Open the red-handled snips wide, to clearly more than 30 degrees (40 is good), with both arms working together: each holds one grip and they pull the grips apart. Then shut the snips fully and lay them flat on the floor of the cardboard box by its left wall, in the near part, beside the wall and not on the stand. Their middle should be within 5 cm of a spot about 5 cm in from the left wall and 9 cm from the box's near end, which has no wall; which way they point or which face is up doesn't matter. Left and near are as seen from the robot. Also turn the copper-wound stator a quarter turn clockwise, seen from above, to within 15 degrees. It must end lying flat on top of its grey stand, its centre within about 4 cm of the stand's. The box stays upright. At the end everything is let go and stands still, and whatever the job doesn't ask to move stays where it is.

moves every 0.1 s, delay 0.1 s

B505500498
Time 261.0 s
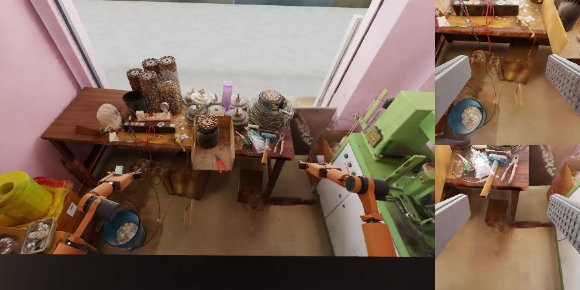C550 R606696390502569572600500497073e608649253 L406700381501565576600500499072e399651240 E500550

R501495503 L499499501 B510499499
R501495504 L498499501 B515499499
R500497503 L499498501 B518499500
R500497502 B519498500
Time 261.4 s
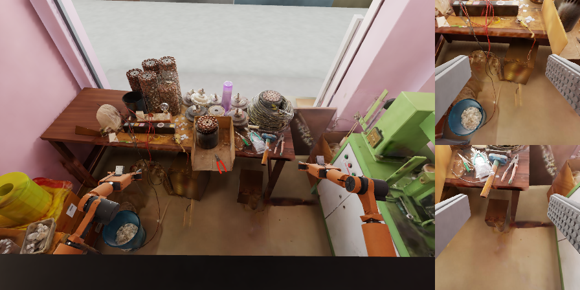C550 R606696390502569572600500498073e608649253 L406700382501565576600500499072e399651241 E500550

R501497502 B520498500
B520498500
B520497500
B520497500
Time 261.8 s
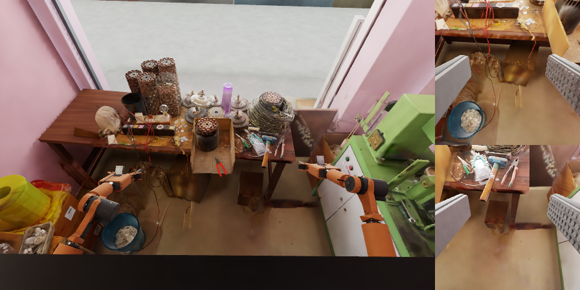C549 R603696391501569572600500499073e607648254 L403699380500565576600500500072e398651239 E500550

B520497500
B520497500
B520498499
B520498500
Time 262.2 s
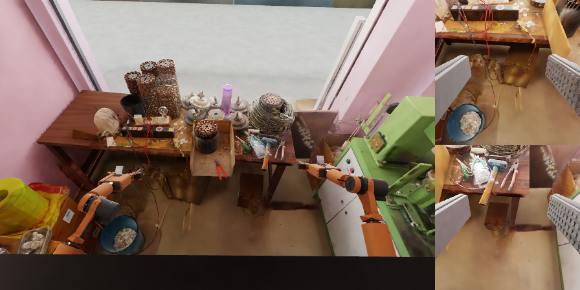C550 R606698389502569572600500498073e608651252 L406702380500565576600500499072e399653239 E500550

B520498500
B519498500
B519497500
B519497500
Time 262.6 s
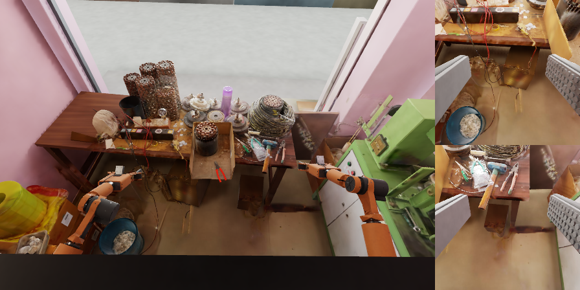C550 R601693389502569572600500497073e603646252 L401697381501565576600500498072e394648240 E500550

B520497500
B520497500
B520498500
B520498500
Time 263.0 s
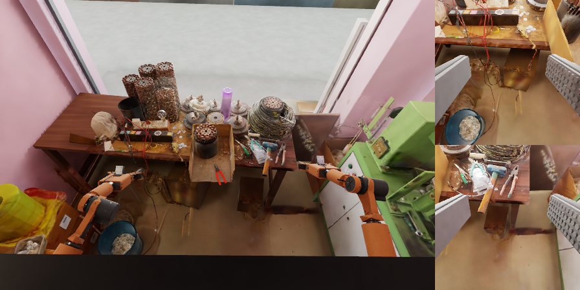C550 R606695388502569572600500497073e607648251 L406699380501565576600500498072e398650239 E500550

B520498500
B520497500
B520497500
B520497500
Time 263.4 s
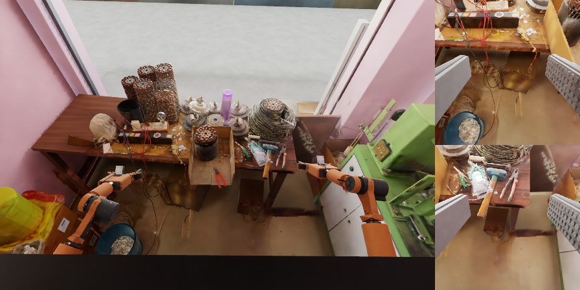C549 R604694390502569572600500497073e605647253 L404697383501565576600500498072e396649242 E500550

B520497500
B519498500
B519498500
B519498500
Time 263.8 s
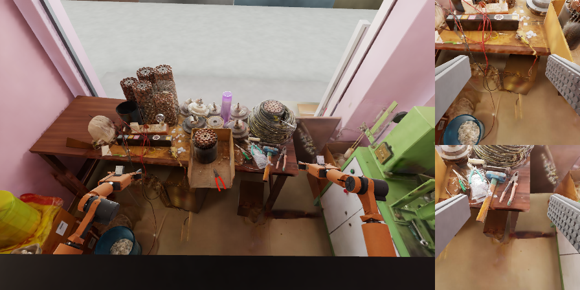C550 R606701385502569572600500497073e608653248 L406704378501565576600500498072e399656237 E500550

B520497500
B520497499
B520497500
B520497500
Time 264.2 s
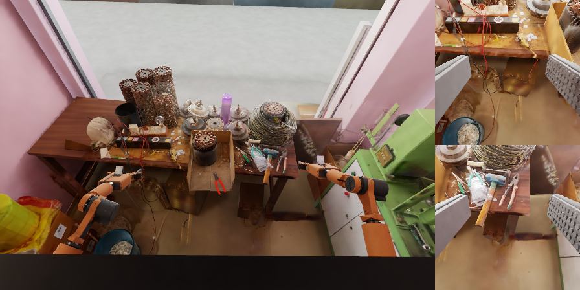C550 R601692392502569572600500498073e604645255 L401695382500565576600500499072e395647242 E500550

B520498500
B520498500
B520498500
B520497500
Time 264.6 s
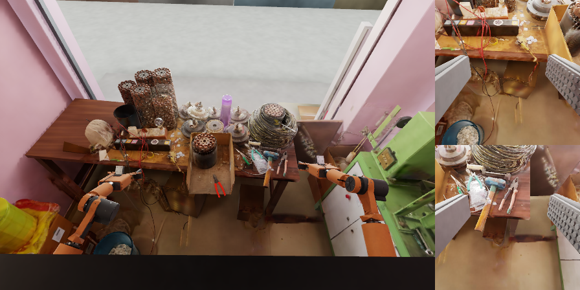C549 R604696392502569572600500497073e606649255 L404700384501565576600500499072e397651243 E500550

B520497500
B520497500
B520497500
B519498500
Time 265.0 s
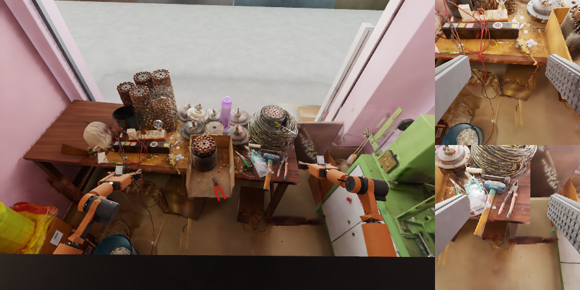C550 R604697389502569572600500497073e606650252 L404701381501565576600500498072e397652240 E500550

B519498500
B519498500
B520497500
B520497500
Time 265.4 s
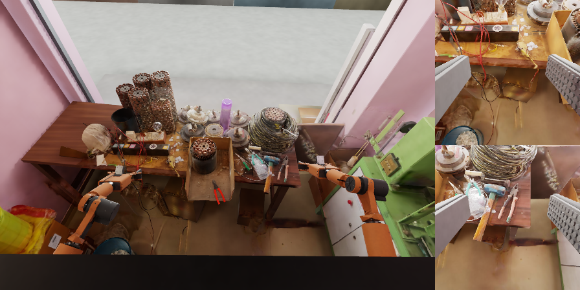C550 R604696388503569572600500496073e605648251 L404699382502565576600500498072e396651241 E500550

B520497500
B520497500
B520498500
B520498500
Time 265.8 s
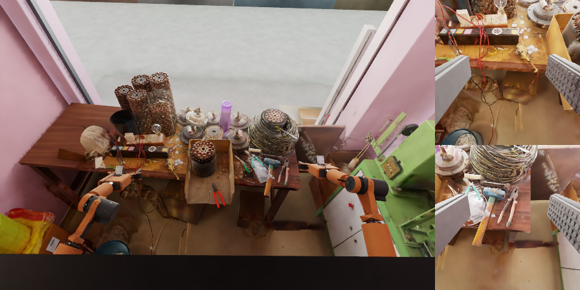C550 R604696389502569572600500497073e606649252 L404700381501565576600500498072e397651240 E500550

B520498500
B519497500
B519497500
B519497500
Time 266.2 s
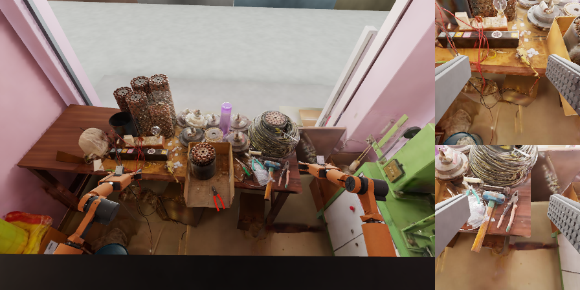C550 R606697387503569572600500497073e606650251 L406701381501565576600500498072e397652240 E500550

B520498500
B520498500
B520498500
B520497500
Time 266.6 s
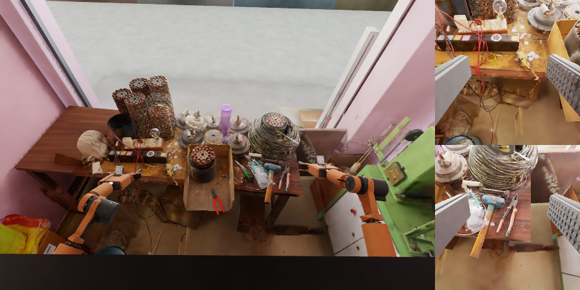C550 R602698388502569572600500497073e603651251 L402702381501565576600500498072e394653240 E500550

B520497500
B520497500
B520497500
B520498500
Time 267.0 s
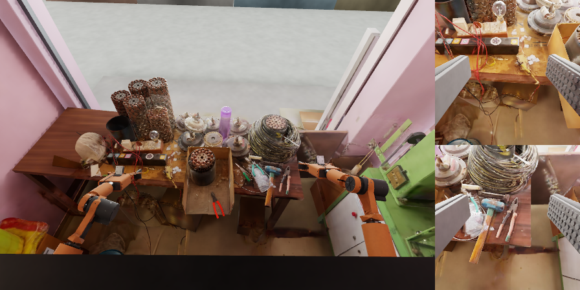C549 R601696390503569572600500497073e602649254 L401700384501565576600500498072e393651243 E500550

B519498500
B519498500
B520497500
B520497500
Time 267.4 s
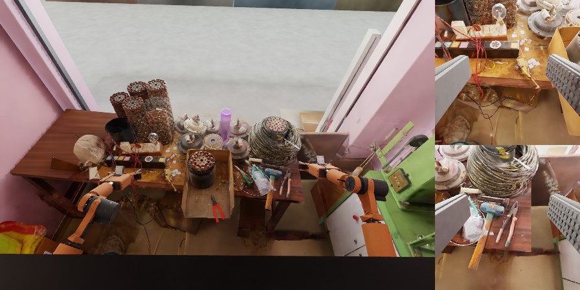C550 R605700388503569572600500497073e606653251 L405704381501565576600500498072e397655240 E500550

B520497500
B520497500
B520498500
B520498500
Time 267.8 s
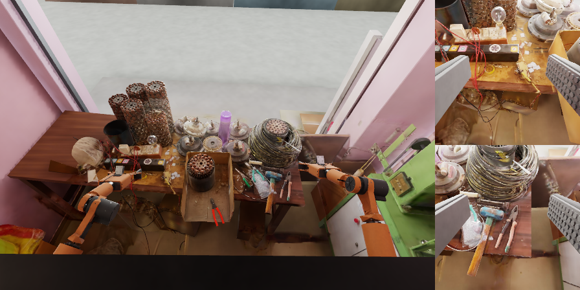C549 R606696389502569572600500497073e608648253 L406699382501565576600500498072e399651241 E500550

B520498500
B520497500
B519497500
B519497500
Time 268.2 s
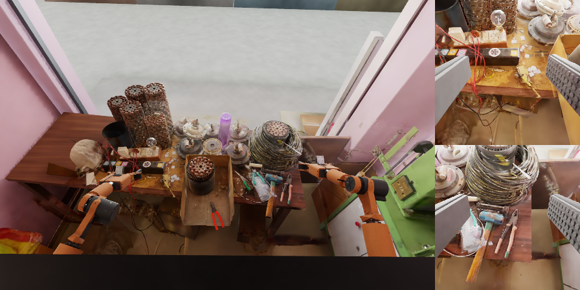C550 R603695389502569572600500498073e605648252 L403699380501565576600500499072e396650239 E500550

B519498500
B520498500
B520498500
B520497499
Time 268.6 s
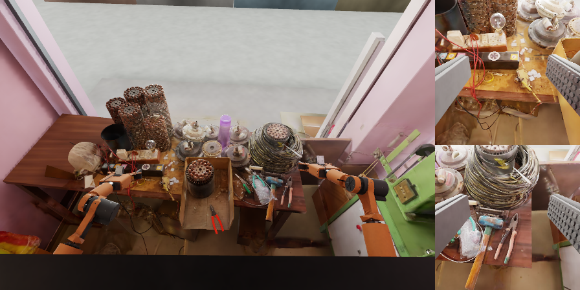C551 R605697387502569572600500497073e607650250 L405701379501565576600500499072e398652238 E500550

B520497499
B520497500
B520497500
B520498500
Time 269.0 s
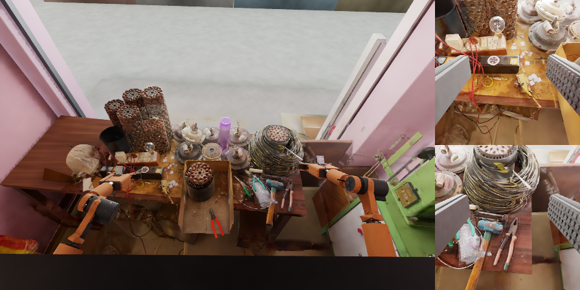C550 R605698388502569572600500497073e607650251 L405701380501565576600500499072e398653239 E500550

B520498500
B520498500
B520497500
B520497500
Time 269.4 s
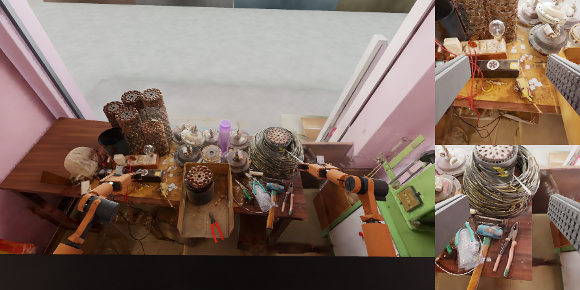C549 R602691389503569572600500497073e603643253 L402694382501565576600500498072e394646241 E500550

B520497500
B520497500
B520498500
B519498500
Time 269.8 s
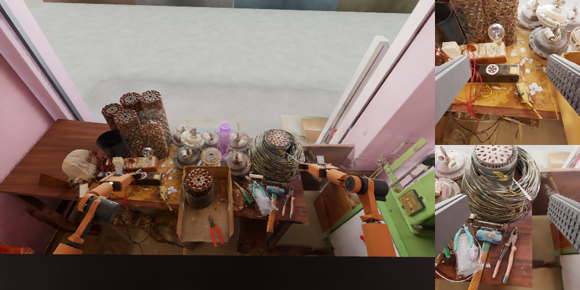C550 R605697388502569572600500497073e606649252 L405700381501565576600500498072e397652240 E500550

B519498500
B519497500
B520497500
B520497500
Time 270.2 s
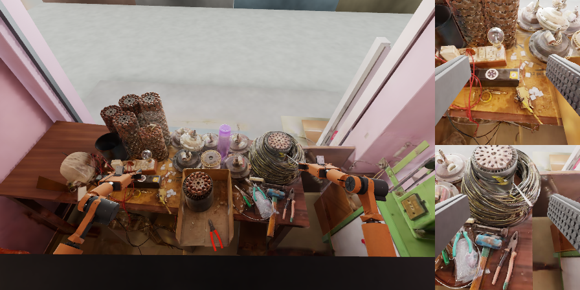C550 R604697389502569572600500497073e606649252 L404700381501565576600500499072e397652240 E500550

B520498500
B520498500
B520498500
B520497500
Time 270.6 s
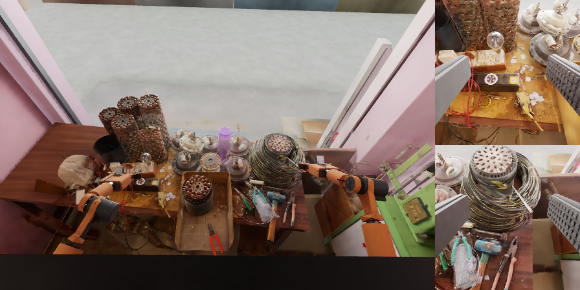C550 R605696391502569572600500497073e606649254 L405700383501565576600500498072e397651242 E500550

B520497500
B520497500
B520497500
B520498500
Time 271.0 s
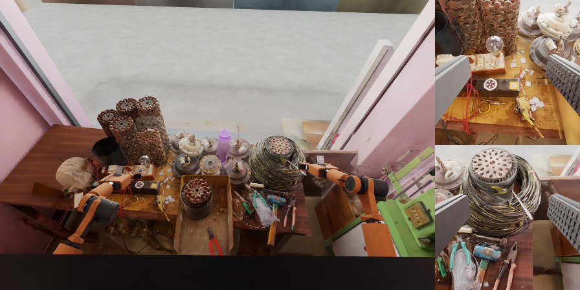C550 R602699393502569572600500498073e605651256 L402702384500565576600500499072e396654243 E500550

B519498500
B519498500
B519497500
B520497500
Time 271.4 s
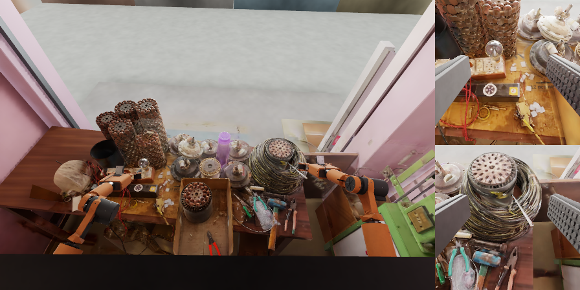C550 R604697390502569572600500497073e606649253 L404700382501565576600500498072e397652241 E500550

B520497500
B520497500
B520498500
B520498500
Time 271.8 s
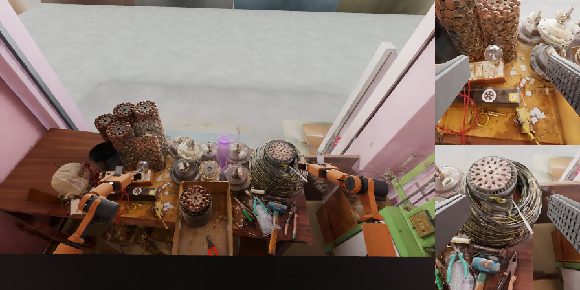C550 R605695388502569572600500497073e607648251 L405699380501565576600500498072e398650239 E500550

B520498500
B520498500
B520497500
B519497500
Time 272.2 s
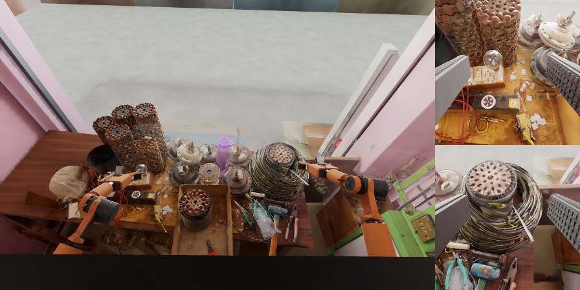C550 R603695387503569572600500497073e604647250 L403698380501565576600500498072e395650239 E500550

B519497500
B519497500
B520498500
B520498500
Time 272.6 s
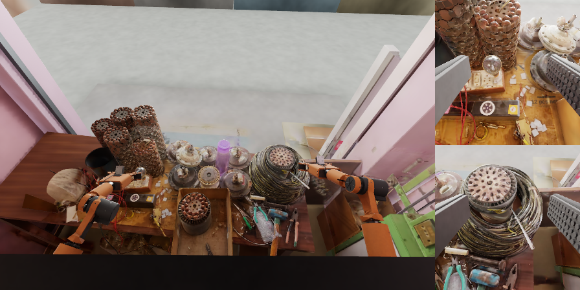C550 R603692392503569572600500496073e604645255 L403696386502565576600500498072e395647245 E500550

B520498500
B520497500
B520497500
B520497500
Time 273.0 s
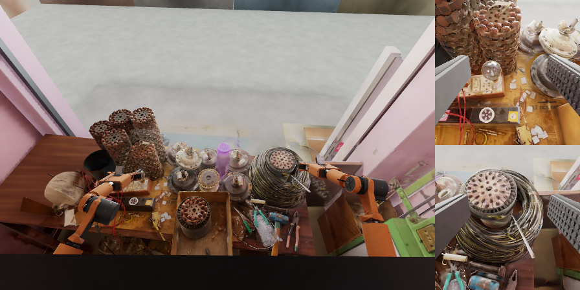C550 R608694387502569572600500497073e609647250 L408698380501565576600500498072e400649239 E500550

B515498500
B510498500
B505499500
hold
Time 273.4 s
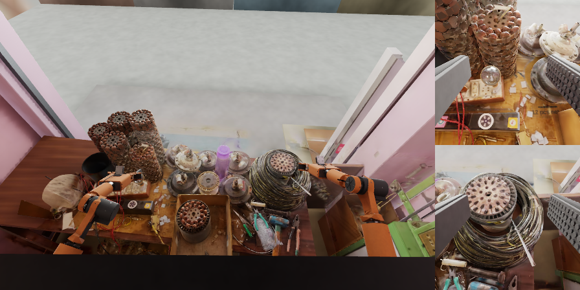C550 R604697389502569572600500497073e606650252 L404701381501565576600500498072e397652240 E500550

hold
hold
R496501496499500501500 L504502496499500500500
R494502492499500502500 L508503491498499500500
R493502490499499503500 L509503490498499499500
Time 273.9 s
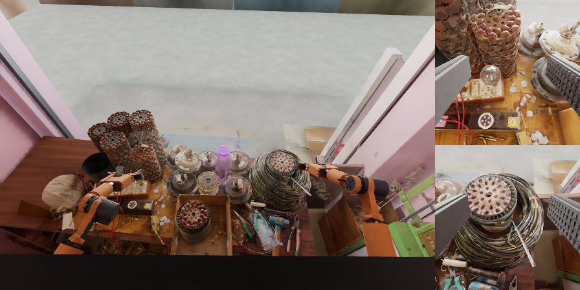C550 R604697388502569572600500497073e606650252 L405701380500565576600501499072e398652240 E500550

R493502490498499503500 L509503490498499499500
R493502491498500503500 L510503490498499499500
R493502491499500503500 L510504490498499499500
R493502490499500503500 L510504490497499500500
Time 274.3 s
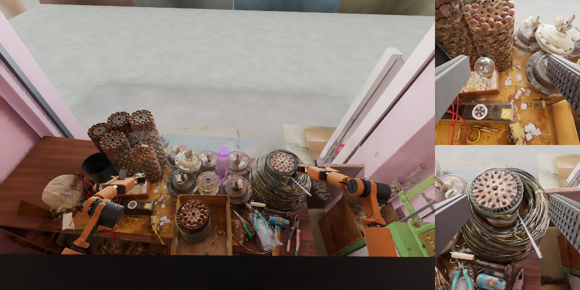C550 R601697384498571571600504498073e606650249 L409702376500568574600500500072e402653237 E500550

R493503490498499503500 L510503490
R493503490498499503493 L510503490498499499492
R493502491499500503493 L510504490497499499492
R493502491499500503495 L510503491498499499494
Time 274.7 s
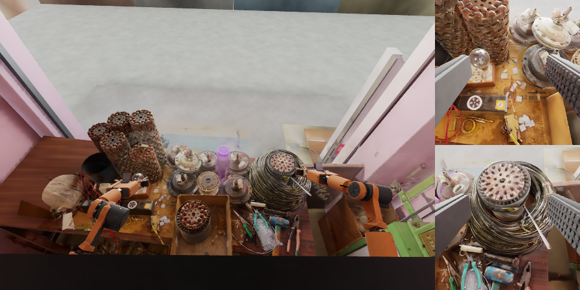C550 R598698380495572569600509498069e606651246 L413704371500570571600499501067e406653235 E500550

R493502490498500503500 L509503490498499499500
R493502490498499503500 L509503489e500500496
R493502491 L510503491498499500500e498500497
R493502490499500503500 L509504490497499500500
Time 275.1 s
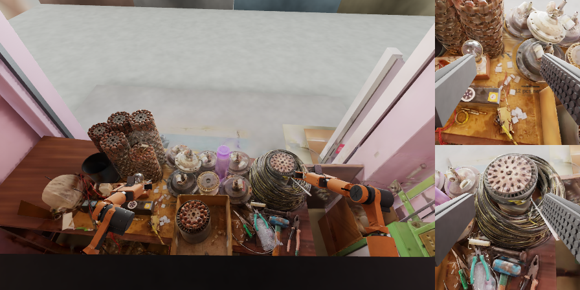C550 R594699376491573567599513499065e605651244 L418705367500572569600498503063e409653233 E500550

R493502490498500503500 L509503490
R493502490498500503500 L510503490498499499500
R493502491499499503500 L509503490e499500498
R493502491499499503500 L510502491498499499500e496500498
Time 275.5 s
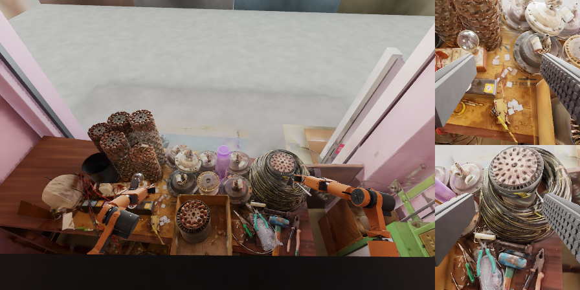C550 R591700372488574566598518499065e605651241 L422706363499574567600497504063e411653231 E500550

R493502490498500503500 L510503490497499500500
R493502490498500503500 L509503491
R493502491 L509503490498499499500e498500498
R493502490499500503500 L510504490497499499500e495500499
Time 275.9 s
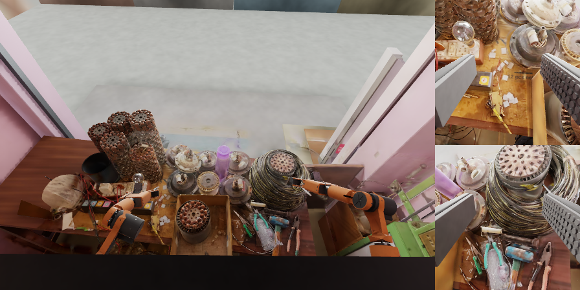C550 R589701368484575564598521499065e605651238 L426708359499577564600497506063e412653230 E500550

R493503490498499503500 L509503490
R493503490498499503494 L509503490498500500492
R493502491499500503494 L509504490497499499492
R493502490499500503495 L510503491498499499494e496500501
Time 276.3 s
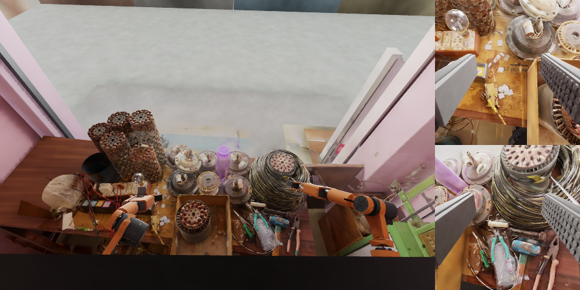C550 R586702364480576562597526499062e605651236 L430709355499579561600497506059e412653229 E500550

R493502490498500503500 L510503490498499500500e493501501
R493502490498500503500 L509503490498499500500
R493502490499499503500 L510503490497499499500
R493502490499499503500 L510503490
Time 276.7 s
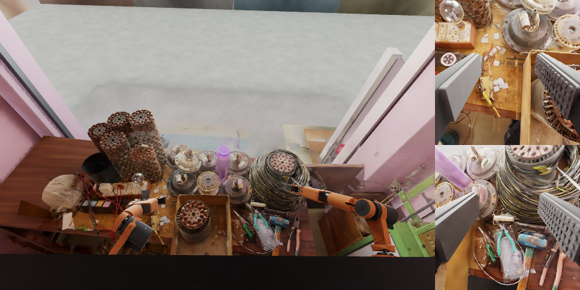C550 R583702360477576561595530499059e604651233 L434710350498581559600496508055e412653228 E500550

R493502491498500503500 L510503491498499500500e495500501
R493502491498500502500 L509503490498499500500e492501503
R493502490499499502500 L509503491498500500500
R493502490499499503500 L509503491498499499500
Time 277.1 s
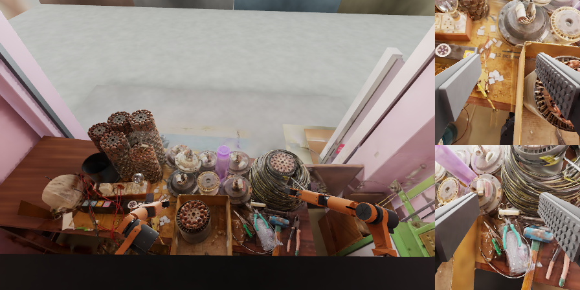C550 R580703356474576559594534499059e604651230 L438711347498583556599496510055e412653228 E500550

R493502490498500503500 L510503490498499499500
R493502490498500503500 L510503490497499500500e496501502
R493501491499500503500 L510503490e493501504
R493502490499500503500 L509503491498500500500
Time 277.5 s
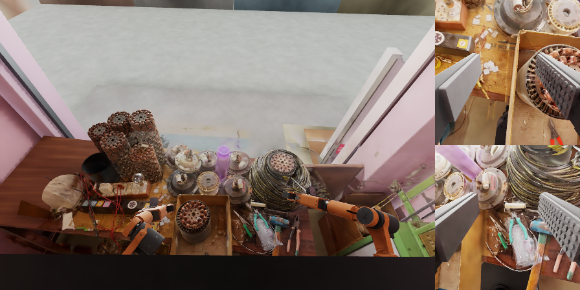C550 R577704352470576557593538498059e604651228 L443713342498585553599495512055e413653228 E500550

R493502490498499503500 L509503490498499499500
R493502491498499503493 L510503491498499499492
R493502491499500503493 L510503490497500499492e496501503
R493502490499500503495 L509503490498499499494e493501505
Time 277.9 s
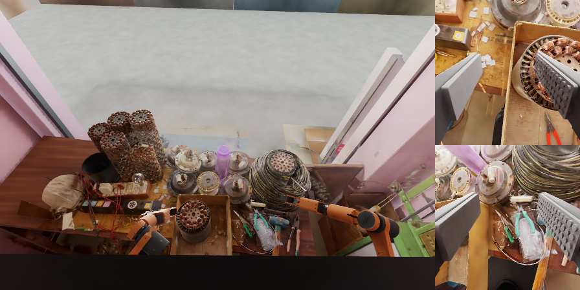C550 R574705347466576555591542498054e603651225 L447714338499586550599494513050e414653227 E500550

R493502490498499503500 L508503491498499500500
R493502490498499503500 L510503490
R493502490499500503500 L510503490498499500500
R493502490499500503500 L510504490497499499500e497501505
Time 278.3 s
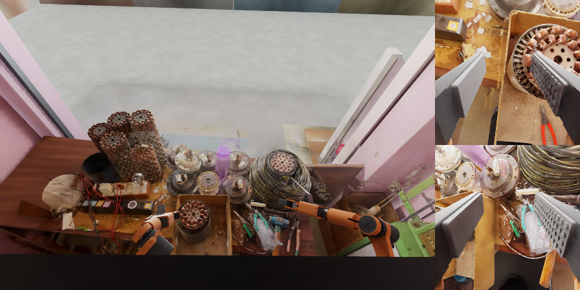C550 R571706343462576553589546497051e603651222 L451715334498588548599494514046e414653228 E500550

R493502491498500502500 L510503491e493501507
R493502490498499502500 L509503491498500500500
R492502490499499503500 L510503490497499500500
R493502491499500503500 L510502490
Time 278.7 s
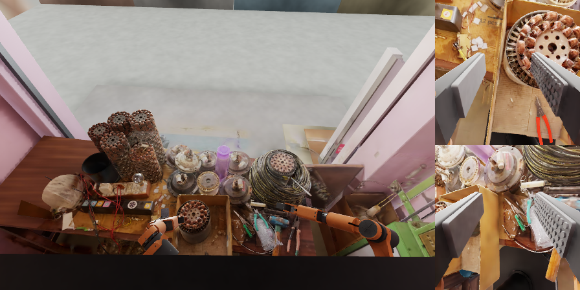C550 R568706339459575551587549497051e602650220 L455717330498589545599494515046e414653229 E500550

R493502490498500503500 L509502491498499499500e496501504
R493501490498500503500 L509503490e494501507
R493502490499499503500 L510503491498500500500
R493502490499499503500 L510503490497499500500
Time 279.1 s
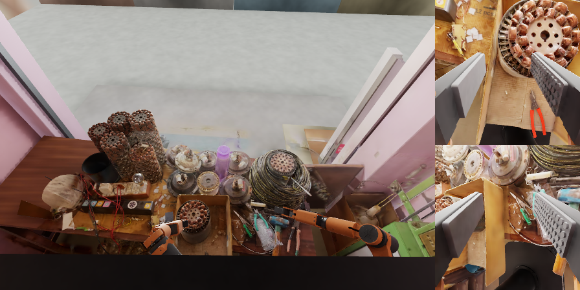C550 R564707335455574550585553496051e602650217 L459718325499591542598494517046e414653229 E500550

R494502490498500503500 L510503490497499499500
R493502490498500503493 L510503491498499499492e497501505
R493502490499500503493 L510503491498499499492e496501506
R493502490499500503495 L509503491498500500494
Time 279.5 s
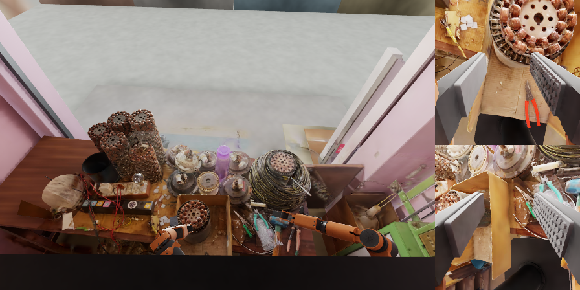C550 R562708331452573548582557496047e602649214 L464720321499592538598493519042e416653230 E500550

R493502490498499503500 L509503490498499500500
R493502491498499502500 L510503490498499499500
R493502491499500502500 L510503490498499499500e502500502
R493502490499500503500 L510503490498499500500e501500504
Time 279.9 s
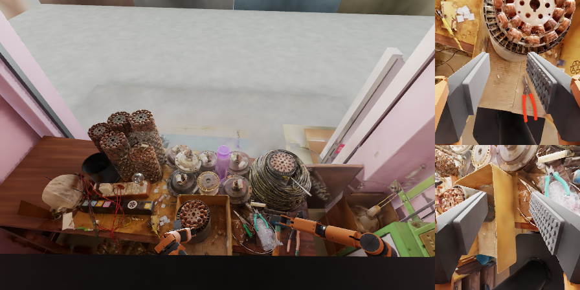C550 R559709327449572546580560495043e601649212 L467721317499593536598493520038e418653230 E500550

R493502490498499503500 L510503491498500500500
R493502490498499503500 L510503491497500499500
R493502490499500503500 L510503490
R493502490499500503500 L510503490498499500500
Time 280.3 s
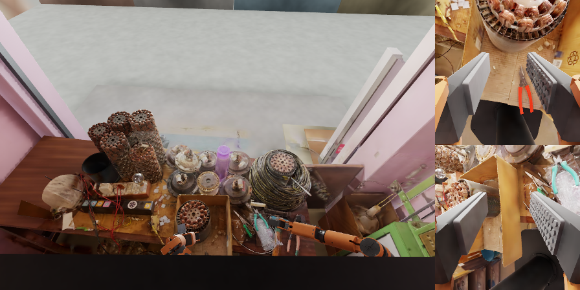C550 R556709323445571544577563494043e600648209 L471722313500595532598493521038e420653230 E500550

R493502490498500503500 L510503490498498500500
R493501491498499503500 L510502491498499499500
R493501490499499503500 L509503490497499499500e501500502
R493502490499500503500 L510503490e502500503
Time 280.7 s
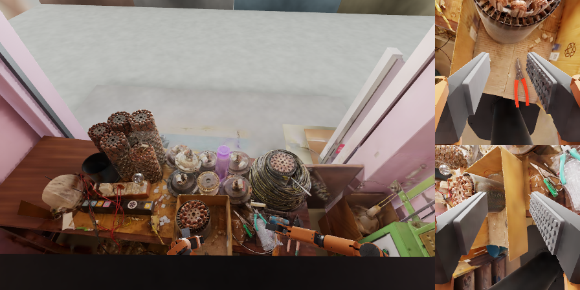C550 R553710319442569542574567493043e600648207 L476724308500596529597493523038e423652229 E500550

R493502490498500503500 L509503491498500500500
R493502490498499503493 L508505491497499499492
R493502490499499503493 L509505491498499499492
R493502489499500503495 L510506490498499499494
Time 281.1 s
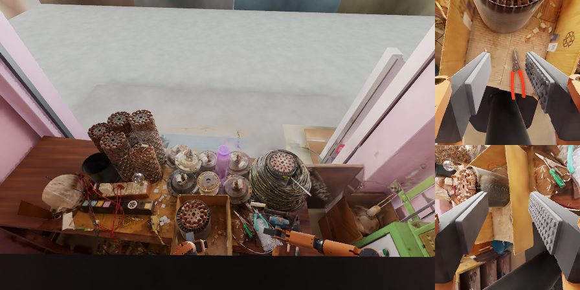C550 R550711315438568541571570492039e599647204 L479725305500597526597493524033e425652229 E500550

R492502489498500503500 L509506491497499499500
R492502489498499503500 L509506492
R492502489498499503500 L509506491498499500500
R492502489498500503500 L509506491497499500500e502500505
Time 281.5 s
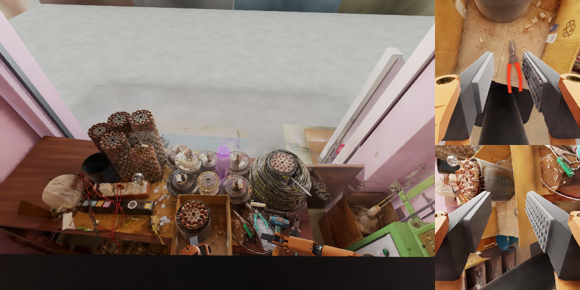C550 R547711310435566539568573491035e598646202 L483728301501597523596493526030e427651229 E500550

R495501493 L507503494e498501507
R495501493499500502500 L505505495499500499500
R493502490499499503500 L506509494498499499500
R492502488498499504500 L507510493497499499500
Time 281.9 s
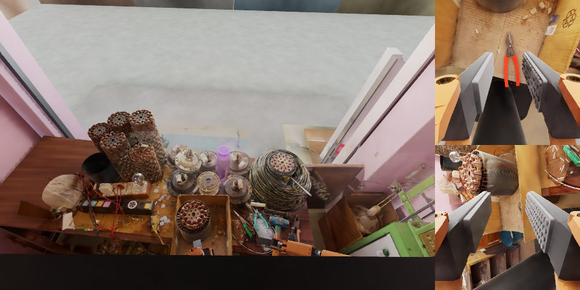C550 R544712307433564537565575489036e597645200 L486730297501598520596493527030e428651230 E500550

R492502489498500504500 L507509493497499499500
R492502489498500503500 L507510493
R491502488498500503500 L507510493498499500500
R492502489499499503500 L507509493497499499500e501500508
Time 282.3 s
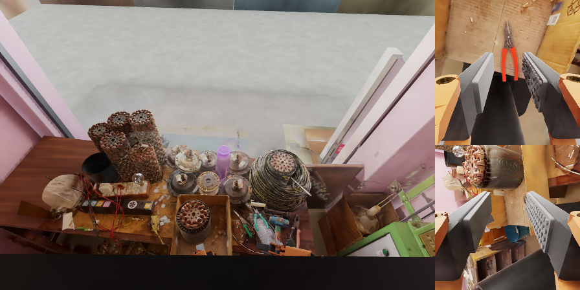C550 R540713302429561535561578488036e596644198 L489735294502599516596494528030e430651230 E500550

R492502489499499503493 L506510495497499499500e499501509
R493501490498500503493 L504512496498499500500
R492501490498500503495 L505512496498499500500
R492502490498500503500 L505512496498499499500
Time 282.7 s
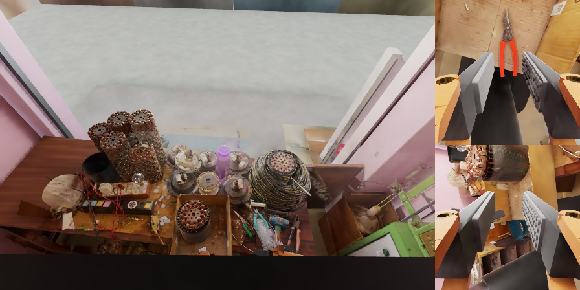C550 R537714298426559533558580486028e595644196 L491740292502599512595494530030e431651232 E500550

R493502489498500503500 L505512496498499499500
R493502489499499503500 L504513495497499499500e498501510
R493502490499499503500 L504511496e497501512
R494501492499500503500 L502509498499500500500
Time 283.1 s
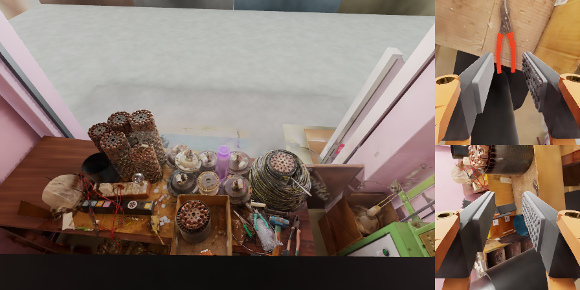C550 R534715293423556531554583485028e594643194 L494745290503600509594494532030e431651235 E500550

R497500496 L502508498498499500500
L503509498
L503509499499499499500
L502508499498500499500
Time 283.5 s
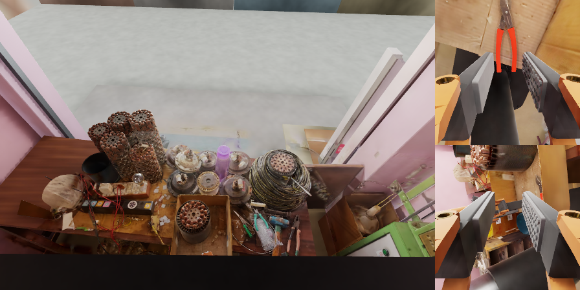C550 R533715292422555531553584484028e593643193 L494749289503600507594495533030e432651237 E500550

L501507498e498500509
L502506499499499500500
L501506499
L501506499
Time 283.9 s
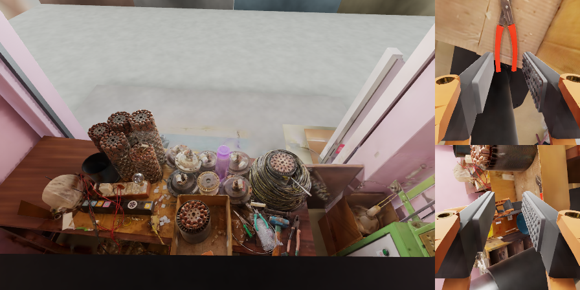C550 R533715292422555531553584484028e593643193 L495752288504600504594495534030e431651239 E500550

L501505499499500500500
L501504499
L501503500
L501504499499500499500e497500507
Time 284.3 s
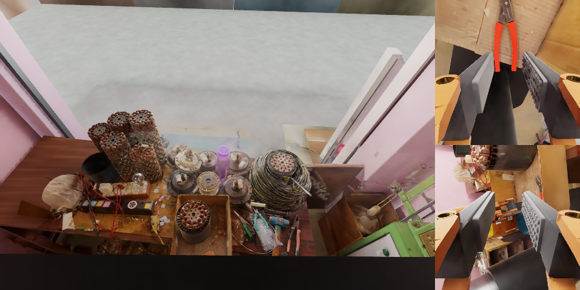C550 R533715292422555531553584484028e593643193 L495754287504600504594495534030e432651240 E500550

L501504499e497500507
L500504500
L501504499499499500500
L501504499
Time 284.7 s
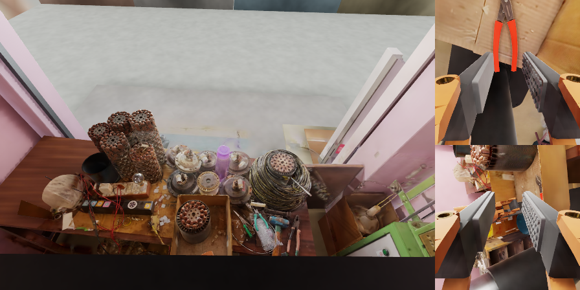C550 R533715292422555531553584484028e593643193 L496756287505600502594495534030e432651242 E500550

L501504499
L501504499
L501504500499500500500
hold
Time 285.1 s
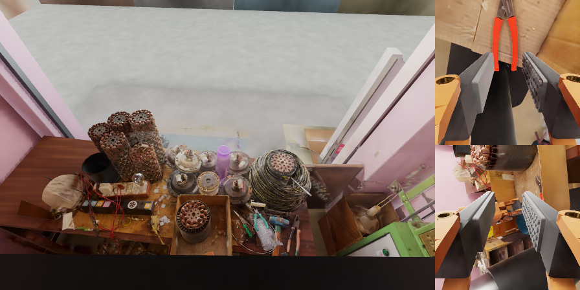C550 R533715292422555531553584484028e593643193 L496758287505600501594495535030e432650243 E500550

hold
hold
hold
L500505497
L499510495
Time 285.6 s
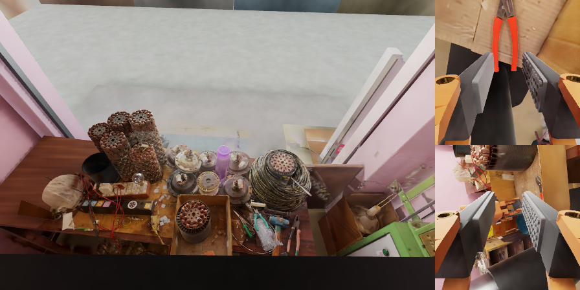C550 R533715292422555531553584484028e593643193 L496758287505600501594495535030e433650243 E500550

L498512494
L498513494
L499512495
L499509496
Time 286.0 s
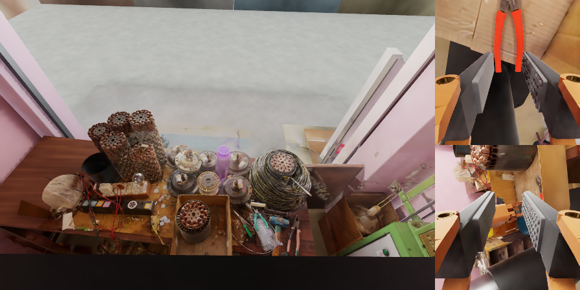C550 R533715292422555531553584484028e593643193 L495764284505600501594495534030e433650243 E500550

L499508497
L498510496
L498511496
L499510496
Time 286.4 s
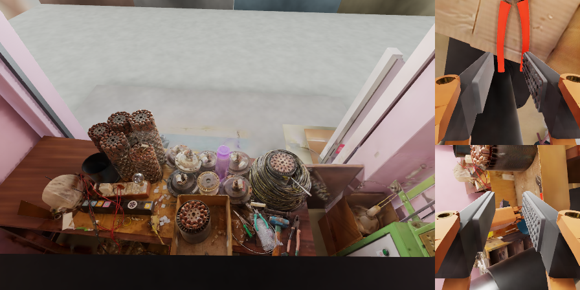C550 R533715292422555531553584484028e593643193 L495768282505600501594495534030e433650243 E500550

L499508496
L499507497
L499506498
L500506498500500500495
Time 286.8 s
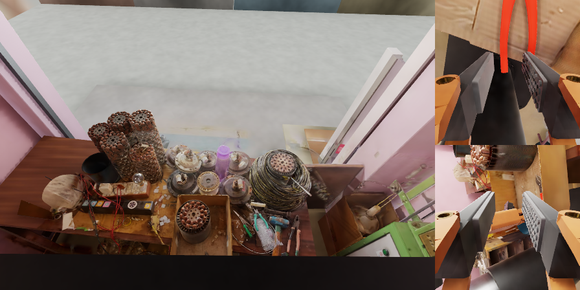C550 R533715292422555531553584484028e593643193 L494772280505600501594495534030e434650244 E500550

L500506499500500500495
L500505499
L500505499
L500504499
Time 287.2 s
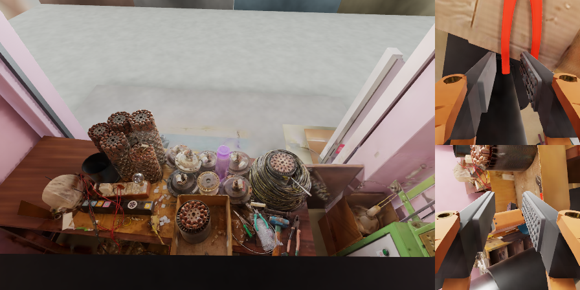C550 R533715292422555531553584484028e593643193 L494774280504600501594496534025e435649245 E500550

L500504500
L500504500
L500503499
L500503499
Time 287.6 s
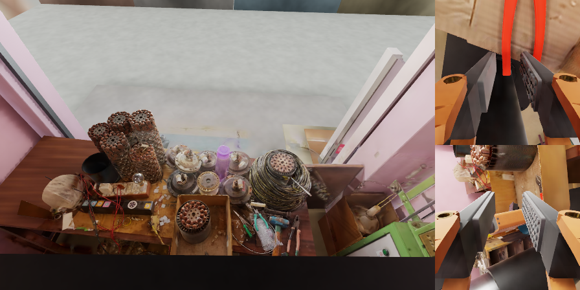C550 R533715292422555531553584484028e593643193 L494776279504600501594496534025e436649246 E500550

L500503500
L500504500
L500504500
L500504501
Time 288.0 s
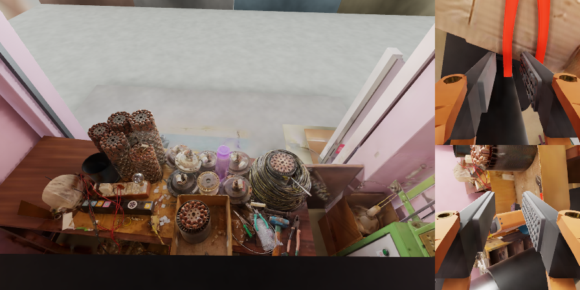C550 R533715292422555531553584484028e593643193 L494778279504600501594496534025e436649247 E500550

L501504501
L501503501
L500501501500500500475
L500500500500500500475
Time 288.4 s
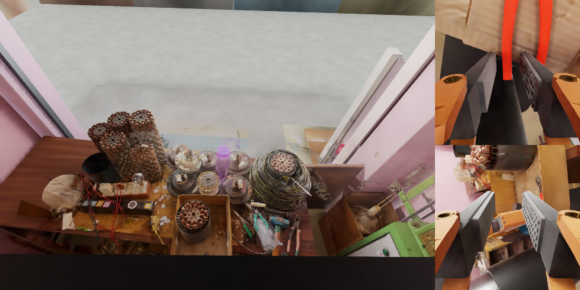C550 R533715292422555531553584484028e593643193 L494779279504600501594496535019e438648248 E500550

L500500500500500500487
L501500501500500500492
L501500500500500500492
L501500500500500499492
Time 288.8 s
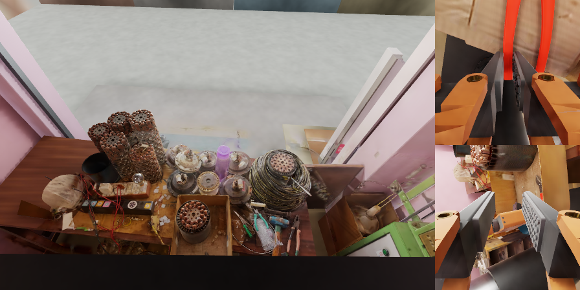C550 R533715292422555531553584484028e593643193 L494779279504600501594496535009e438648248 E500550

hold
hold
hold
hold
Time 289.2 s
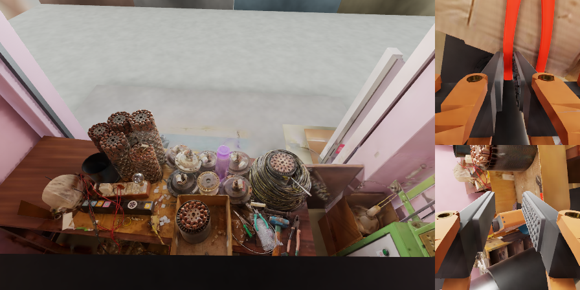C550 R533715292422555531553584484028e593643193 L494779279504600500594496535009e437648248 E500550

R496500500 L500494500
R492500499 L499488500501501499492
R490500499 L497486499500501499492
R490500499 L496487498500501499492
R490500498 L497487499500501498492
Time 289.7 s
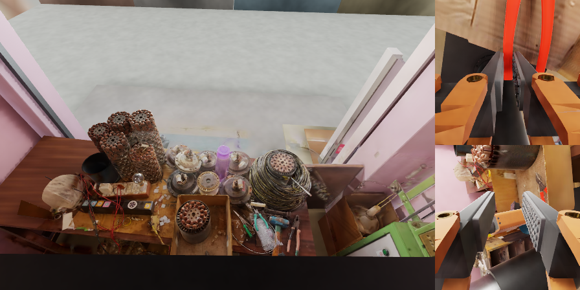C550 R529715291422554531552584484028e592642193 L494774280506600501594494534009e433650244 E500550

R494500499 L498492499
R495500499 L498492500500501499492
R492500499 L497488501500503497492
R491499499 L496487501500503496492
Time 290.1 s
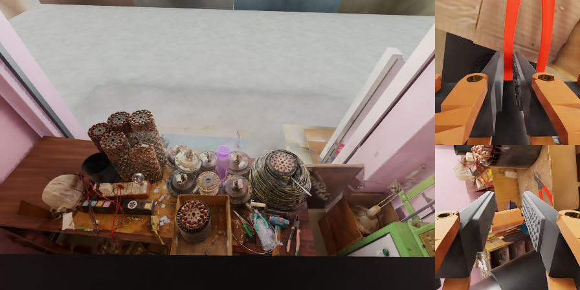C550 R526715291422554531552584485028e590642193 L493770280509600501594491532009e428651241 E500550

R491499499 L495488501500502497492
R491500499 L496487501499503497492
R494500499 L497491501499502498492
R494500499 L497491501500502497492
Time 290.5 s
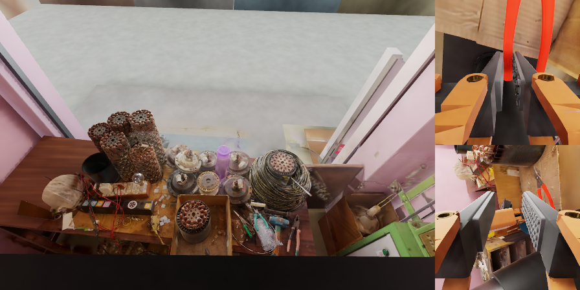C550 R523714290422554531552584485028e587642192 L492765280514599500595487528009e421653239 E500550

R492500499 L497488502500503496492
R491500498 L495488502500504496492
R491500499 L495488502500504495492e487501492
R491500499 L495488502500503495492e488501491
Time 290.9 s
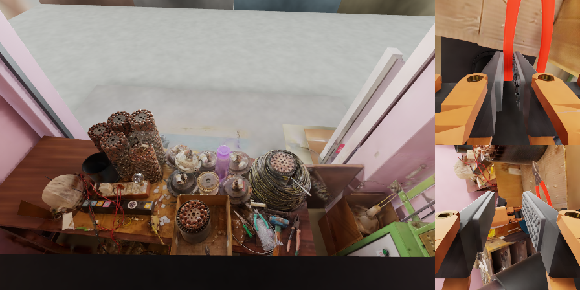C550 R519715290422554531552584485028e586642192 L490760281520598499595481522009e416653238 E500550

R493500499 L496490501500502497492
R494500499 L496490501500503497492
R492500499 L496488502500504496492
R491500499 L496487503499504495492
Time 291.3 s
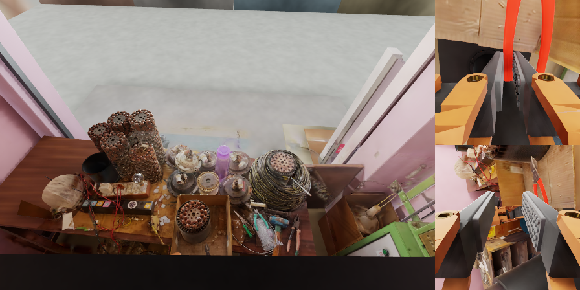C550 R516714289422554531552584485028e584641192 L489755282526597498595475518009e410654236 E500550

R491500498 L496487503499504495492e491500495
R491500498 L495487503500503496492e492500493
R493500499 L497490501500502497492
R494500500 L497490501500503496492
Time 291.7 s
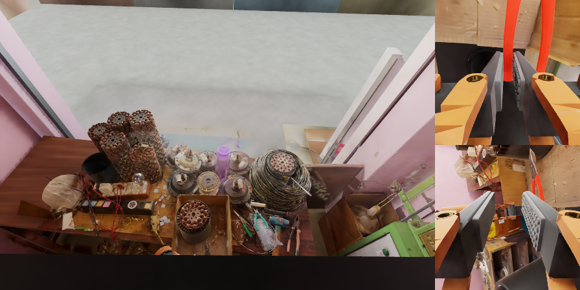C550 R512714289422554531552584485028e581641191 L487749283532595495594469513009e405654236 E500550

R492500499 L496488502500504495492
R491500498 L495488503500504496492
R491500499 L495487503500503496492e490499500
R491500499 L496487503500504495492e490499500
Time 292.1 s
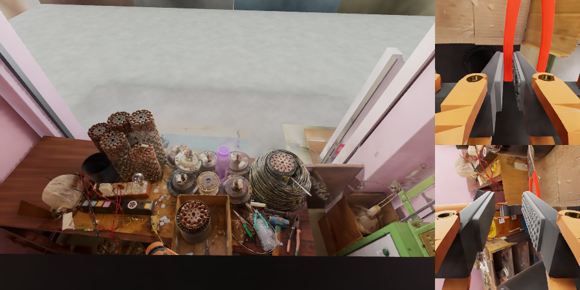C550 R509714288422554531552584485028e579641191 L486744284538592493592462508009e399653237 E500550

R494500499 L497490502499503496492
R494500499 L496490501499502497492
R492500499 L496488503500503496492
R491500499 L496488503500504495492
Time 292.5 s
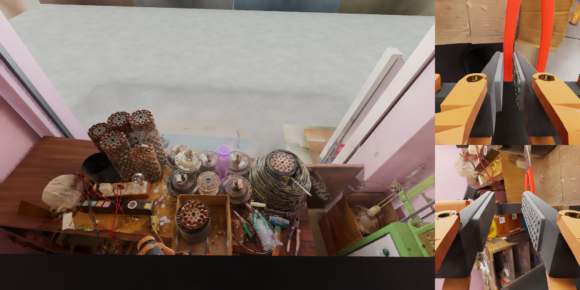C550 R506714288422554531552584485028e577640191 L485739284544589490590457504009e395653238 E500550

R492500499 L496489502500504496492
R493500499 L497489502500503497492
R494500499 L497490502500502497492
R496500499 L497493502500502497492
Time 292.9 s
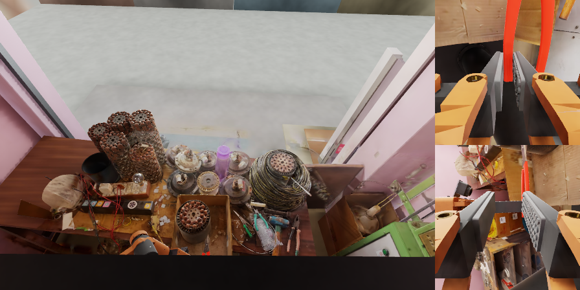C550 R502714288422554531552584485028e575640191 L484735285548587488587451499009e390652240 E500550

R496500499 L497494501500502498492
R496500499 L498493501500502498492
R495500500e504501501 L499493502500502497492
R496500500e505502501 L498495502
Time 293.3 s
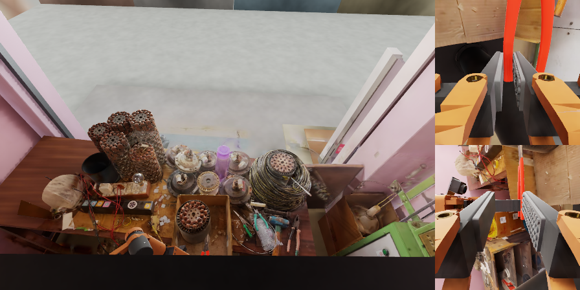C550 R500714287422554531552584485028e575640191 L483732286551585486585448497009e387651242 E500550

R497500499 L498495501500501498492
R497500500 L498495501500502498492
R497500500 L498496501
R497500499 L499495501500501499492
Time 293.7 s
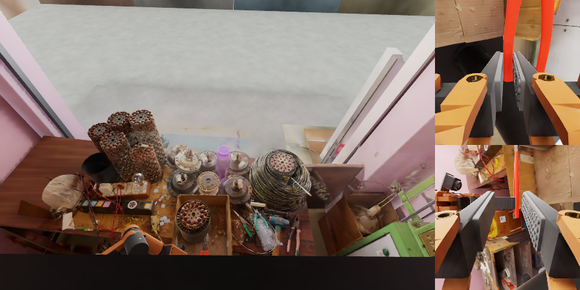C550 R499715286422555531553584485028e575640190 L482730286553583485584446495009e384651243 E500550

R498500500 L499495501500502498492
R498500500 L498496502
R497500500 L499496501500501499492
R497500499 L499496500500501498492
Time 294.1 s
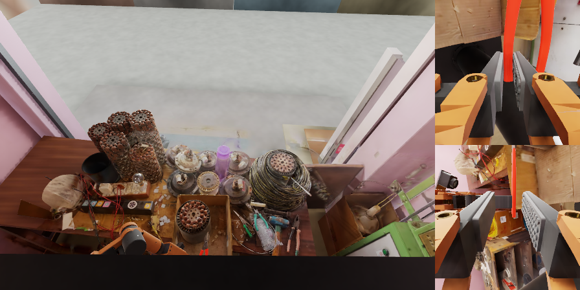C550 R498715286422554531552584485028e575640190 L481728287554582484583444494009e383650244 E500550

R498500499e505502501 L498496501
R497500500e506502501 L498496501500501499492
R497500500 L499496501500502498492
L499497501
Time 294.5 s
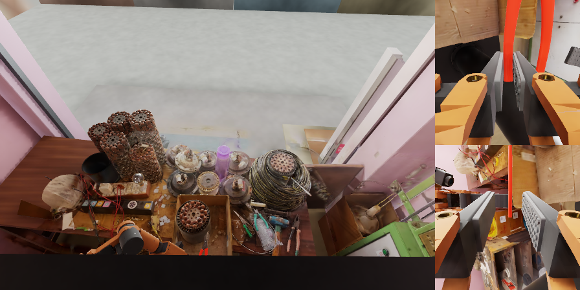C550 R497715286422555531553584485028e576640190 L481726287556581483581442492009e382650245 E500550

hold
hold
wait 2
R496503501
R492505502
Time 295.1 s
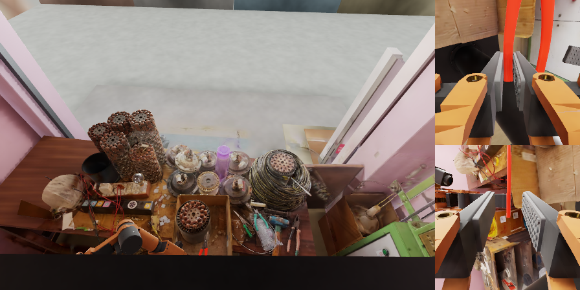C550 R496715286422555531553584484028e575640191 L481726287557580482581441492009e381649246 E500550

R491505503
R493505503501501499500
R494504502
R494503501
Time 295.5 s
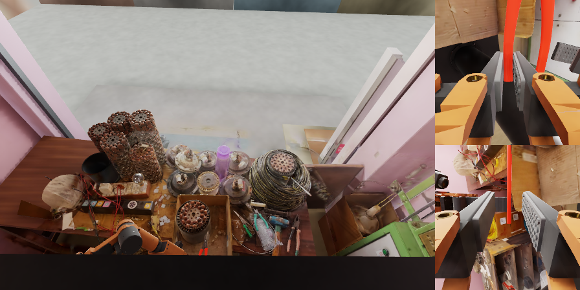C550 R493717287423555532553583484028e573640192 L481726287557580482581441492009e381649246 E500550

R495503502e505503503
R495503502e506503504
R496503502
R496502502
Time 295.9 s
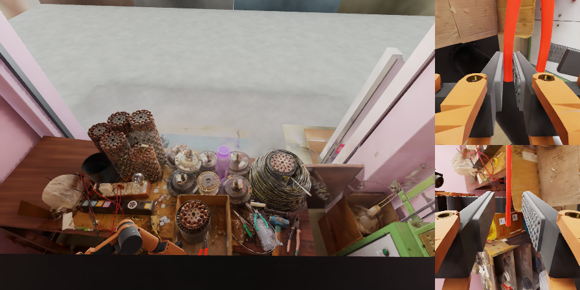C550 R491719288423555532553583485028e574641193 L481726287557580482581441492009e381649246 E500550

R497502501
R497503501
R496503501
R498501501
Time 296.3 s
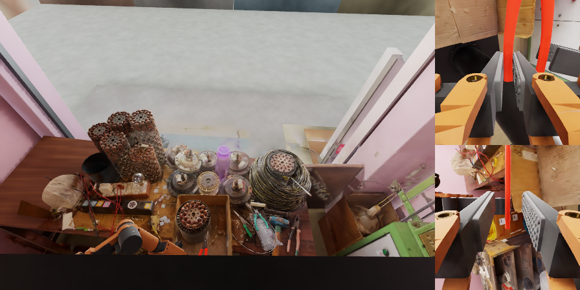C550 R489720288423555532553583484028e573641194 L481726287557580482581441492009e381649246 E500550

R498501501501501500495e506502501
R497502502501501500495e506503502
R497502501
R497502501
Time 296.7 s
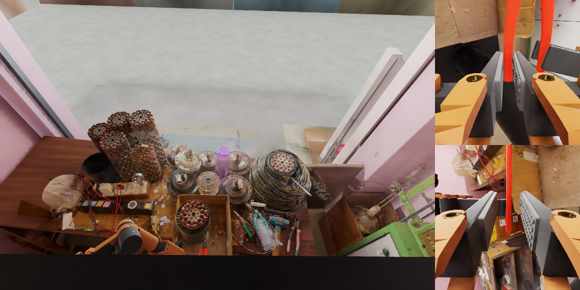C550 R488721289423555533553583485023e574642195 L481726287557580482581441492009e381649246 E500550

R496502501
R496502502
R497502502
R499501501500500500478e504502503
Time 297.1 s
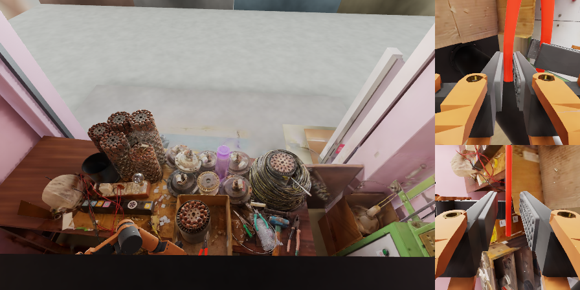C550 R487722289423555533553583484023e574642196 L481726287557580482581441492009e381649246 E500550

R500500500500500500478e505502502
R500500500500499500489
hold
hold
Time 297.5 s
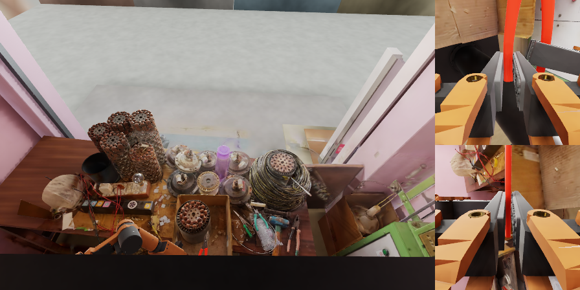C550 R486722289423555532553583484005e575643197 L480726287557581482581441492009e381649246 E500550

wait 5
R502498500498498501496 L498501501502503500492
R505497500496495501496 L495503502504506499492
R506497501496493501496 L494504503504506499492
R506497501496493501496 L494504504504506499492
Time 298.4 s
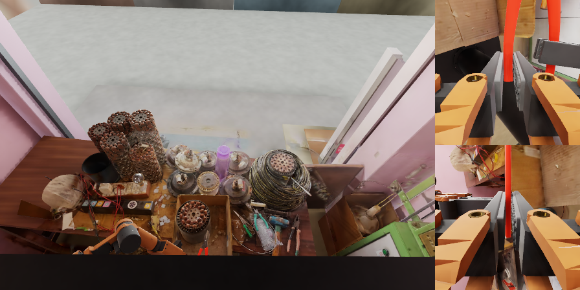C550 R488721289421555527553583485005e577645200 L479726288557581482579441485009e379649247 E500550

R506497501496494501496 L495504504504506499492
R503498501497496501496 L497502502503504499492
R503498501497496501496 L497501502503504499492
R504498501496496501496 L496502502503504499492
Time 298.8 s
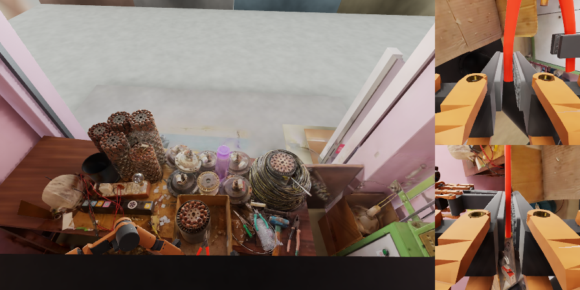C550 R490720290418555517553583486005e581648207 L477728289556581482577441476009e377648249 E500550

R504498502497496501496 L497503503503504499492
R504498502497496501496 L497503503502504500492
R504497502497497500496 L497502503502504500492
R502498501 L498501502502503499492
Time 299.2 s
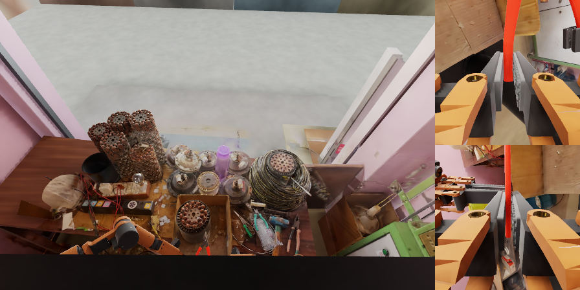C550 R491719290417555509553584486005e583650213 L476729290556581482575441469009e376647251 E500550

R502499500497498501496 L498501502502503499492
R503499501496496501496 L498502503502503500492
R503498502497496501496 L498502503502503500492
R503498502497497501496 L497502503503504499492
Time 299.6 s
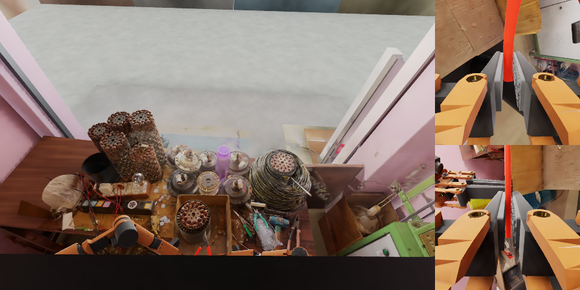C550 R492719290416554504553583486005e584651217 L475729291556581481572441464009e375646253 E500550

R503498502497497501496 L497502503503504499492
R503498502497497501496 L497502503502504499492
R503498502497497500496 L498502503502504499492
R503498502497497500496 L498501503502503500492
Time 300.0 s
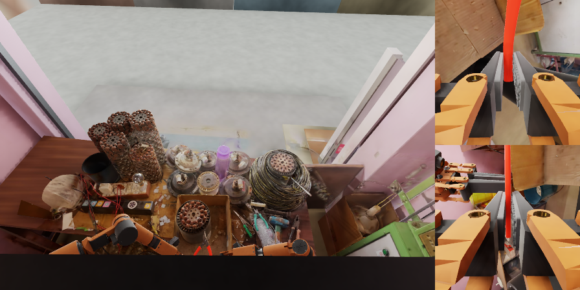C550 R494718291415553497553584486005e586652223 L474730292556581481569442457009e374646254 E500550

R502499501 L499500502
hold
hold
hold
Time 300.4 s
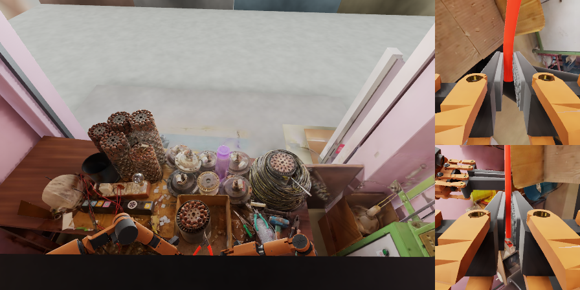C550 R494717291415553494553583486005e586652225 L473731293556581481568442455009e374645255 E500550

R497501499502504500496 L502499498498496500492
R495503498504508499496 L504496495496493501492
R494504496504508498496 L505495494495493501492
R494503497504507498496 L505496495495493501492
R495503497504506499496 L505497496496493501492
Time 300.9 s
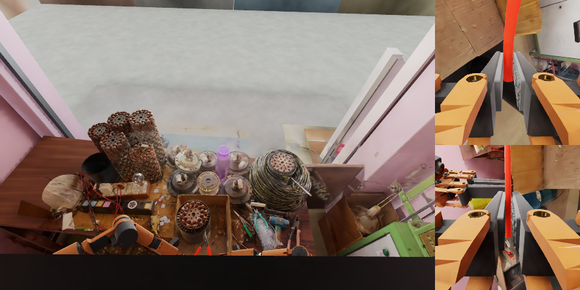C550 R492718291416554505553583485005e584650216 L475729291556580481573441465009e375646253 E500550

R496503498504505499496 L505497496497495501492
R496503498503505499496 L504497497497495501492
R496502498503505499496 L504497498497495501492
R496502499503504499496 L504498497497496501492
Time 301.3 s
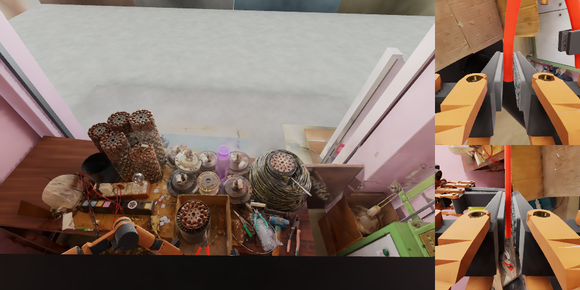C550 R490719290418555515553583485005e581648209 L477728290557581482576441474009e376647250 E500550

R497502498503504500496 L503498497497496501492
R497502499503504500496 L503497498497496501492
R497502499502503499496 L503498498498497501492
R497502499503503499496 L503498498498496500492
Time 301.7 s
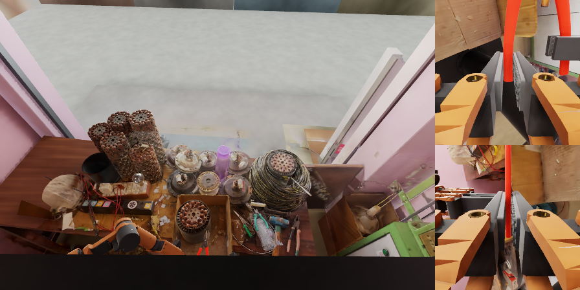C550 R488720290420555522553584484005e579646203 L478727289556581482579441481009e378648248 E500550

R497502500503504499496 L503498498497496500492
R497502499502504499496 L504497498497496501492
R497502499503503499496 L504497498498496501492
R498501500503502499496 L503498499498497500492
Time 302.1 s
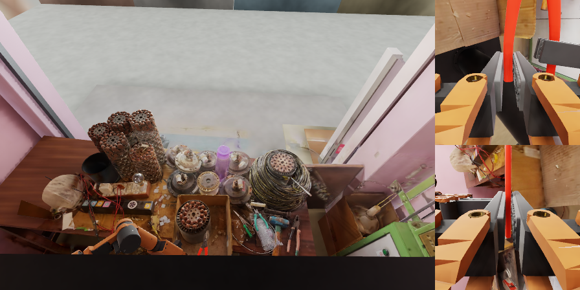C550 R487721290422555529553583484005e576644199 L479726288556581483580441488009e380649247 E500550

R498501500502503499496 L503498499498497501492
R497502500503503499496 L504498498498496501492
R497501499 L502499499
hold
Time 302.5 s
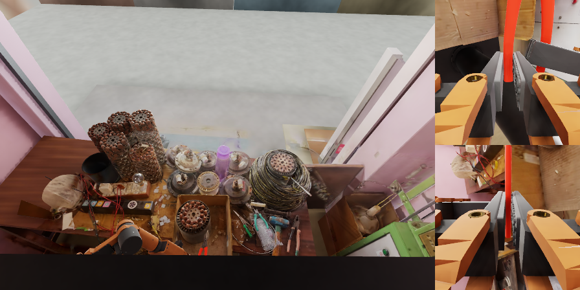C550 R486722290424555534553583484005e574643196 L480726287556581484581442492009e381649245 E500550

hold
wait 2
R500500500501500500516
R500500500501500500516
R500500500500500500514
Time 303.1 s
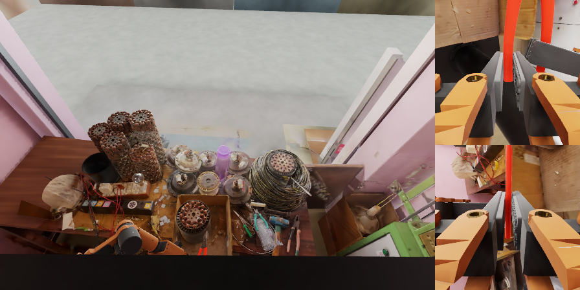C550 R486722290424555535553583485012e574642196 L480726287556581483581442494009e381649245 E500550

hold
hold
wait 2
R505497498
R510494496
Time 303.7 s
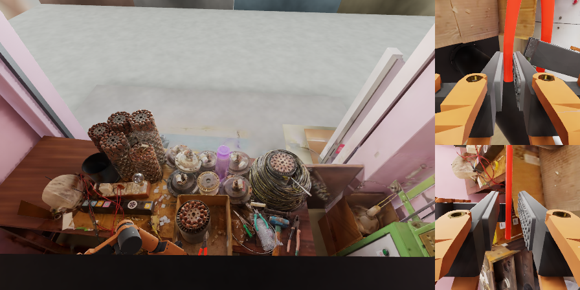C550 R486721290424555535553584485019e574642196 L480725287556581483581442494009e381649245 E500550

R511493495
R511493495
R511492494
R507495496
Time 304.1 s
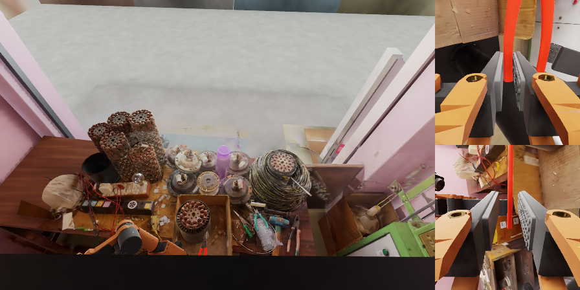C550 R490718288424554535553584485019e577641193 L480725287556581483581442494009e381649245 E500550

R504498501 L499505498499499502492
R503497505501499499500 L498510495499497504492
R504496506502498498500 L497512494500496504492
R504496507 L497513493500496504492
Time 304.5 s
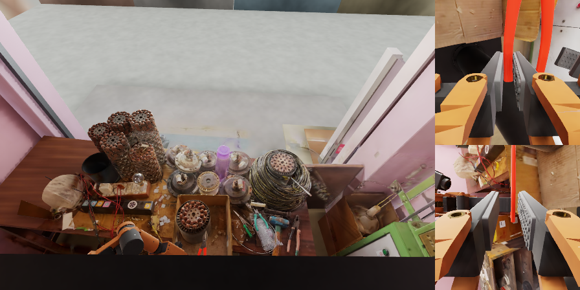C550 R493717288424555535554583486019e578641192 L480728287554583485583445497009e382650243 E500550

R503497507501498498500 L497513494500496505492
R503497507501498498500 L498513494500496505492
R503497504 L499508496500497503492
R502499505502498499500 L498508496500497502492
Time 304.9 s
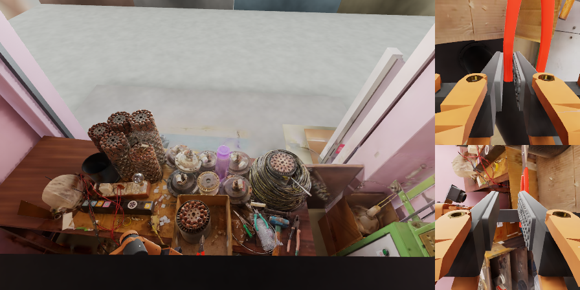C550 R494715291424556534556582489019e579642194 L478733284549586488587451502009e385651238 E500550

R501500507503497497500 L497512495500496504492
R501500509503497497500 L497513494500496505492
R500500508502497497500 L498512494500496504492
R500499508502497497500 L497512494499496504492
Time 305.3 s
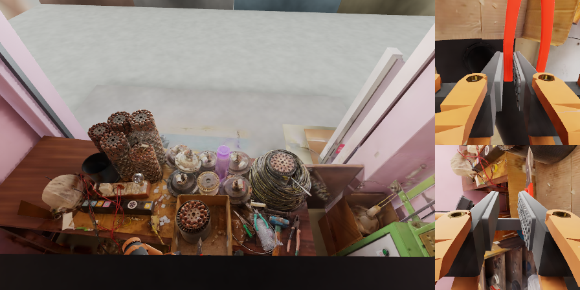C550 R495715294425558533559580493019e580644197 L477738282545589491589456507009e388652234 E500550

R500500509503497497500 L497513494499496504492
R500500506502498498500 L498508497500497503492
R500500506502497498500 L498509498500497503492
R500501508503496497500 L498512497500496504492
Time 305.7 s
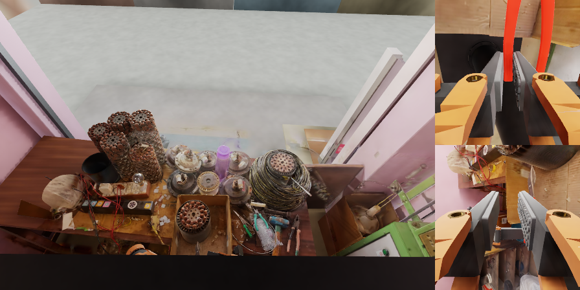C550 R495715297426560532562578499019e580645200 L476743280540591492591460511009e391652231 E500550

R500501510503496496500 L497514497500496505492
R500501509503497496500 L497514497500496505492
R500500509503497497500 L497513498500496505492
R500501509503496497500 L498512498500496504492
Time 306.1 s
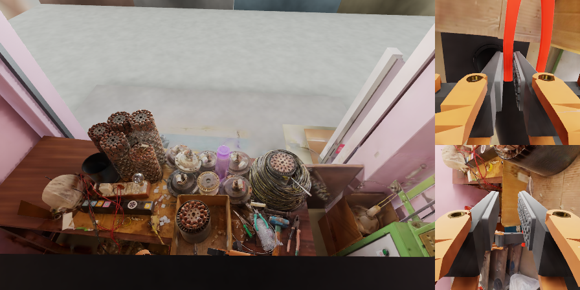C550 R495716301428562530566575505019e581647205 L475748279534594495593467517009e396653228 E500550

R499501509503496497495 L497513500500496504492
R499501509503496497495 L497513501500496505492
R500501509503496496500 L497513501500496505492
R500501510504496496500 L498513502499495504492
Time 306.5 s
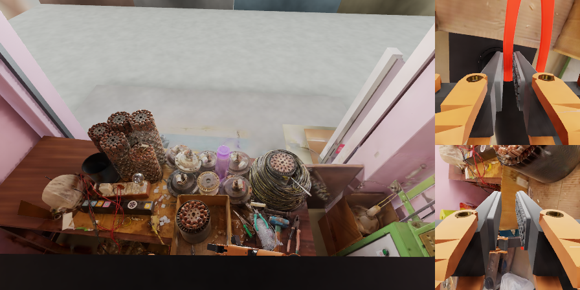C550 R494716305429564529569571513014e581649209 L474754280528596497594473522009e401653227 E500550

R499501510504496497500 L498514502499495504492
R500501509503497497500 L498513501500496505492
R500501509503497496500 L498512503500496505492
R499501509503496496500 L497513504500496504492
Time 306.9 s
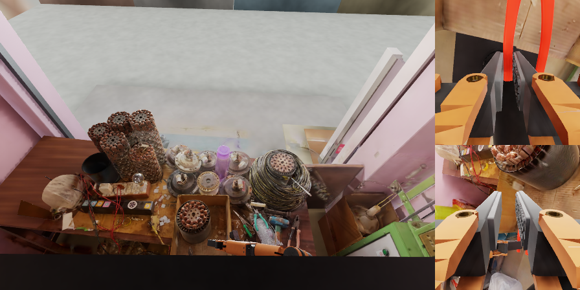C550 R495717309431566529572566520014e581650214 L473760280521598498594480529009e406653227 E500550

R499501510503496497500 L497513505500496504492
R500501510503496497500 L497513504500496504492
R500501509503496496500 L498513504500496504492
R500501509503496496500 L498512504500496504492
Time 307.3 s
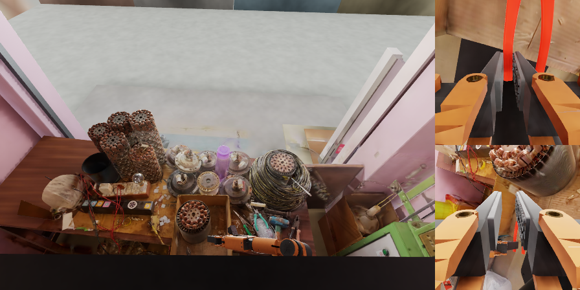C550 R494718312433569527574562527014e581651219 L471765281515599499593486534009e411653229 E500550

R499501510504496496500 L498512504500497504492
R499501512504495496500 L498513503500497504492
R499501513504495496500 L498513505501497503492e503500514
R500501513505495495500 L498513504500497503492e501500515
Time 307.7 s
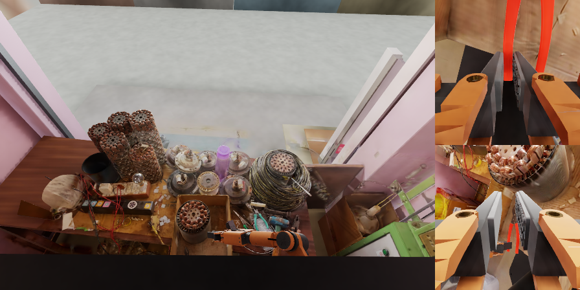C550 R494718317435571527575555535014e581652225 L471771283510600500591491539009e416653232 E500550

R500501509503496496500 L498510503500498503492
R499501511503496496496 L499508502
R499501513505495495495 L499509503
R499501514505494495500 L498510502500498501492
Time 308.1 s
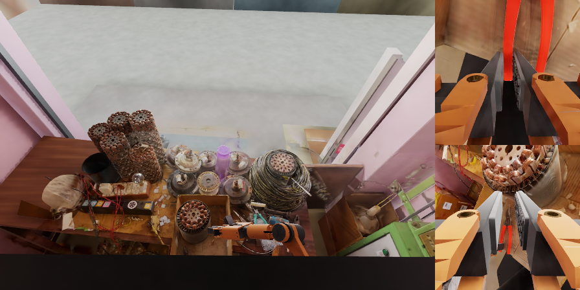C550 R494719322438574527576548544011e581652231 L470776284506600500591494541009e417653237 E500550

R500501514504494495500 L498510502e498500514
R500501515505494495500 L499506502e494500513
R499502514505495495500 L499501502
R499501514505495495500
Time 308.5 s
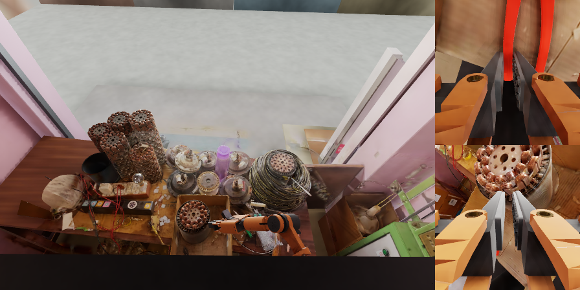C550 R494720327442577526575539554008e581652238 L470779285506600501590494543009e417653241 E500550

R499501514505494495500
R499501514504494495500
R499501514504494495500 Le494500507
R499501514505495495500 Le494500508
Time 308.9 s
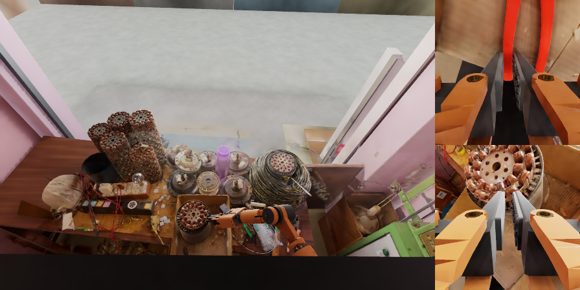C550 R494721334445579527573529562008e580652245 L470779285506600501590494543009e417653241 E500550

R499501513505495495500
R500500508503497497500
R500500508503497497500
R500502509503496496500
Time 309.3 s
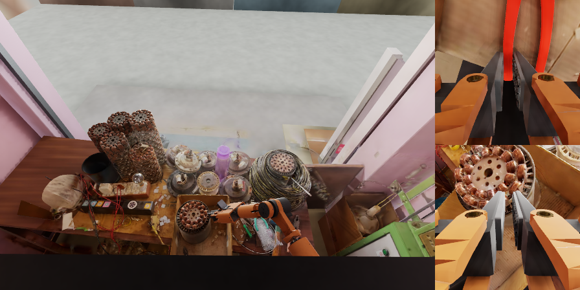C550 R494721338449581528570521568008e579651250 L469779285506600501590495543009e416653242 E500550

R499501510503496496500
R499500509503496497500
R500500508503497497500
R500501507502497497500
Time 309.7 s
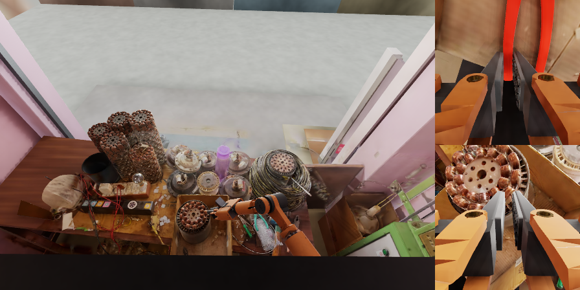C550 R494722342451582529567514573008e579650254 L469779285506600501590495543009e415653242 E500550

R499501506502498498500
R499500505502498499493 Le497500505
R500500504502498498493 Le497500505
R500500506501498498500
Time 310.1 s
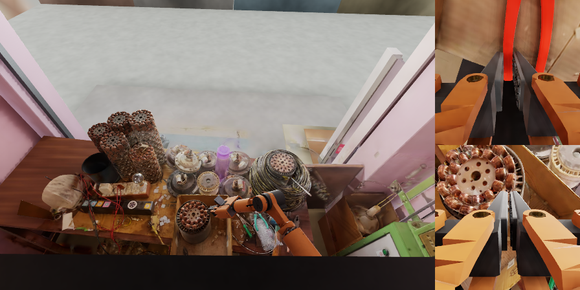C550 R494722344453583530565509576001e578650257 L470779285506600500590495543009e415653243 E500550

R500501505501498498500
R500500505502498498500
R499500504
R500500504501499499500
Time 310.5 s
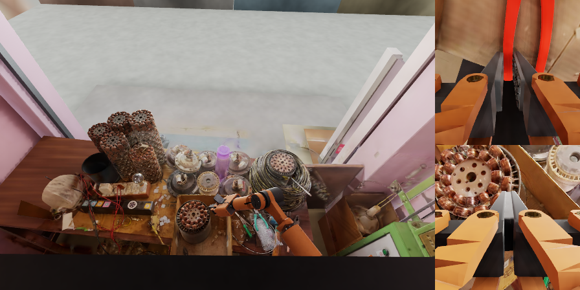C550 R493722346454584530563506578000e578649259 L469779285506600500590495543009e415653243 E500550

R500500504502498498500
R500500505502498498500
R499500505502498498500
R499500504
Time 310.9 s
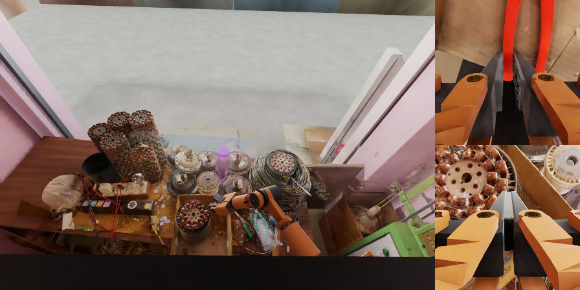C550 R493723348456584531561503579000e577648261 L469779285506600500590495543009e414653243 E500550

R500500504501498499500
R500500504
hold
hold
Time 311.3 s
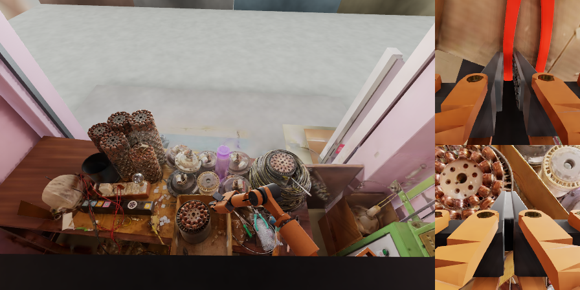C550 R494723350456584531559501581000e577648262 L469779285506600500590495543009e414653243 E500550

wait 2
L500500500500500500514
L500500500500500500512
L500500500500500500510
hold
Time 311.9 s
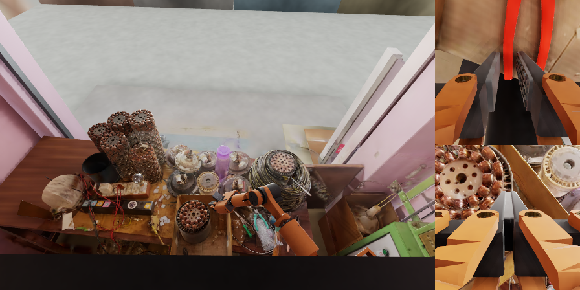C550 R494723350456584531559501581000e577648262 L469779285506600500590495543018e414653243 E500550

hold
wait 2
L500494502500501500500
L500488503501502500500
L500486502
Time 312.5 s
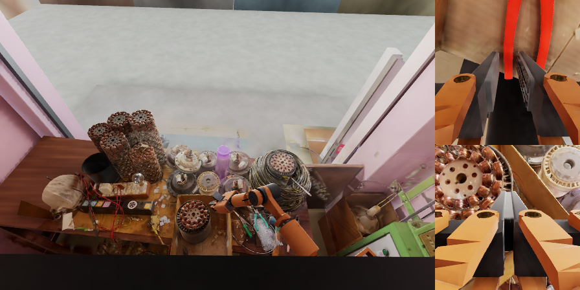C550 R494723350456584531559501581000e577648262 L469777286506600501590495543018e414653243 E500550

L499486502501502500500
L499487502501503500500
L499489501
L498489502501503500500e499500492
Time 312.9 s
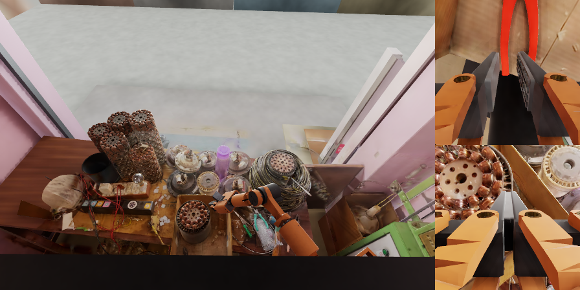C550 R494723350456584531559501581000e577648262 L469771287506600502592494540018e411654241 E500550

L498488504502505500500e499500491
L499488504502504501500
L498487504502504501500
L498487505502505500500
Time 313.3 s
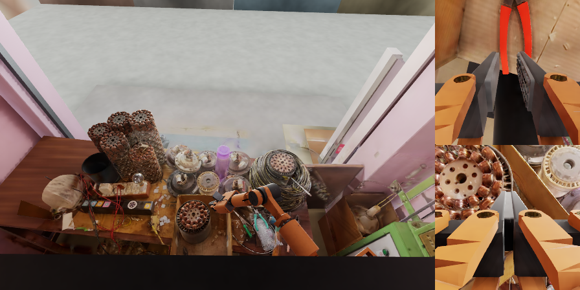C550 R494723350456584531559501581000e577648262 L469766288505600504594493534018e409654239 E500550

L498490504502504500500
L498490504502504500494e500500491
L498488504502505500494e501500490
L499488504502505500500
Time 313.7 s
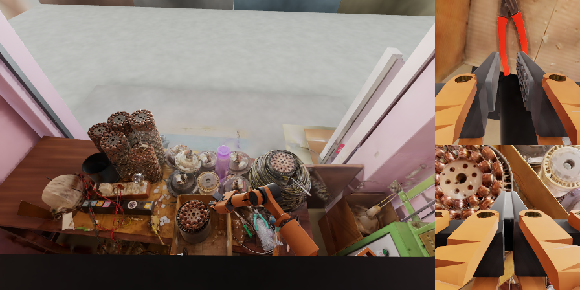C550 R494723350456584531559501581000e577648262 L468761290506600507596493526015e407654237 E500550

L498488505503506500500
L497488506503506500500
L498490504502505500500e501500492
L498490504502504501500e503500491
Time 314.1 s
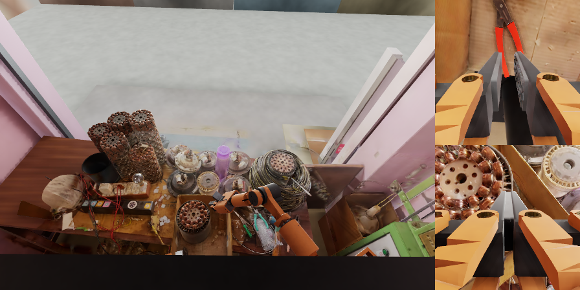C550 R494723350456584531559501581000e577648262 L467756292507599510598491518012e404654236 E500550

L499488504502505500500
L498488505503506500500
L498488505503506501500e498500494
L498487506502506500500e501500493
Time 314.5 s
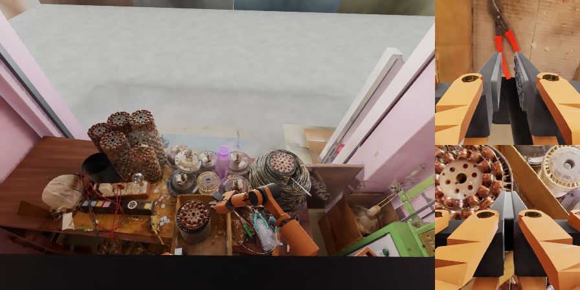C550 R494723350456584531559501581000e577648262 L467751295507599514599491509012e403654234 E500550

L499490504502504500500
L498490504502504500500
L498488505502505500500
L498488505503506500500e498499494
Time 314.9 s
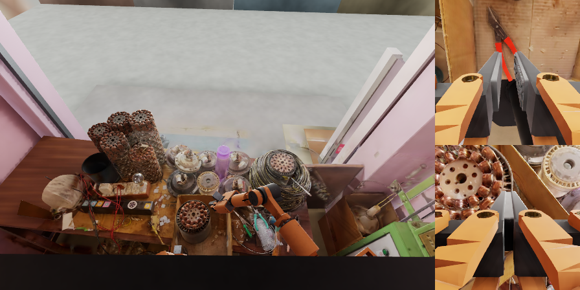C550 R494723350456584531559501581000e577648262 L466746297508598516600491502012e402653232 E500550

L498488506503506500500e500499492
L498488505502505500500
L498490504502505500500
L498490505502505501494
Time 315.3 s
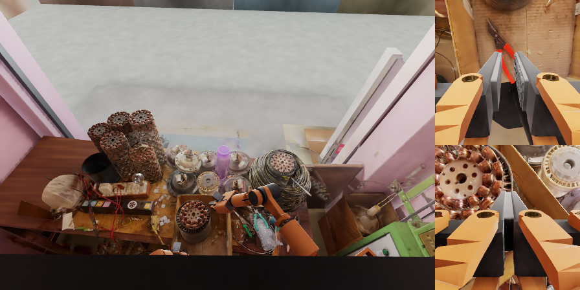C550 R494723350456584531559501581000e577648262 L465741299510598519599491493012e401653230 E500550

L498489506503505501494e501500495
L498488507503506500500e501499493
L498488506502506500500
L498488507502505500500
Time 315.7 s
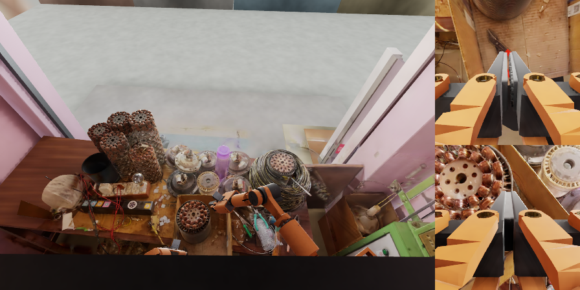C550 R494723350456584531559501581000e577648262 L465736301511597522598492483002e400653230 E500550

L498490506502504500500
L498491507502504500496e499500497
L498491509503505500500e500500498
L498491510503505500500
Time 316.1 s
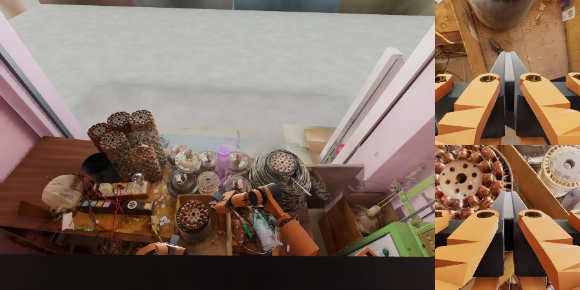C550 R494723350456584531559501581000e577648262 L464732305513596524597493476000e398653231 E500550

L497491510502506500500
L497491510502505500500
L498491510503505500500e499500501
L499494506502503500500e503500497
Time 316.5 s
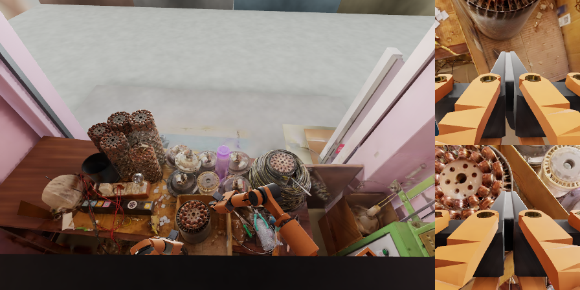C550 R494723350456584531559501581000e577648262 L463728309515595527594494468000e395653233 E500550

L498495507501502500500
L498494510501504500500
L497493513502505500500
L497493513502505500500
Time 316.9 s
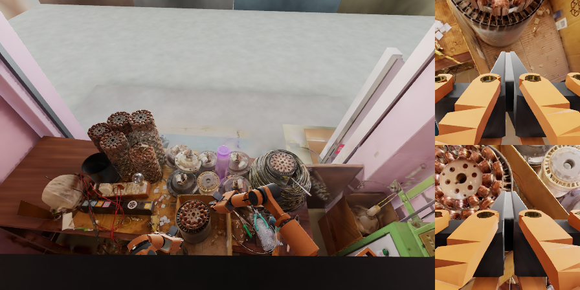C550 R494723350456584531559501581000e577648262 L463726313517595528592494462000e395653235 E500550

L497493513502505500500e499500505
L498493512502504500500e500500504
L498493511502503500500
L499495508502503500500
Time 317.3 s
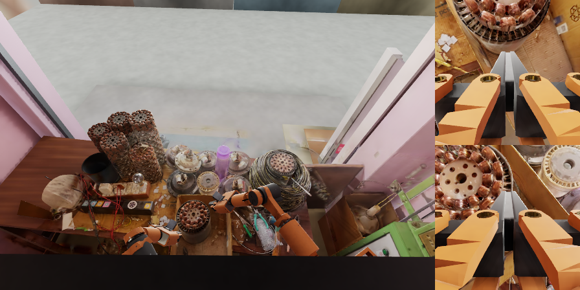C550 R494723350456584531559501581000e577648262 L461723318519594529590496456000e393652238 E500550

L498497507501503500500
L498496508501503500500
L498496509502503500500
L499497508502502500500
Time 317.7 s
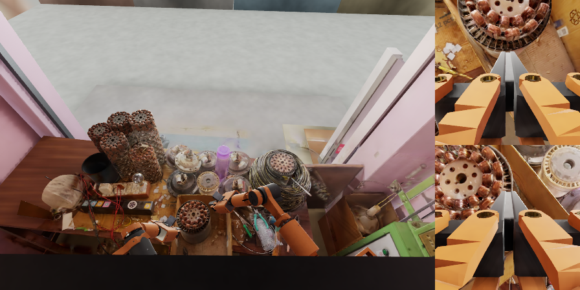C550 R494723350456584531559501581000e577648262 L460721321520593530588497452000e391652241 E500550

L499497507501502501500
L498497507501502501500
L499497506501502500500
L499497505
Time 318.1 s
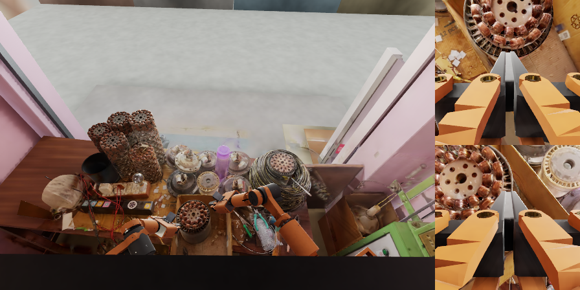C550 R494723350456584531559501581000e577648262 L460720324520593532586498449000e389652243 E500550

L499498505501502500500
L499498504
L499498504e501500500
L499498504500502500500
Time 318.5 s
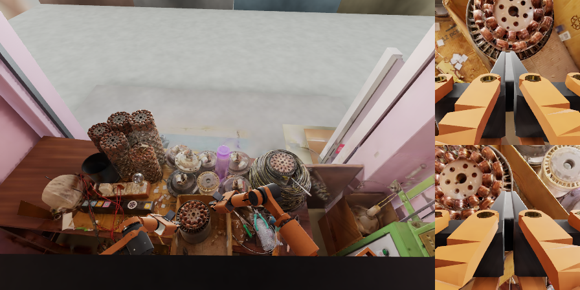C550 R494723350456584531559501581000e577648262 L460719326521592532585499447000e388651245 E500550

L499498504
L499498504501501500500
L500498504
L499498504501502500500
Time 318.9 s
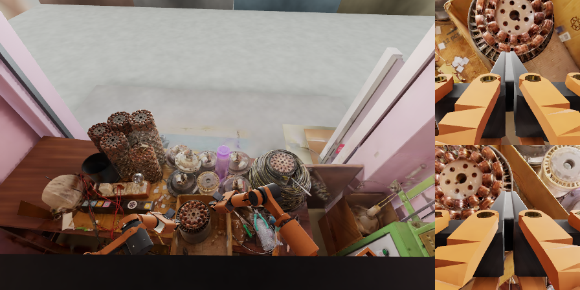C550 R494723350456584531559501581000e577648262 L460718328522592532584499446000e388651246 E500550

L499498504
L499498504
L499498503501501500500
L500500501
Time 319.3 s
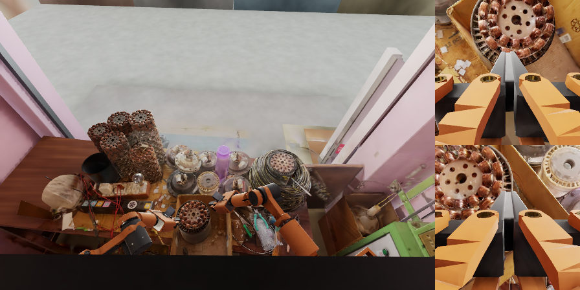C550 R494723350456584531559501581000e577648262 L459718329523592532583499444000e387651247 E500550

hold
hold
hold
R499504503 L497505500498501502500
R497507507 L495511499496502503500
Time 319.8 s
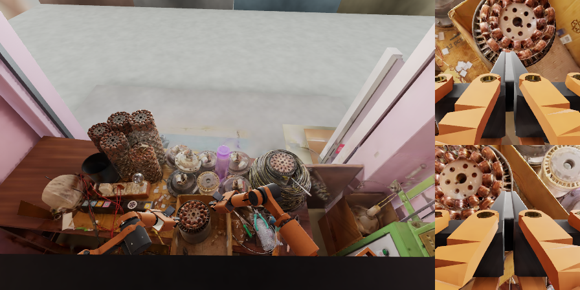C550 R494723350456584531559501581000e577648263 L459718330522592532582500443000e387651248 E500550

R496507509 L495513499495503503500
R495507510 L495513498495503503500
R496505507 L497509499496502503500
R498505505 L497509499497501502500
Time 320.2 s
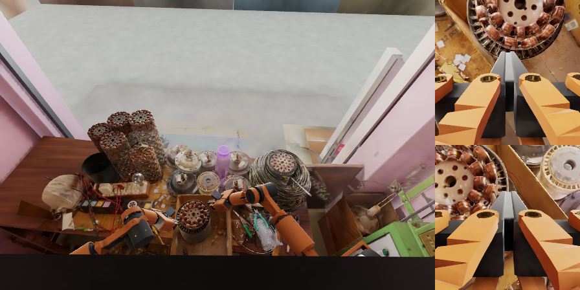C550 R492726353456584531559501581000e575646266 L457723329519595525580500440000e387650253 E500550

R498508505 L497511499497502502500
R498508506 L497513499497502503500
R497506505 L497511500497501502500
R499507502 L499510499
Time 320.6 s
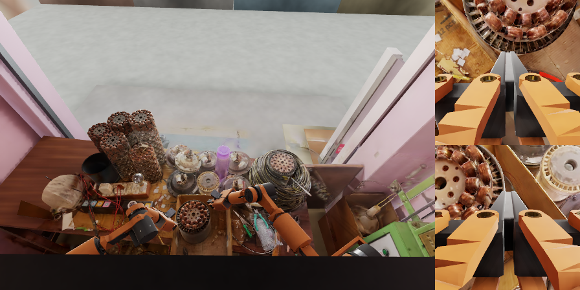C550 R491730355456584531559501581000e573645268 L455728328516597520579500438000e388650256 E500550

R499508501 L500510500
R500508500 L500509500
R500507500 L500508500
R498506498e503499503 L502506502
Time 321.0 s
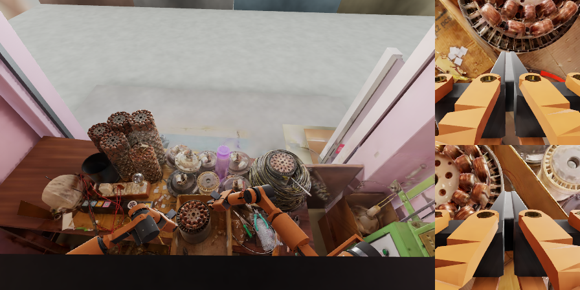C550 R491733356456584531559501581000e572645269 L455732328516597519578499438000e388649256 E500550

R496503497e502500503 L504504504
R497502498 L503502503
R497502497 L503501503
R496501496 L504501503
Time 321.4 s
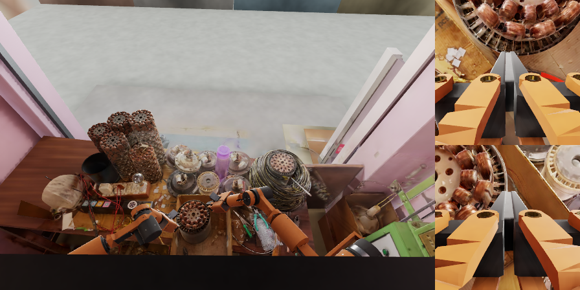C550 R490735355456584531559501581000e573645270 L456734329516597519578499438000e390650257 E500550

R496500497 L504500504
R498500498 L503500503
R498500497 L503500502
R497500497 L503500502
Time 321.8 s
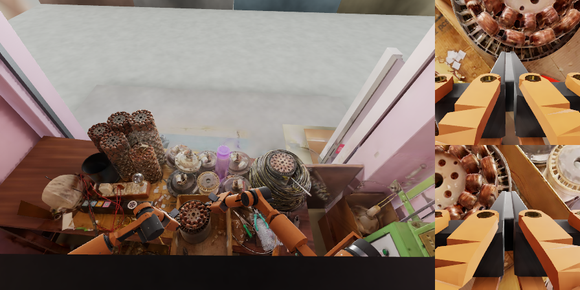C550 R489734354456584531559501581000e572644270 L457734330516597519579500438000e391650258 E500550

R497500497 L503499503
R497500497 L503499504
R497500497 L502500502
R497500497e503500503 L503500502
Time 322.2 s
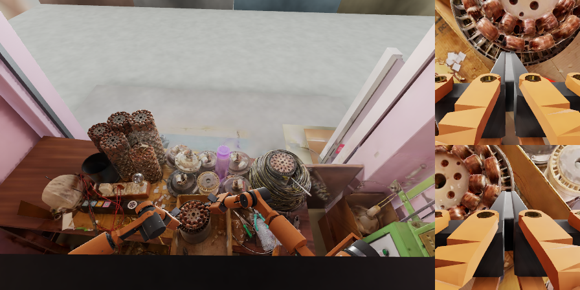C550 R488734354457584532559500581000e572645269 L458734331515597519579500438000e392650259 E500550

R496500496e504500503 L504499503
R496500496 L504499504
R496500495 L505499505
R496500496 L504498504
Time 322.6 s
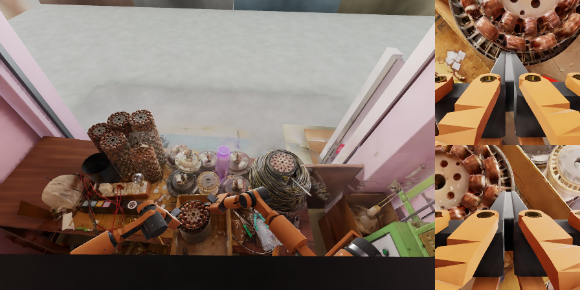C550 R488734354457584533560499580000e573645270 L458735331514597518578500438000e393649260 E500550

R497500497 L503498503
R497500497 L503498503
R497500497 L504498503
R498500497 L504498502
R498500496 L503498502
R497500496 L503498503
R497500497 L503498503
R498500497 L503498503
R498500497 L503498503
R497500496 L503498503
R497500496 L504498503
R498500497 L503498503
R497500497 L503498503
R498500496 L503498503501501499500
R499500495499501499500 L502498504
R500500493499502499500 L500498506502502498500
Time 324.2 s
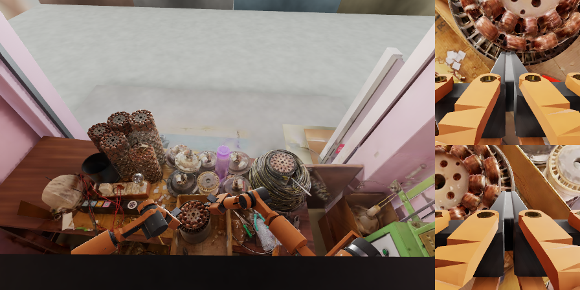C550 R488734354458584533560499580000e572645269 L458735331514597517578500437000e393649261 E500550

R501499492499502499500 L499498508503503498500
R502500490498503498500 L498498510503504498500
R502500488498504498500 L498498511503505497500
R501500488498504498500 L498498512503505497500
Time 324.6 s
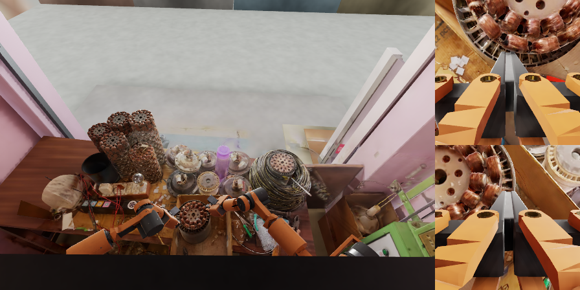C550 R490734351462586534565498576000e572646267 L456735334517597519574500433000e390648262 E500550

R501500488498504498500 L499498512502505497500
R499499487498504498500 L501498512502505497500
R499500487498504499500e500501497 L502497512503505497500
R498500488498504499500e500501498 L502497512503505497500
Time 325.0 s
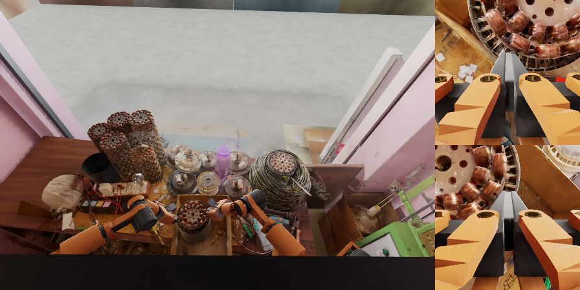C550 R491734347467588535570498571000e571647263 L454736338521596520568501427000e385646264 E500550

R498499488498504498500 L503498511502505496500
R496499488497504498500 L505497512502505496500
R496499488497504499500 L505497512502504496500
R495499489498504499500 L506498511502504496500
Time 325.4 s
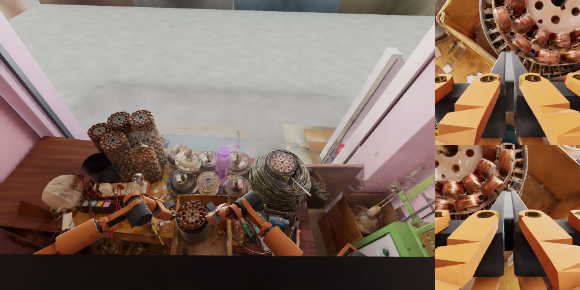C550 R492735342473590533575498566000e569647262 L453735343526594522562501422000e382645268 E500550

R494499490498504499500 L507498509502505497500
R494498493 L506498506501503498500
R494498494499502500500 L507498505501502497500
R494498493499504500500e499499503 L508498506501504496500
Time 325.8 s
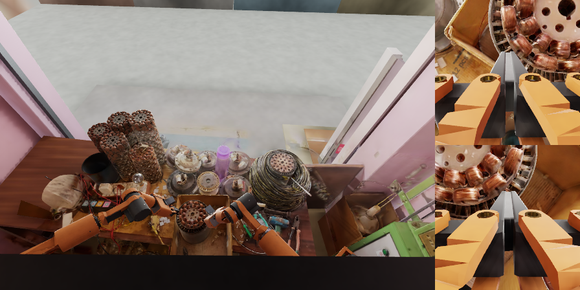C550 R491735338477592532578498562000e567647260 L454735347530593522558501418000e380643271 E500550

R493498494e500499505 L507498505501503497500
R493497497500502500500 L507498505501502497500
R494498496499503499500 L507498504501503497500
R494498496499502500500 L508498503500503498500
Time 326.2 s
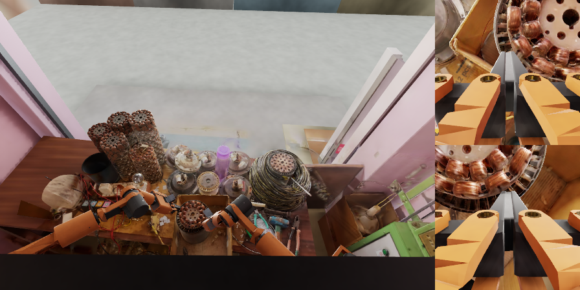C550 R490736335480593531581498558000e566646260 L455735350534591523554501416000e379642273 E500550

R494498498499502501500 L507499502500502498500
R494498498500502500500 L507499502500502498500
R493497497500502500500e499498506 L507499502500503498500
R493497497499502500500e501498508 L507498502501503498500
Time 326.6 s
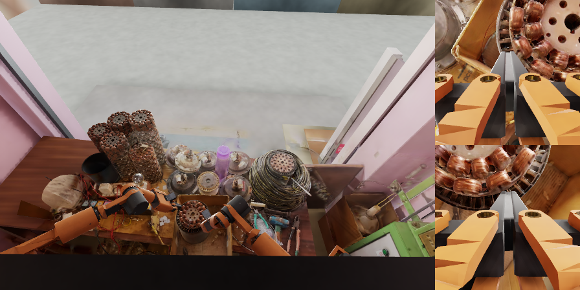C550 R489736332482594530583498555000e563646260 L456735352536591522551501414000e379641275 E500550

R494498499 L507498502501502498500
R495498500500501501500 L506499501
R494497500500502501500 L507499501500502498500
R493497499500502500500 L507499501500503497500
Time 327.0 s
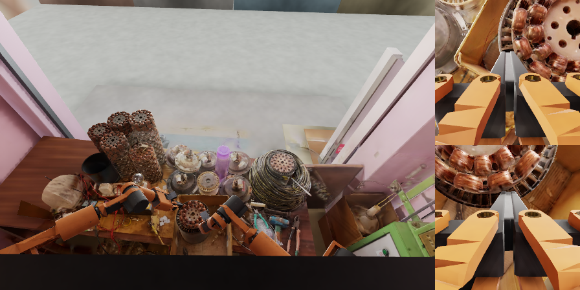C550 R488736331483594529584498554000e563645262 L458735354538590522548502412000e379640276 E500550

R493498498500502500500 L507499501500502497500
R493497500e499498507 L507499500e505502500
R493497500500502501500e500497509 L506499500500502499500
R494498500 L507500500500503498500
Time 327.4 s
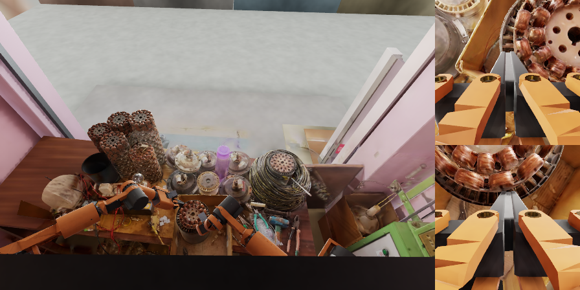C550 R486736329485595528586498551000e561644262 L459734355540589522546501411000e379640278 E500550

R495497502 L506500499
R496497502 L504499497
R496498502 L503499497
R497498503 L504500498
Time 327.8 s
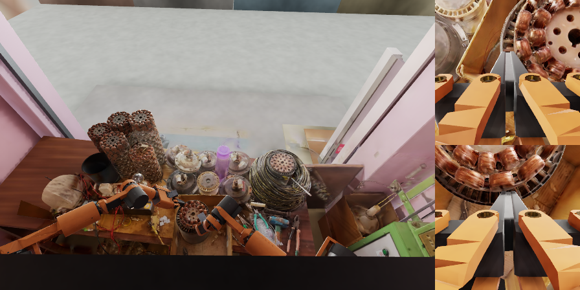C550 R486736329486595528586498550000e561644263 L460734356542588522544502410000e380639278 E500550

R497497503 L504500497
R496497503 L503499497
R497497503 L503499497
R496497503 L504500497
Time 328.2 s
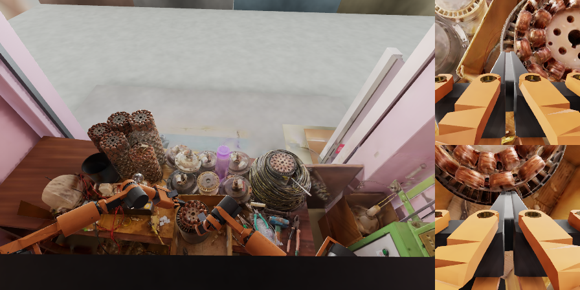C550 R486736329485595528586499550000e561644263 L460734356542588522544501410000e380639278 E500550

R496498503 L504500497
R497497503 L503500498
R496497503 L503500498
R496498503 L504500497
R496497503 L503500497
R497497503 L503499497
R497497503 L504499497
R496497503 L503500498
R497498503 L503500498
R500497498 L500499502
R503497493 L497499506
R505496492 L496497509
R506495490 L494495510
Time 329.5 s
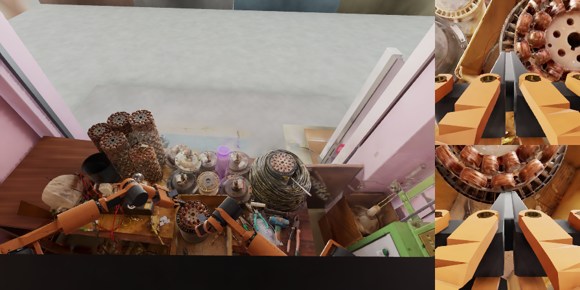C550 R485734328483594529586500550000e563645261 L460734356543588520543500410000e379638280 E500550

R507496489 L493494511
R506497492e509502501 L495495508
R506495492e510502503 L495494508
R507493491 L494492508
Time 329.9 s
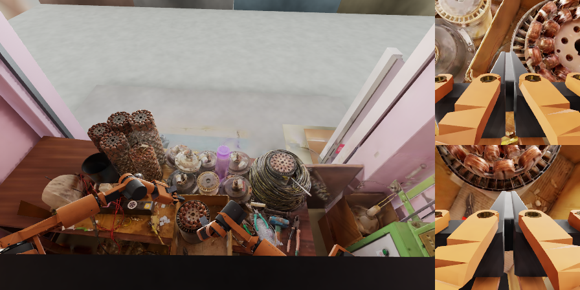C550 R487732324483594530586500550000e567647259 L459731360544587520543499410000e379637283 E500550

R507492491 L493491510
R506492491 L494492509
R507492491 L494491509
R507493491 L494492509
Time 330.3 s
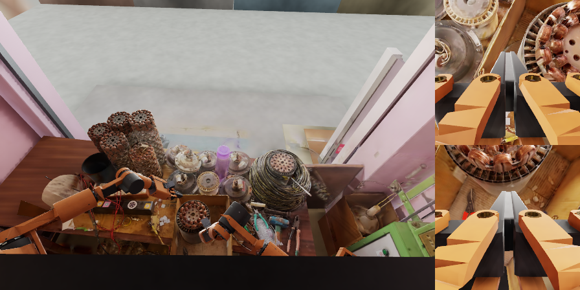C550 R489728321483594530586500550000e571648257 L457728364544587520543499410000e377634285 E500550

R506493491 L494492509
R506492491e507501500 L494491508
R507492491e508501501 L494491509
R507492492 L494491509
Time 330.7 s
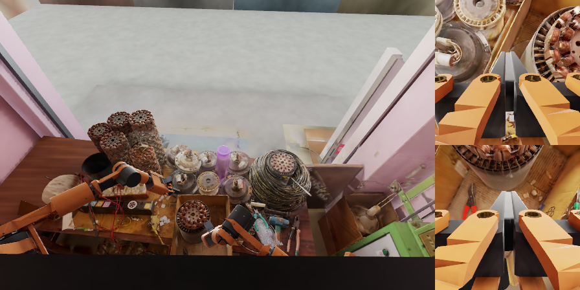C550 R492724317483594530586499550000e574650255 L454725367544588520543499410000e376632288 E500550

R506492491 L494491510
R506492491 L494492509
R505494493 L496493507
R503498497 L498497503
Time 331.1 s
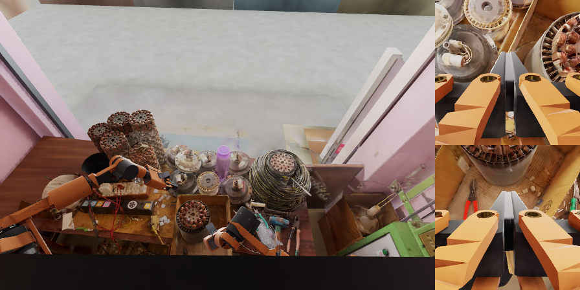C550 R494721314483594530586500551000e577651254 L452721371544587520543499410000e375630290 E500550

hold
hold
hold
R500500500499500500540 L500500500500500500540
R500500500499500500540 L500500500500500500540
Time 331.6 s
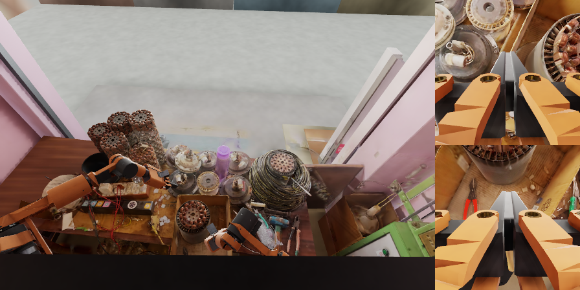C550 R495720313483594530586500550004e577651253 L451720372544587520543499410003e375630291 E500550

R500499500500500500540 L500500500500500500540
R500500500500500500540 L500500500500500500540
R500500500500500500533 L500500500500500500533
R500500500500500499522 L500500500500500500521
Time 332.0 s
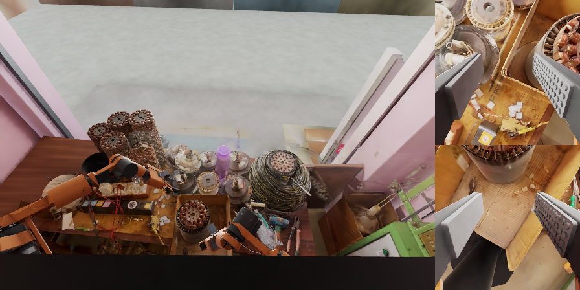C550 R495720313483594530587500550058e577651253 L451720372544587520543499410058e375630291 E500550

R500500500500500500508 L500500500500500500508
hold
hold
hold
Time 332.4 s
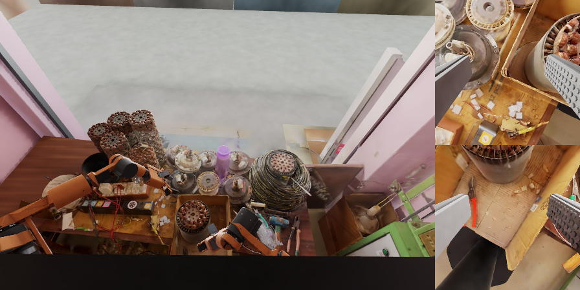C550 R496721313484594529587499550072e577651253 L451721372544587520543499410071e375630291 E500550

hold
hold
hold
hold
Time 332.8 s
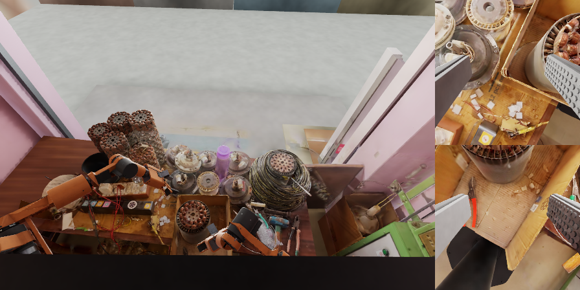C550 R496721313484594529587499550072e577651253 L451721372544587520543499410071e375630291 E500550

hold
hold
hold
hold
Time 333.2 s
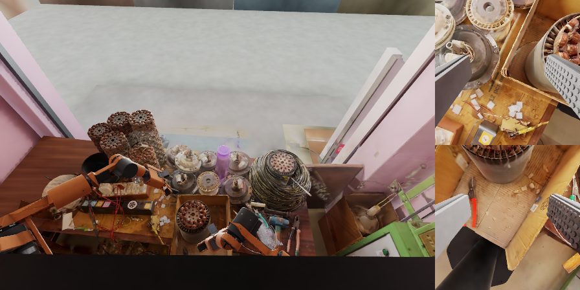C550 R496721313484594529587499550072e577651253 L451721372544587520543499410071e375630291 E500550

hold
hold
hold
hold
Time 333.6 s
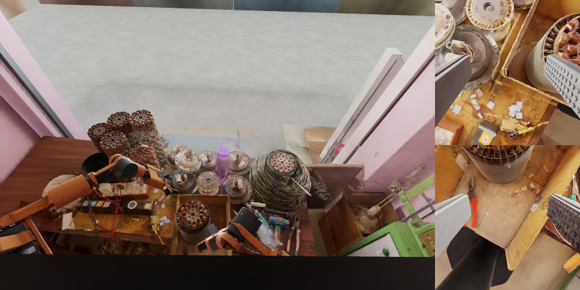C550 R496721313484594529587499550072e577651253 L451721372544587520543499410071e375630291 E500550

done
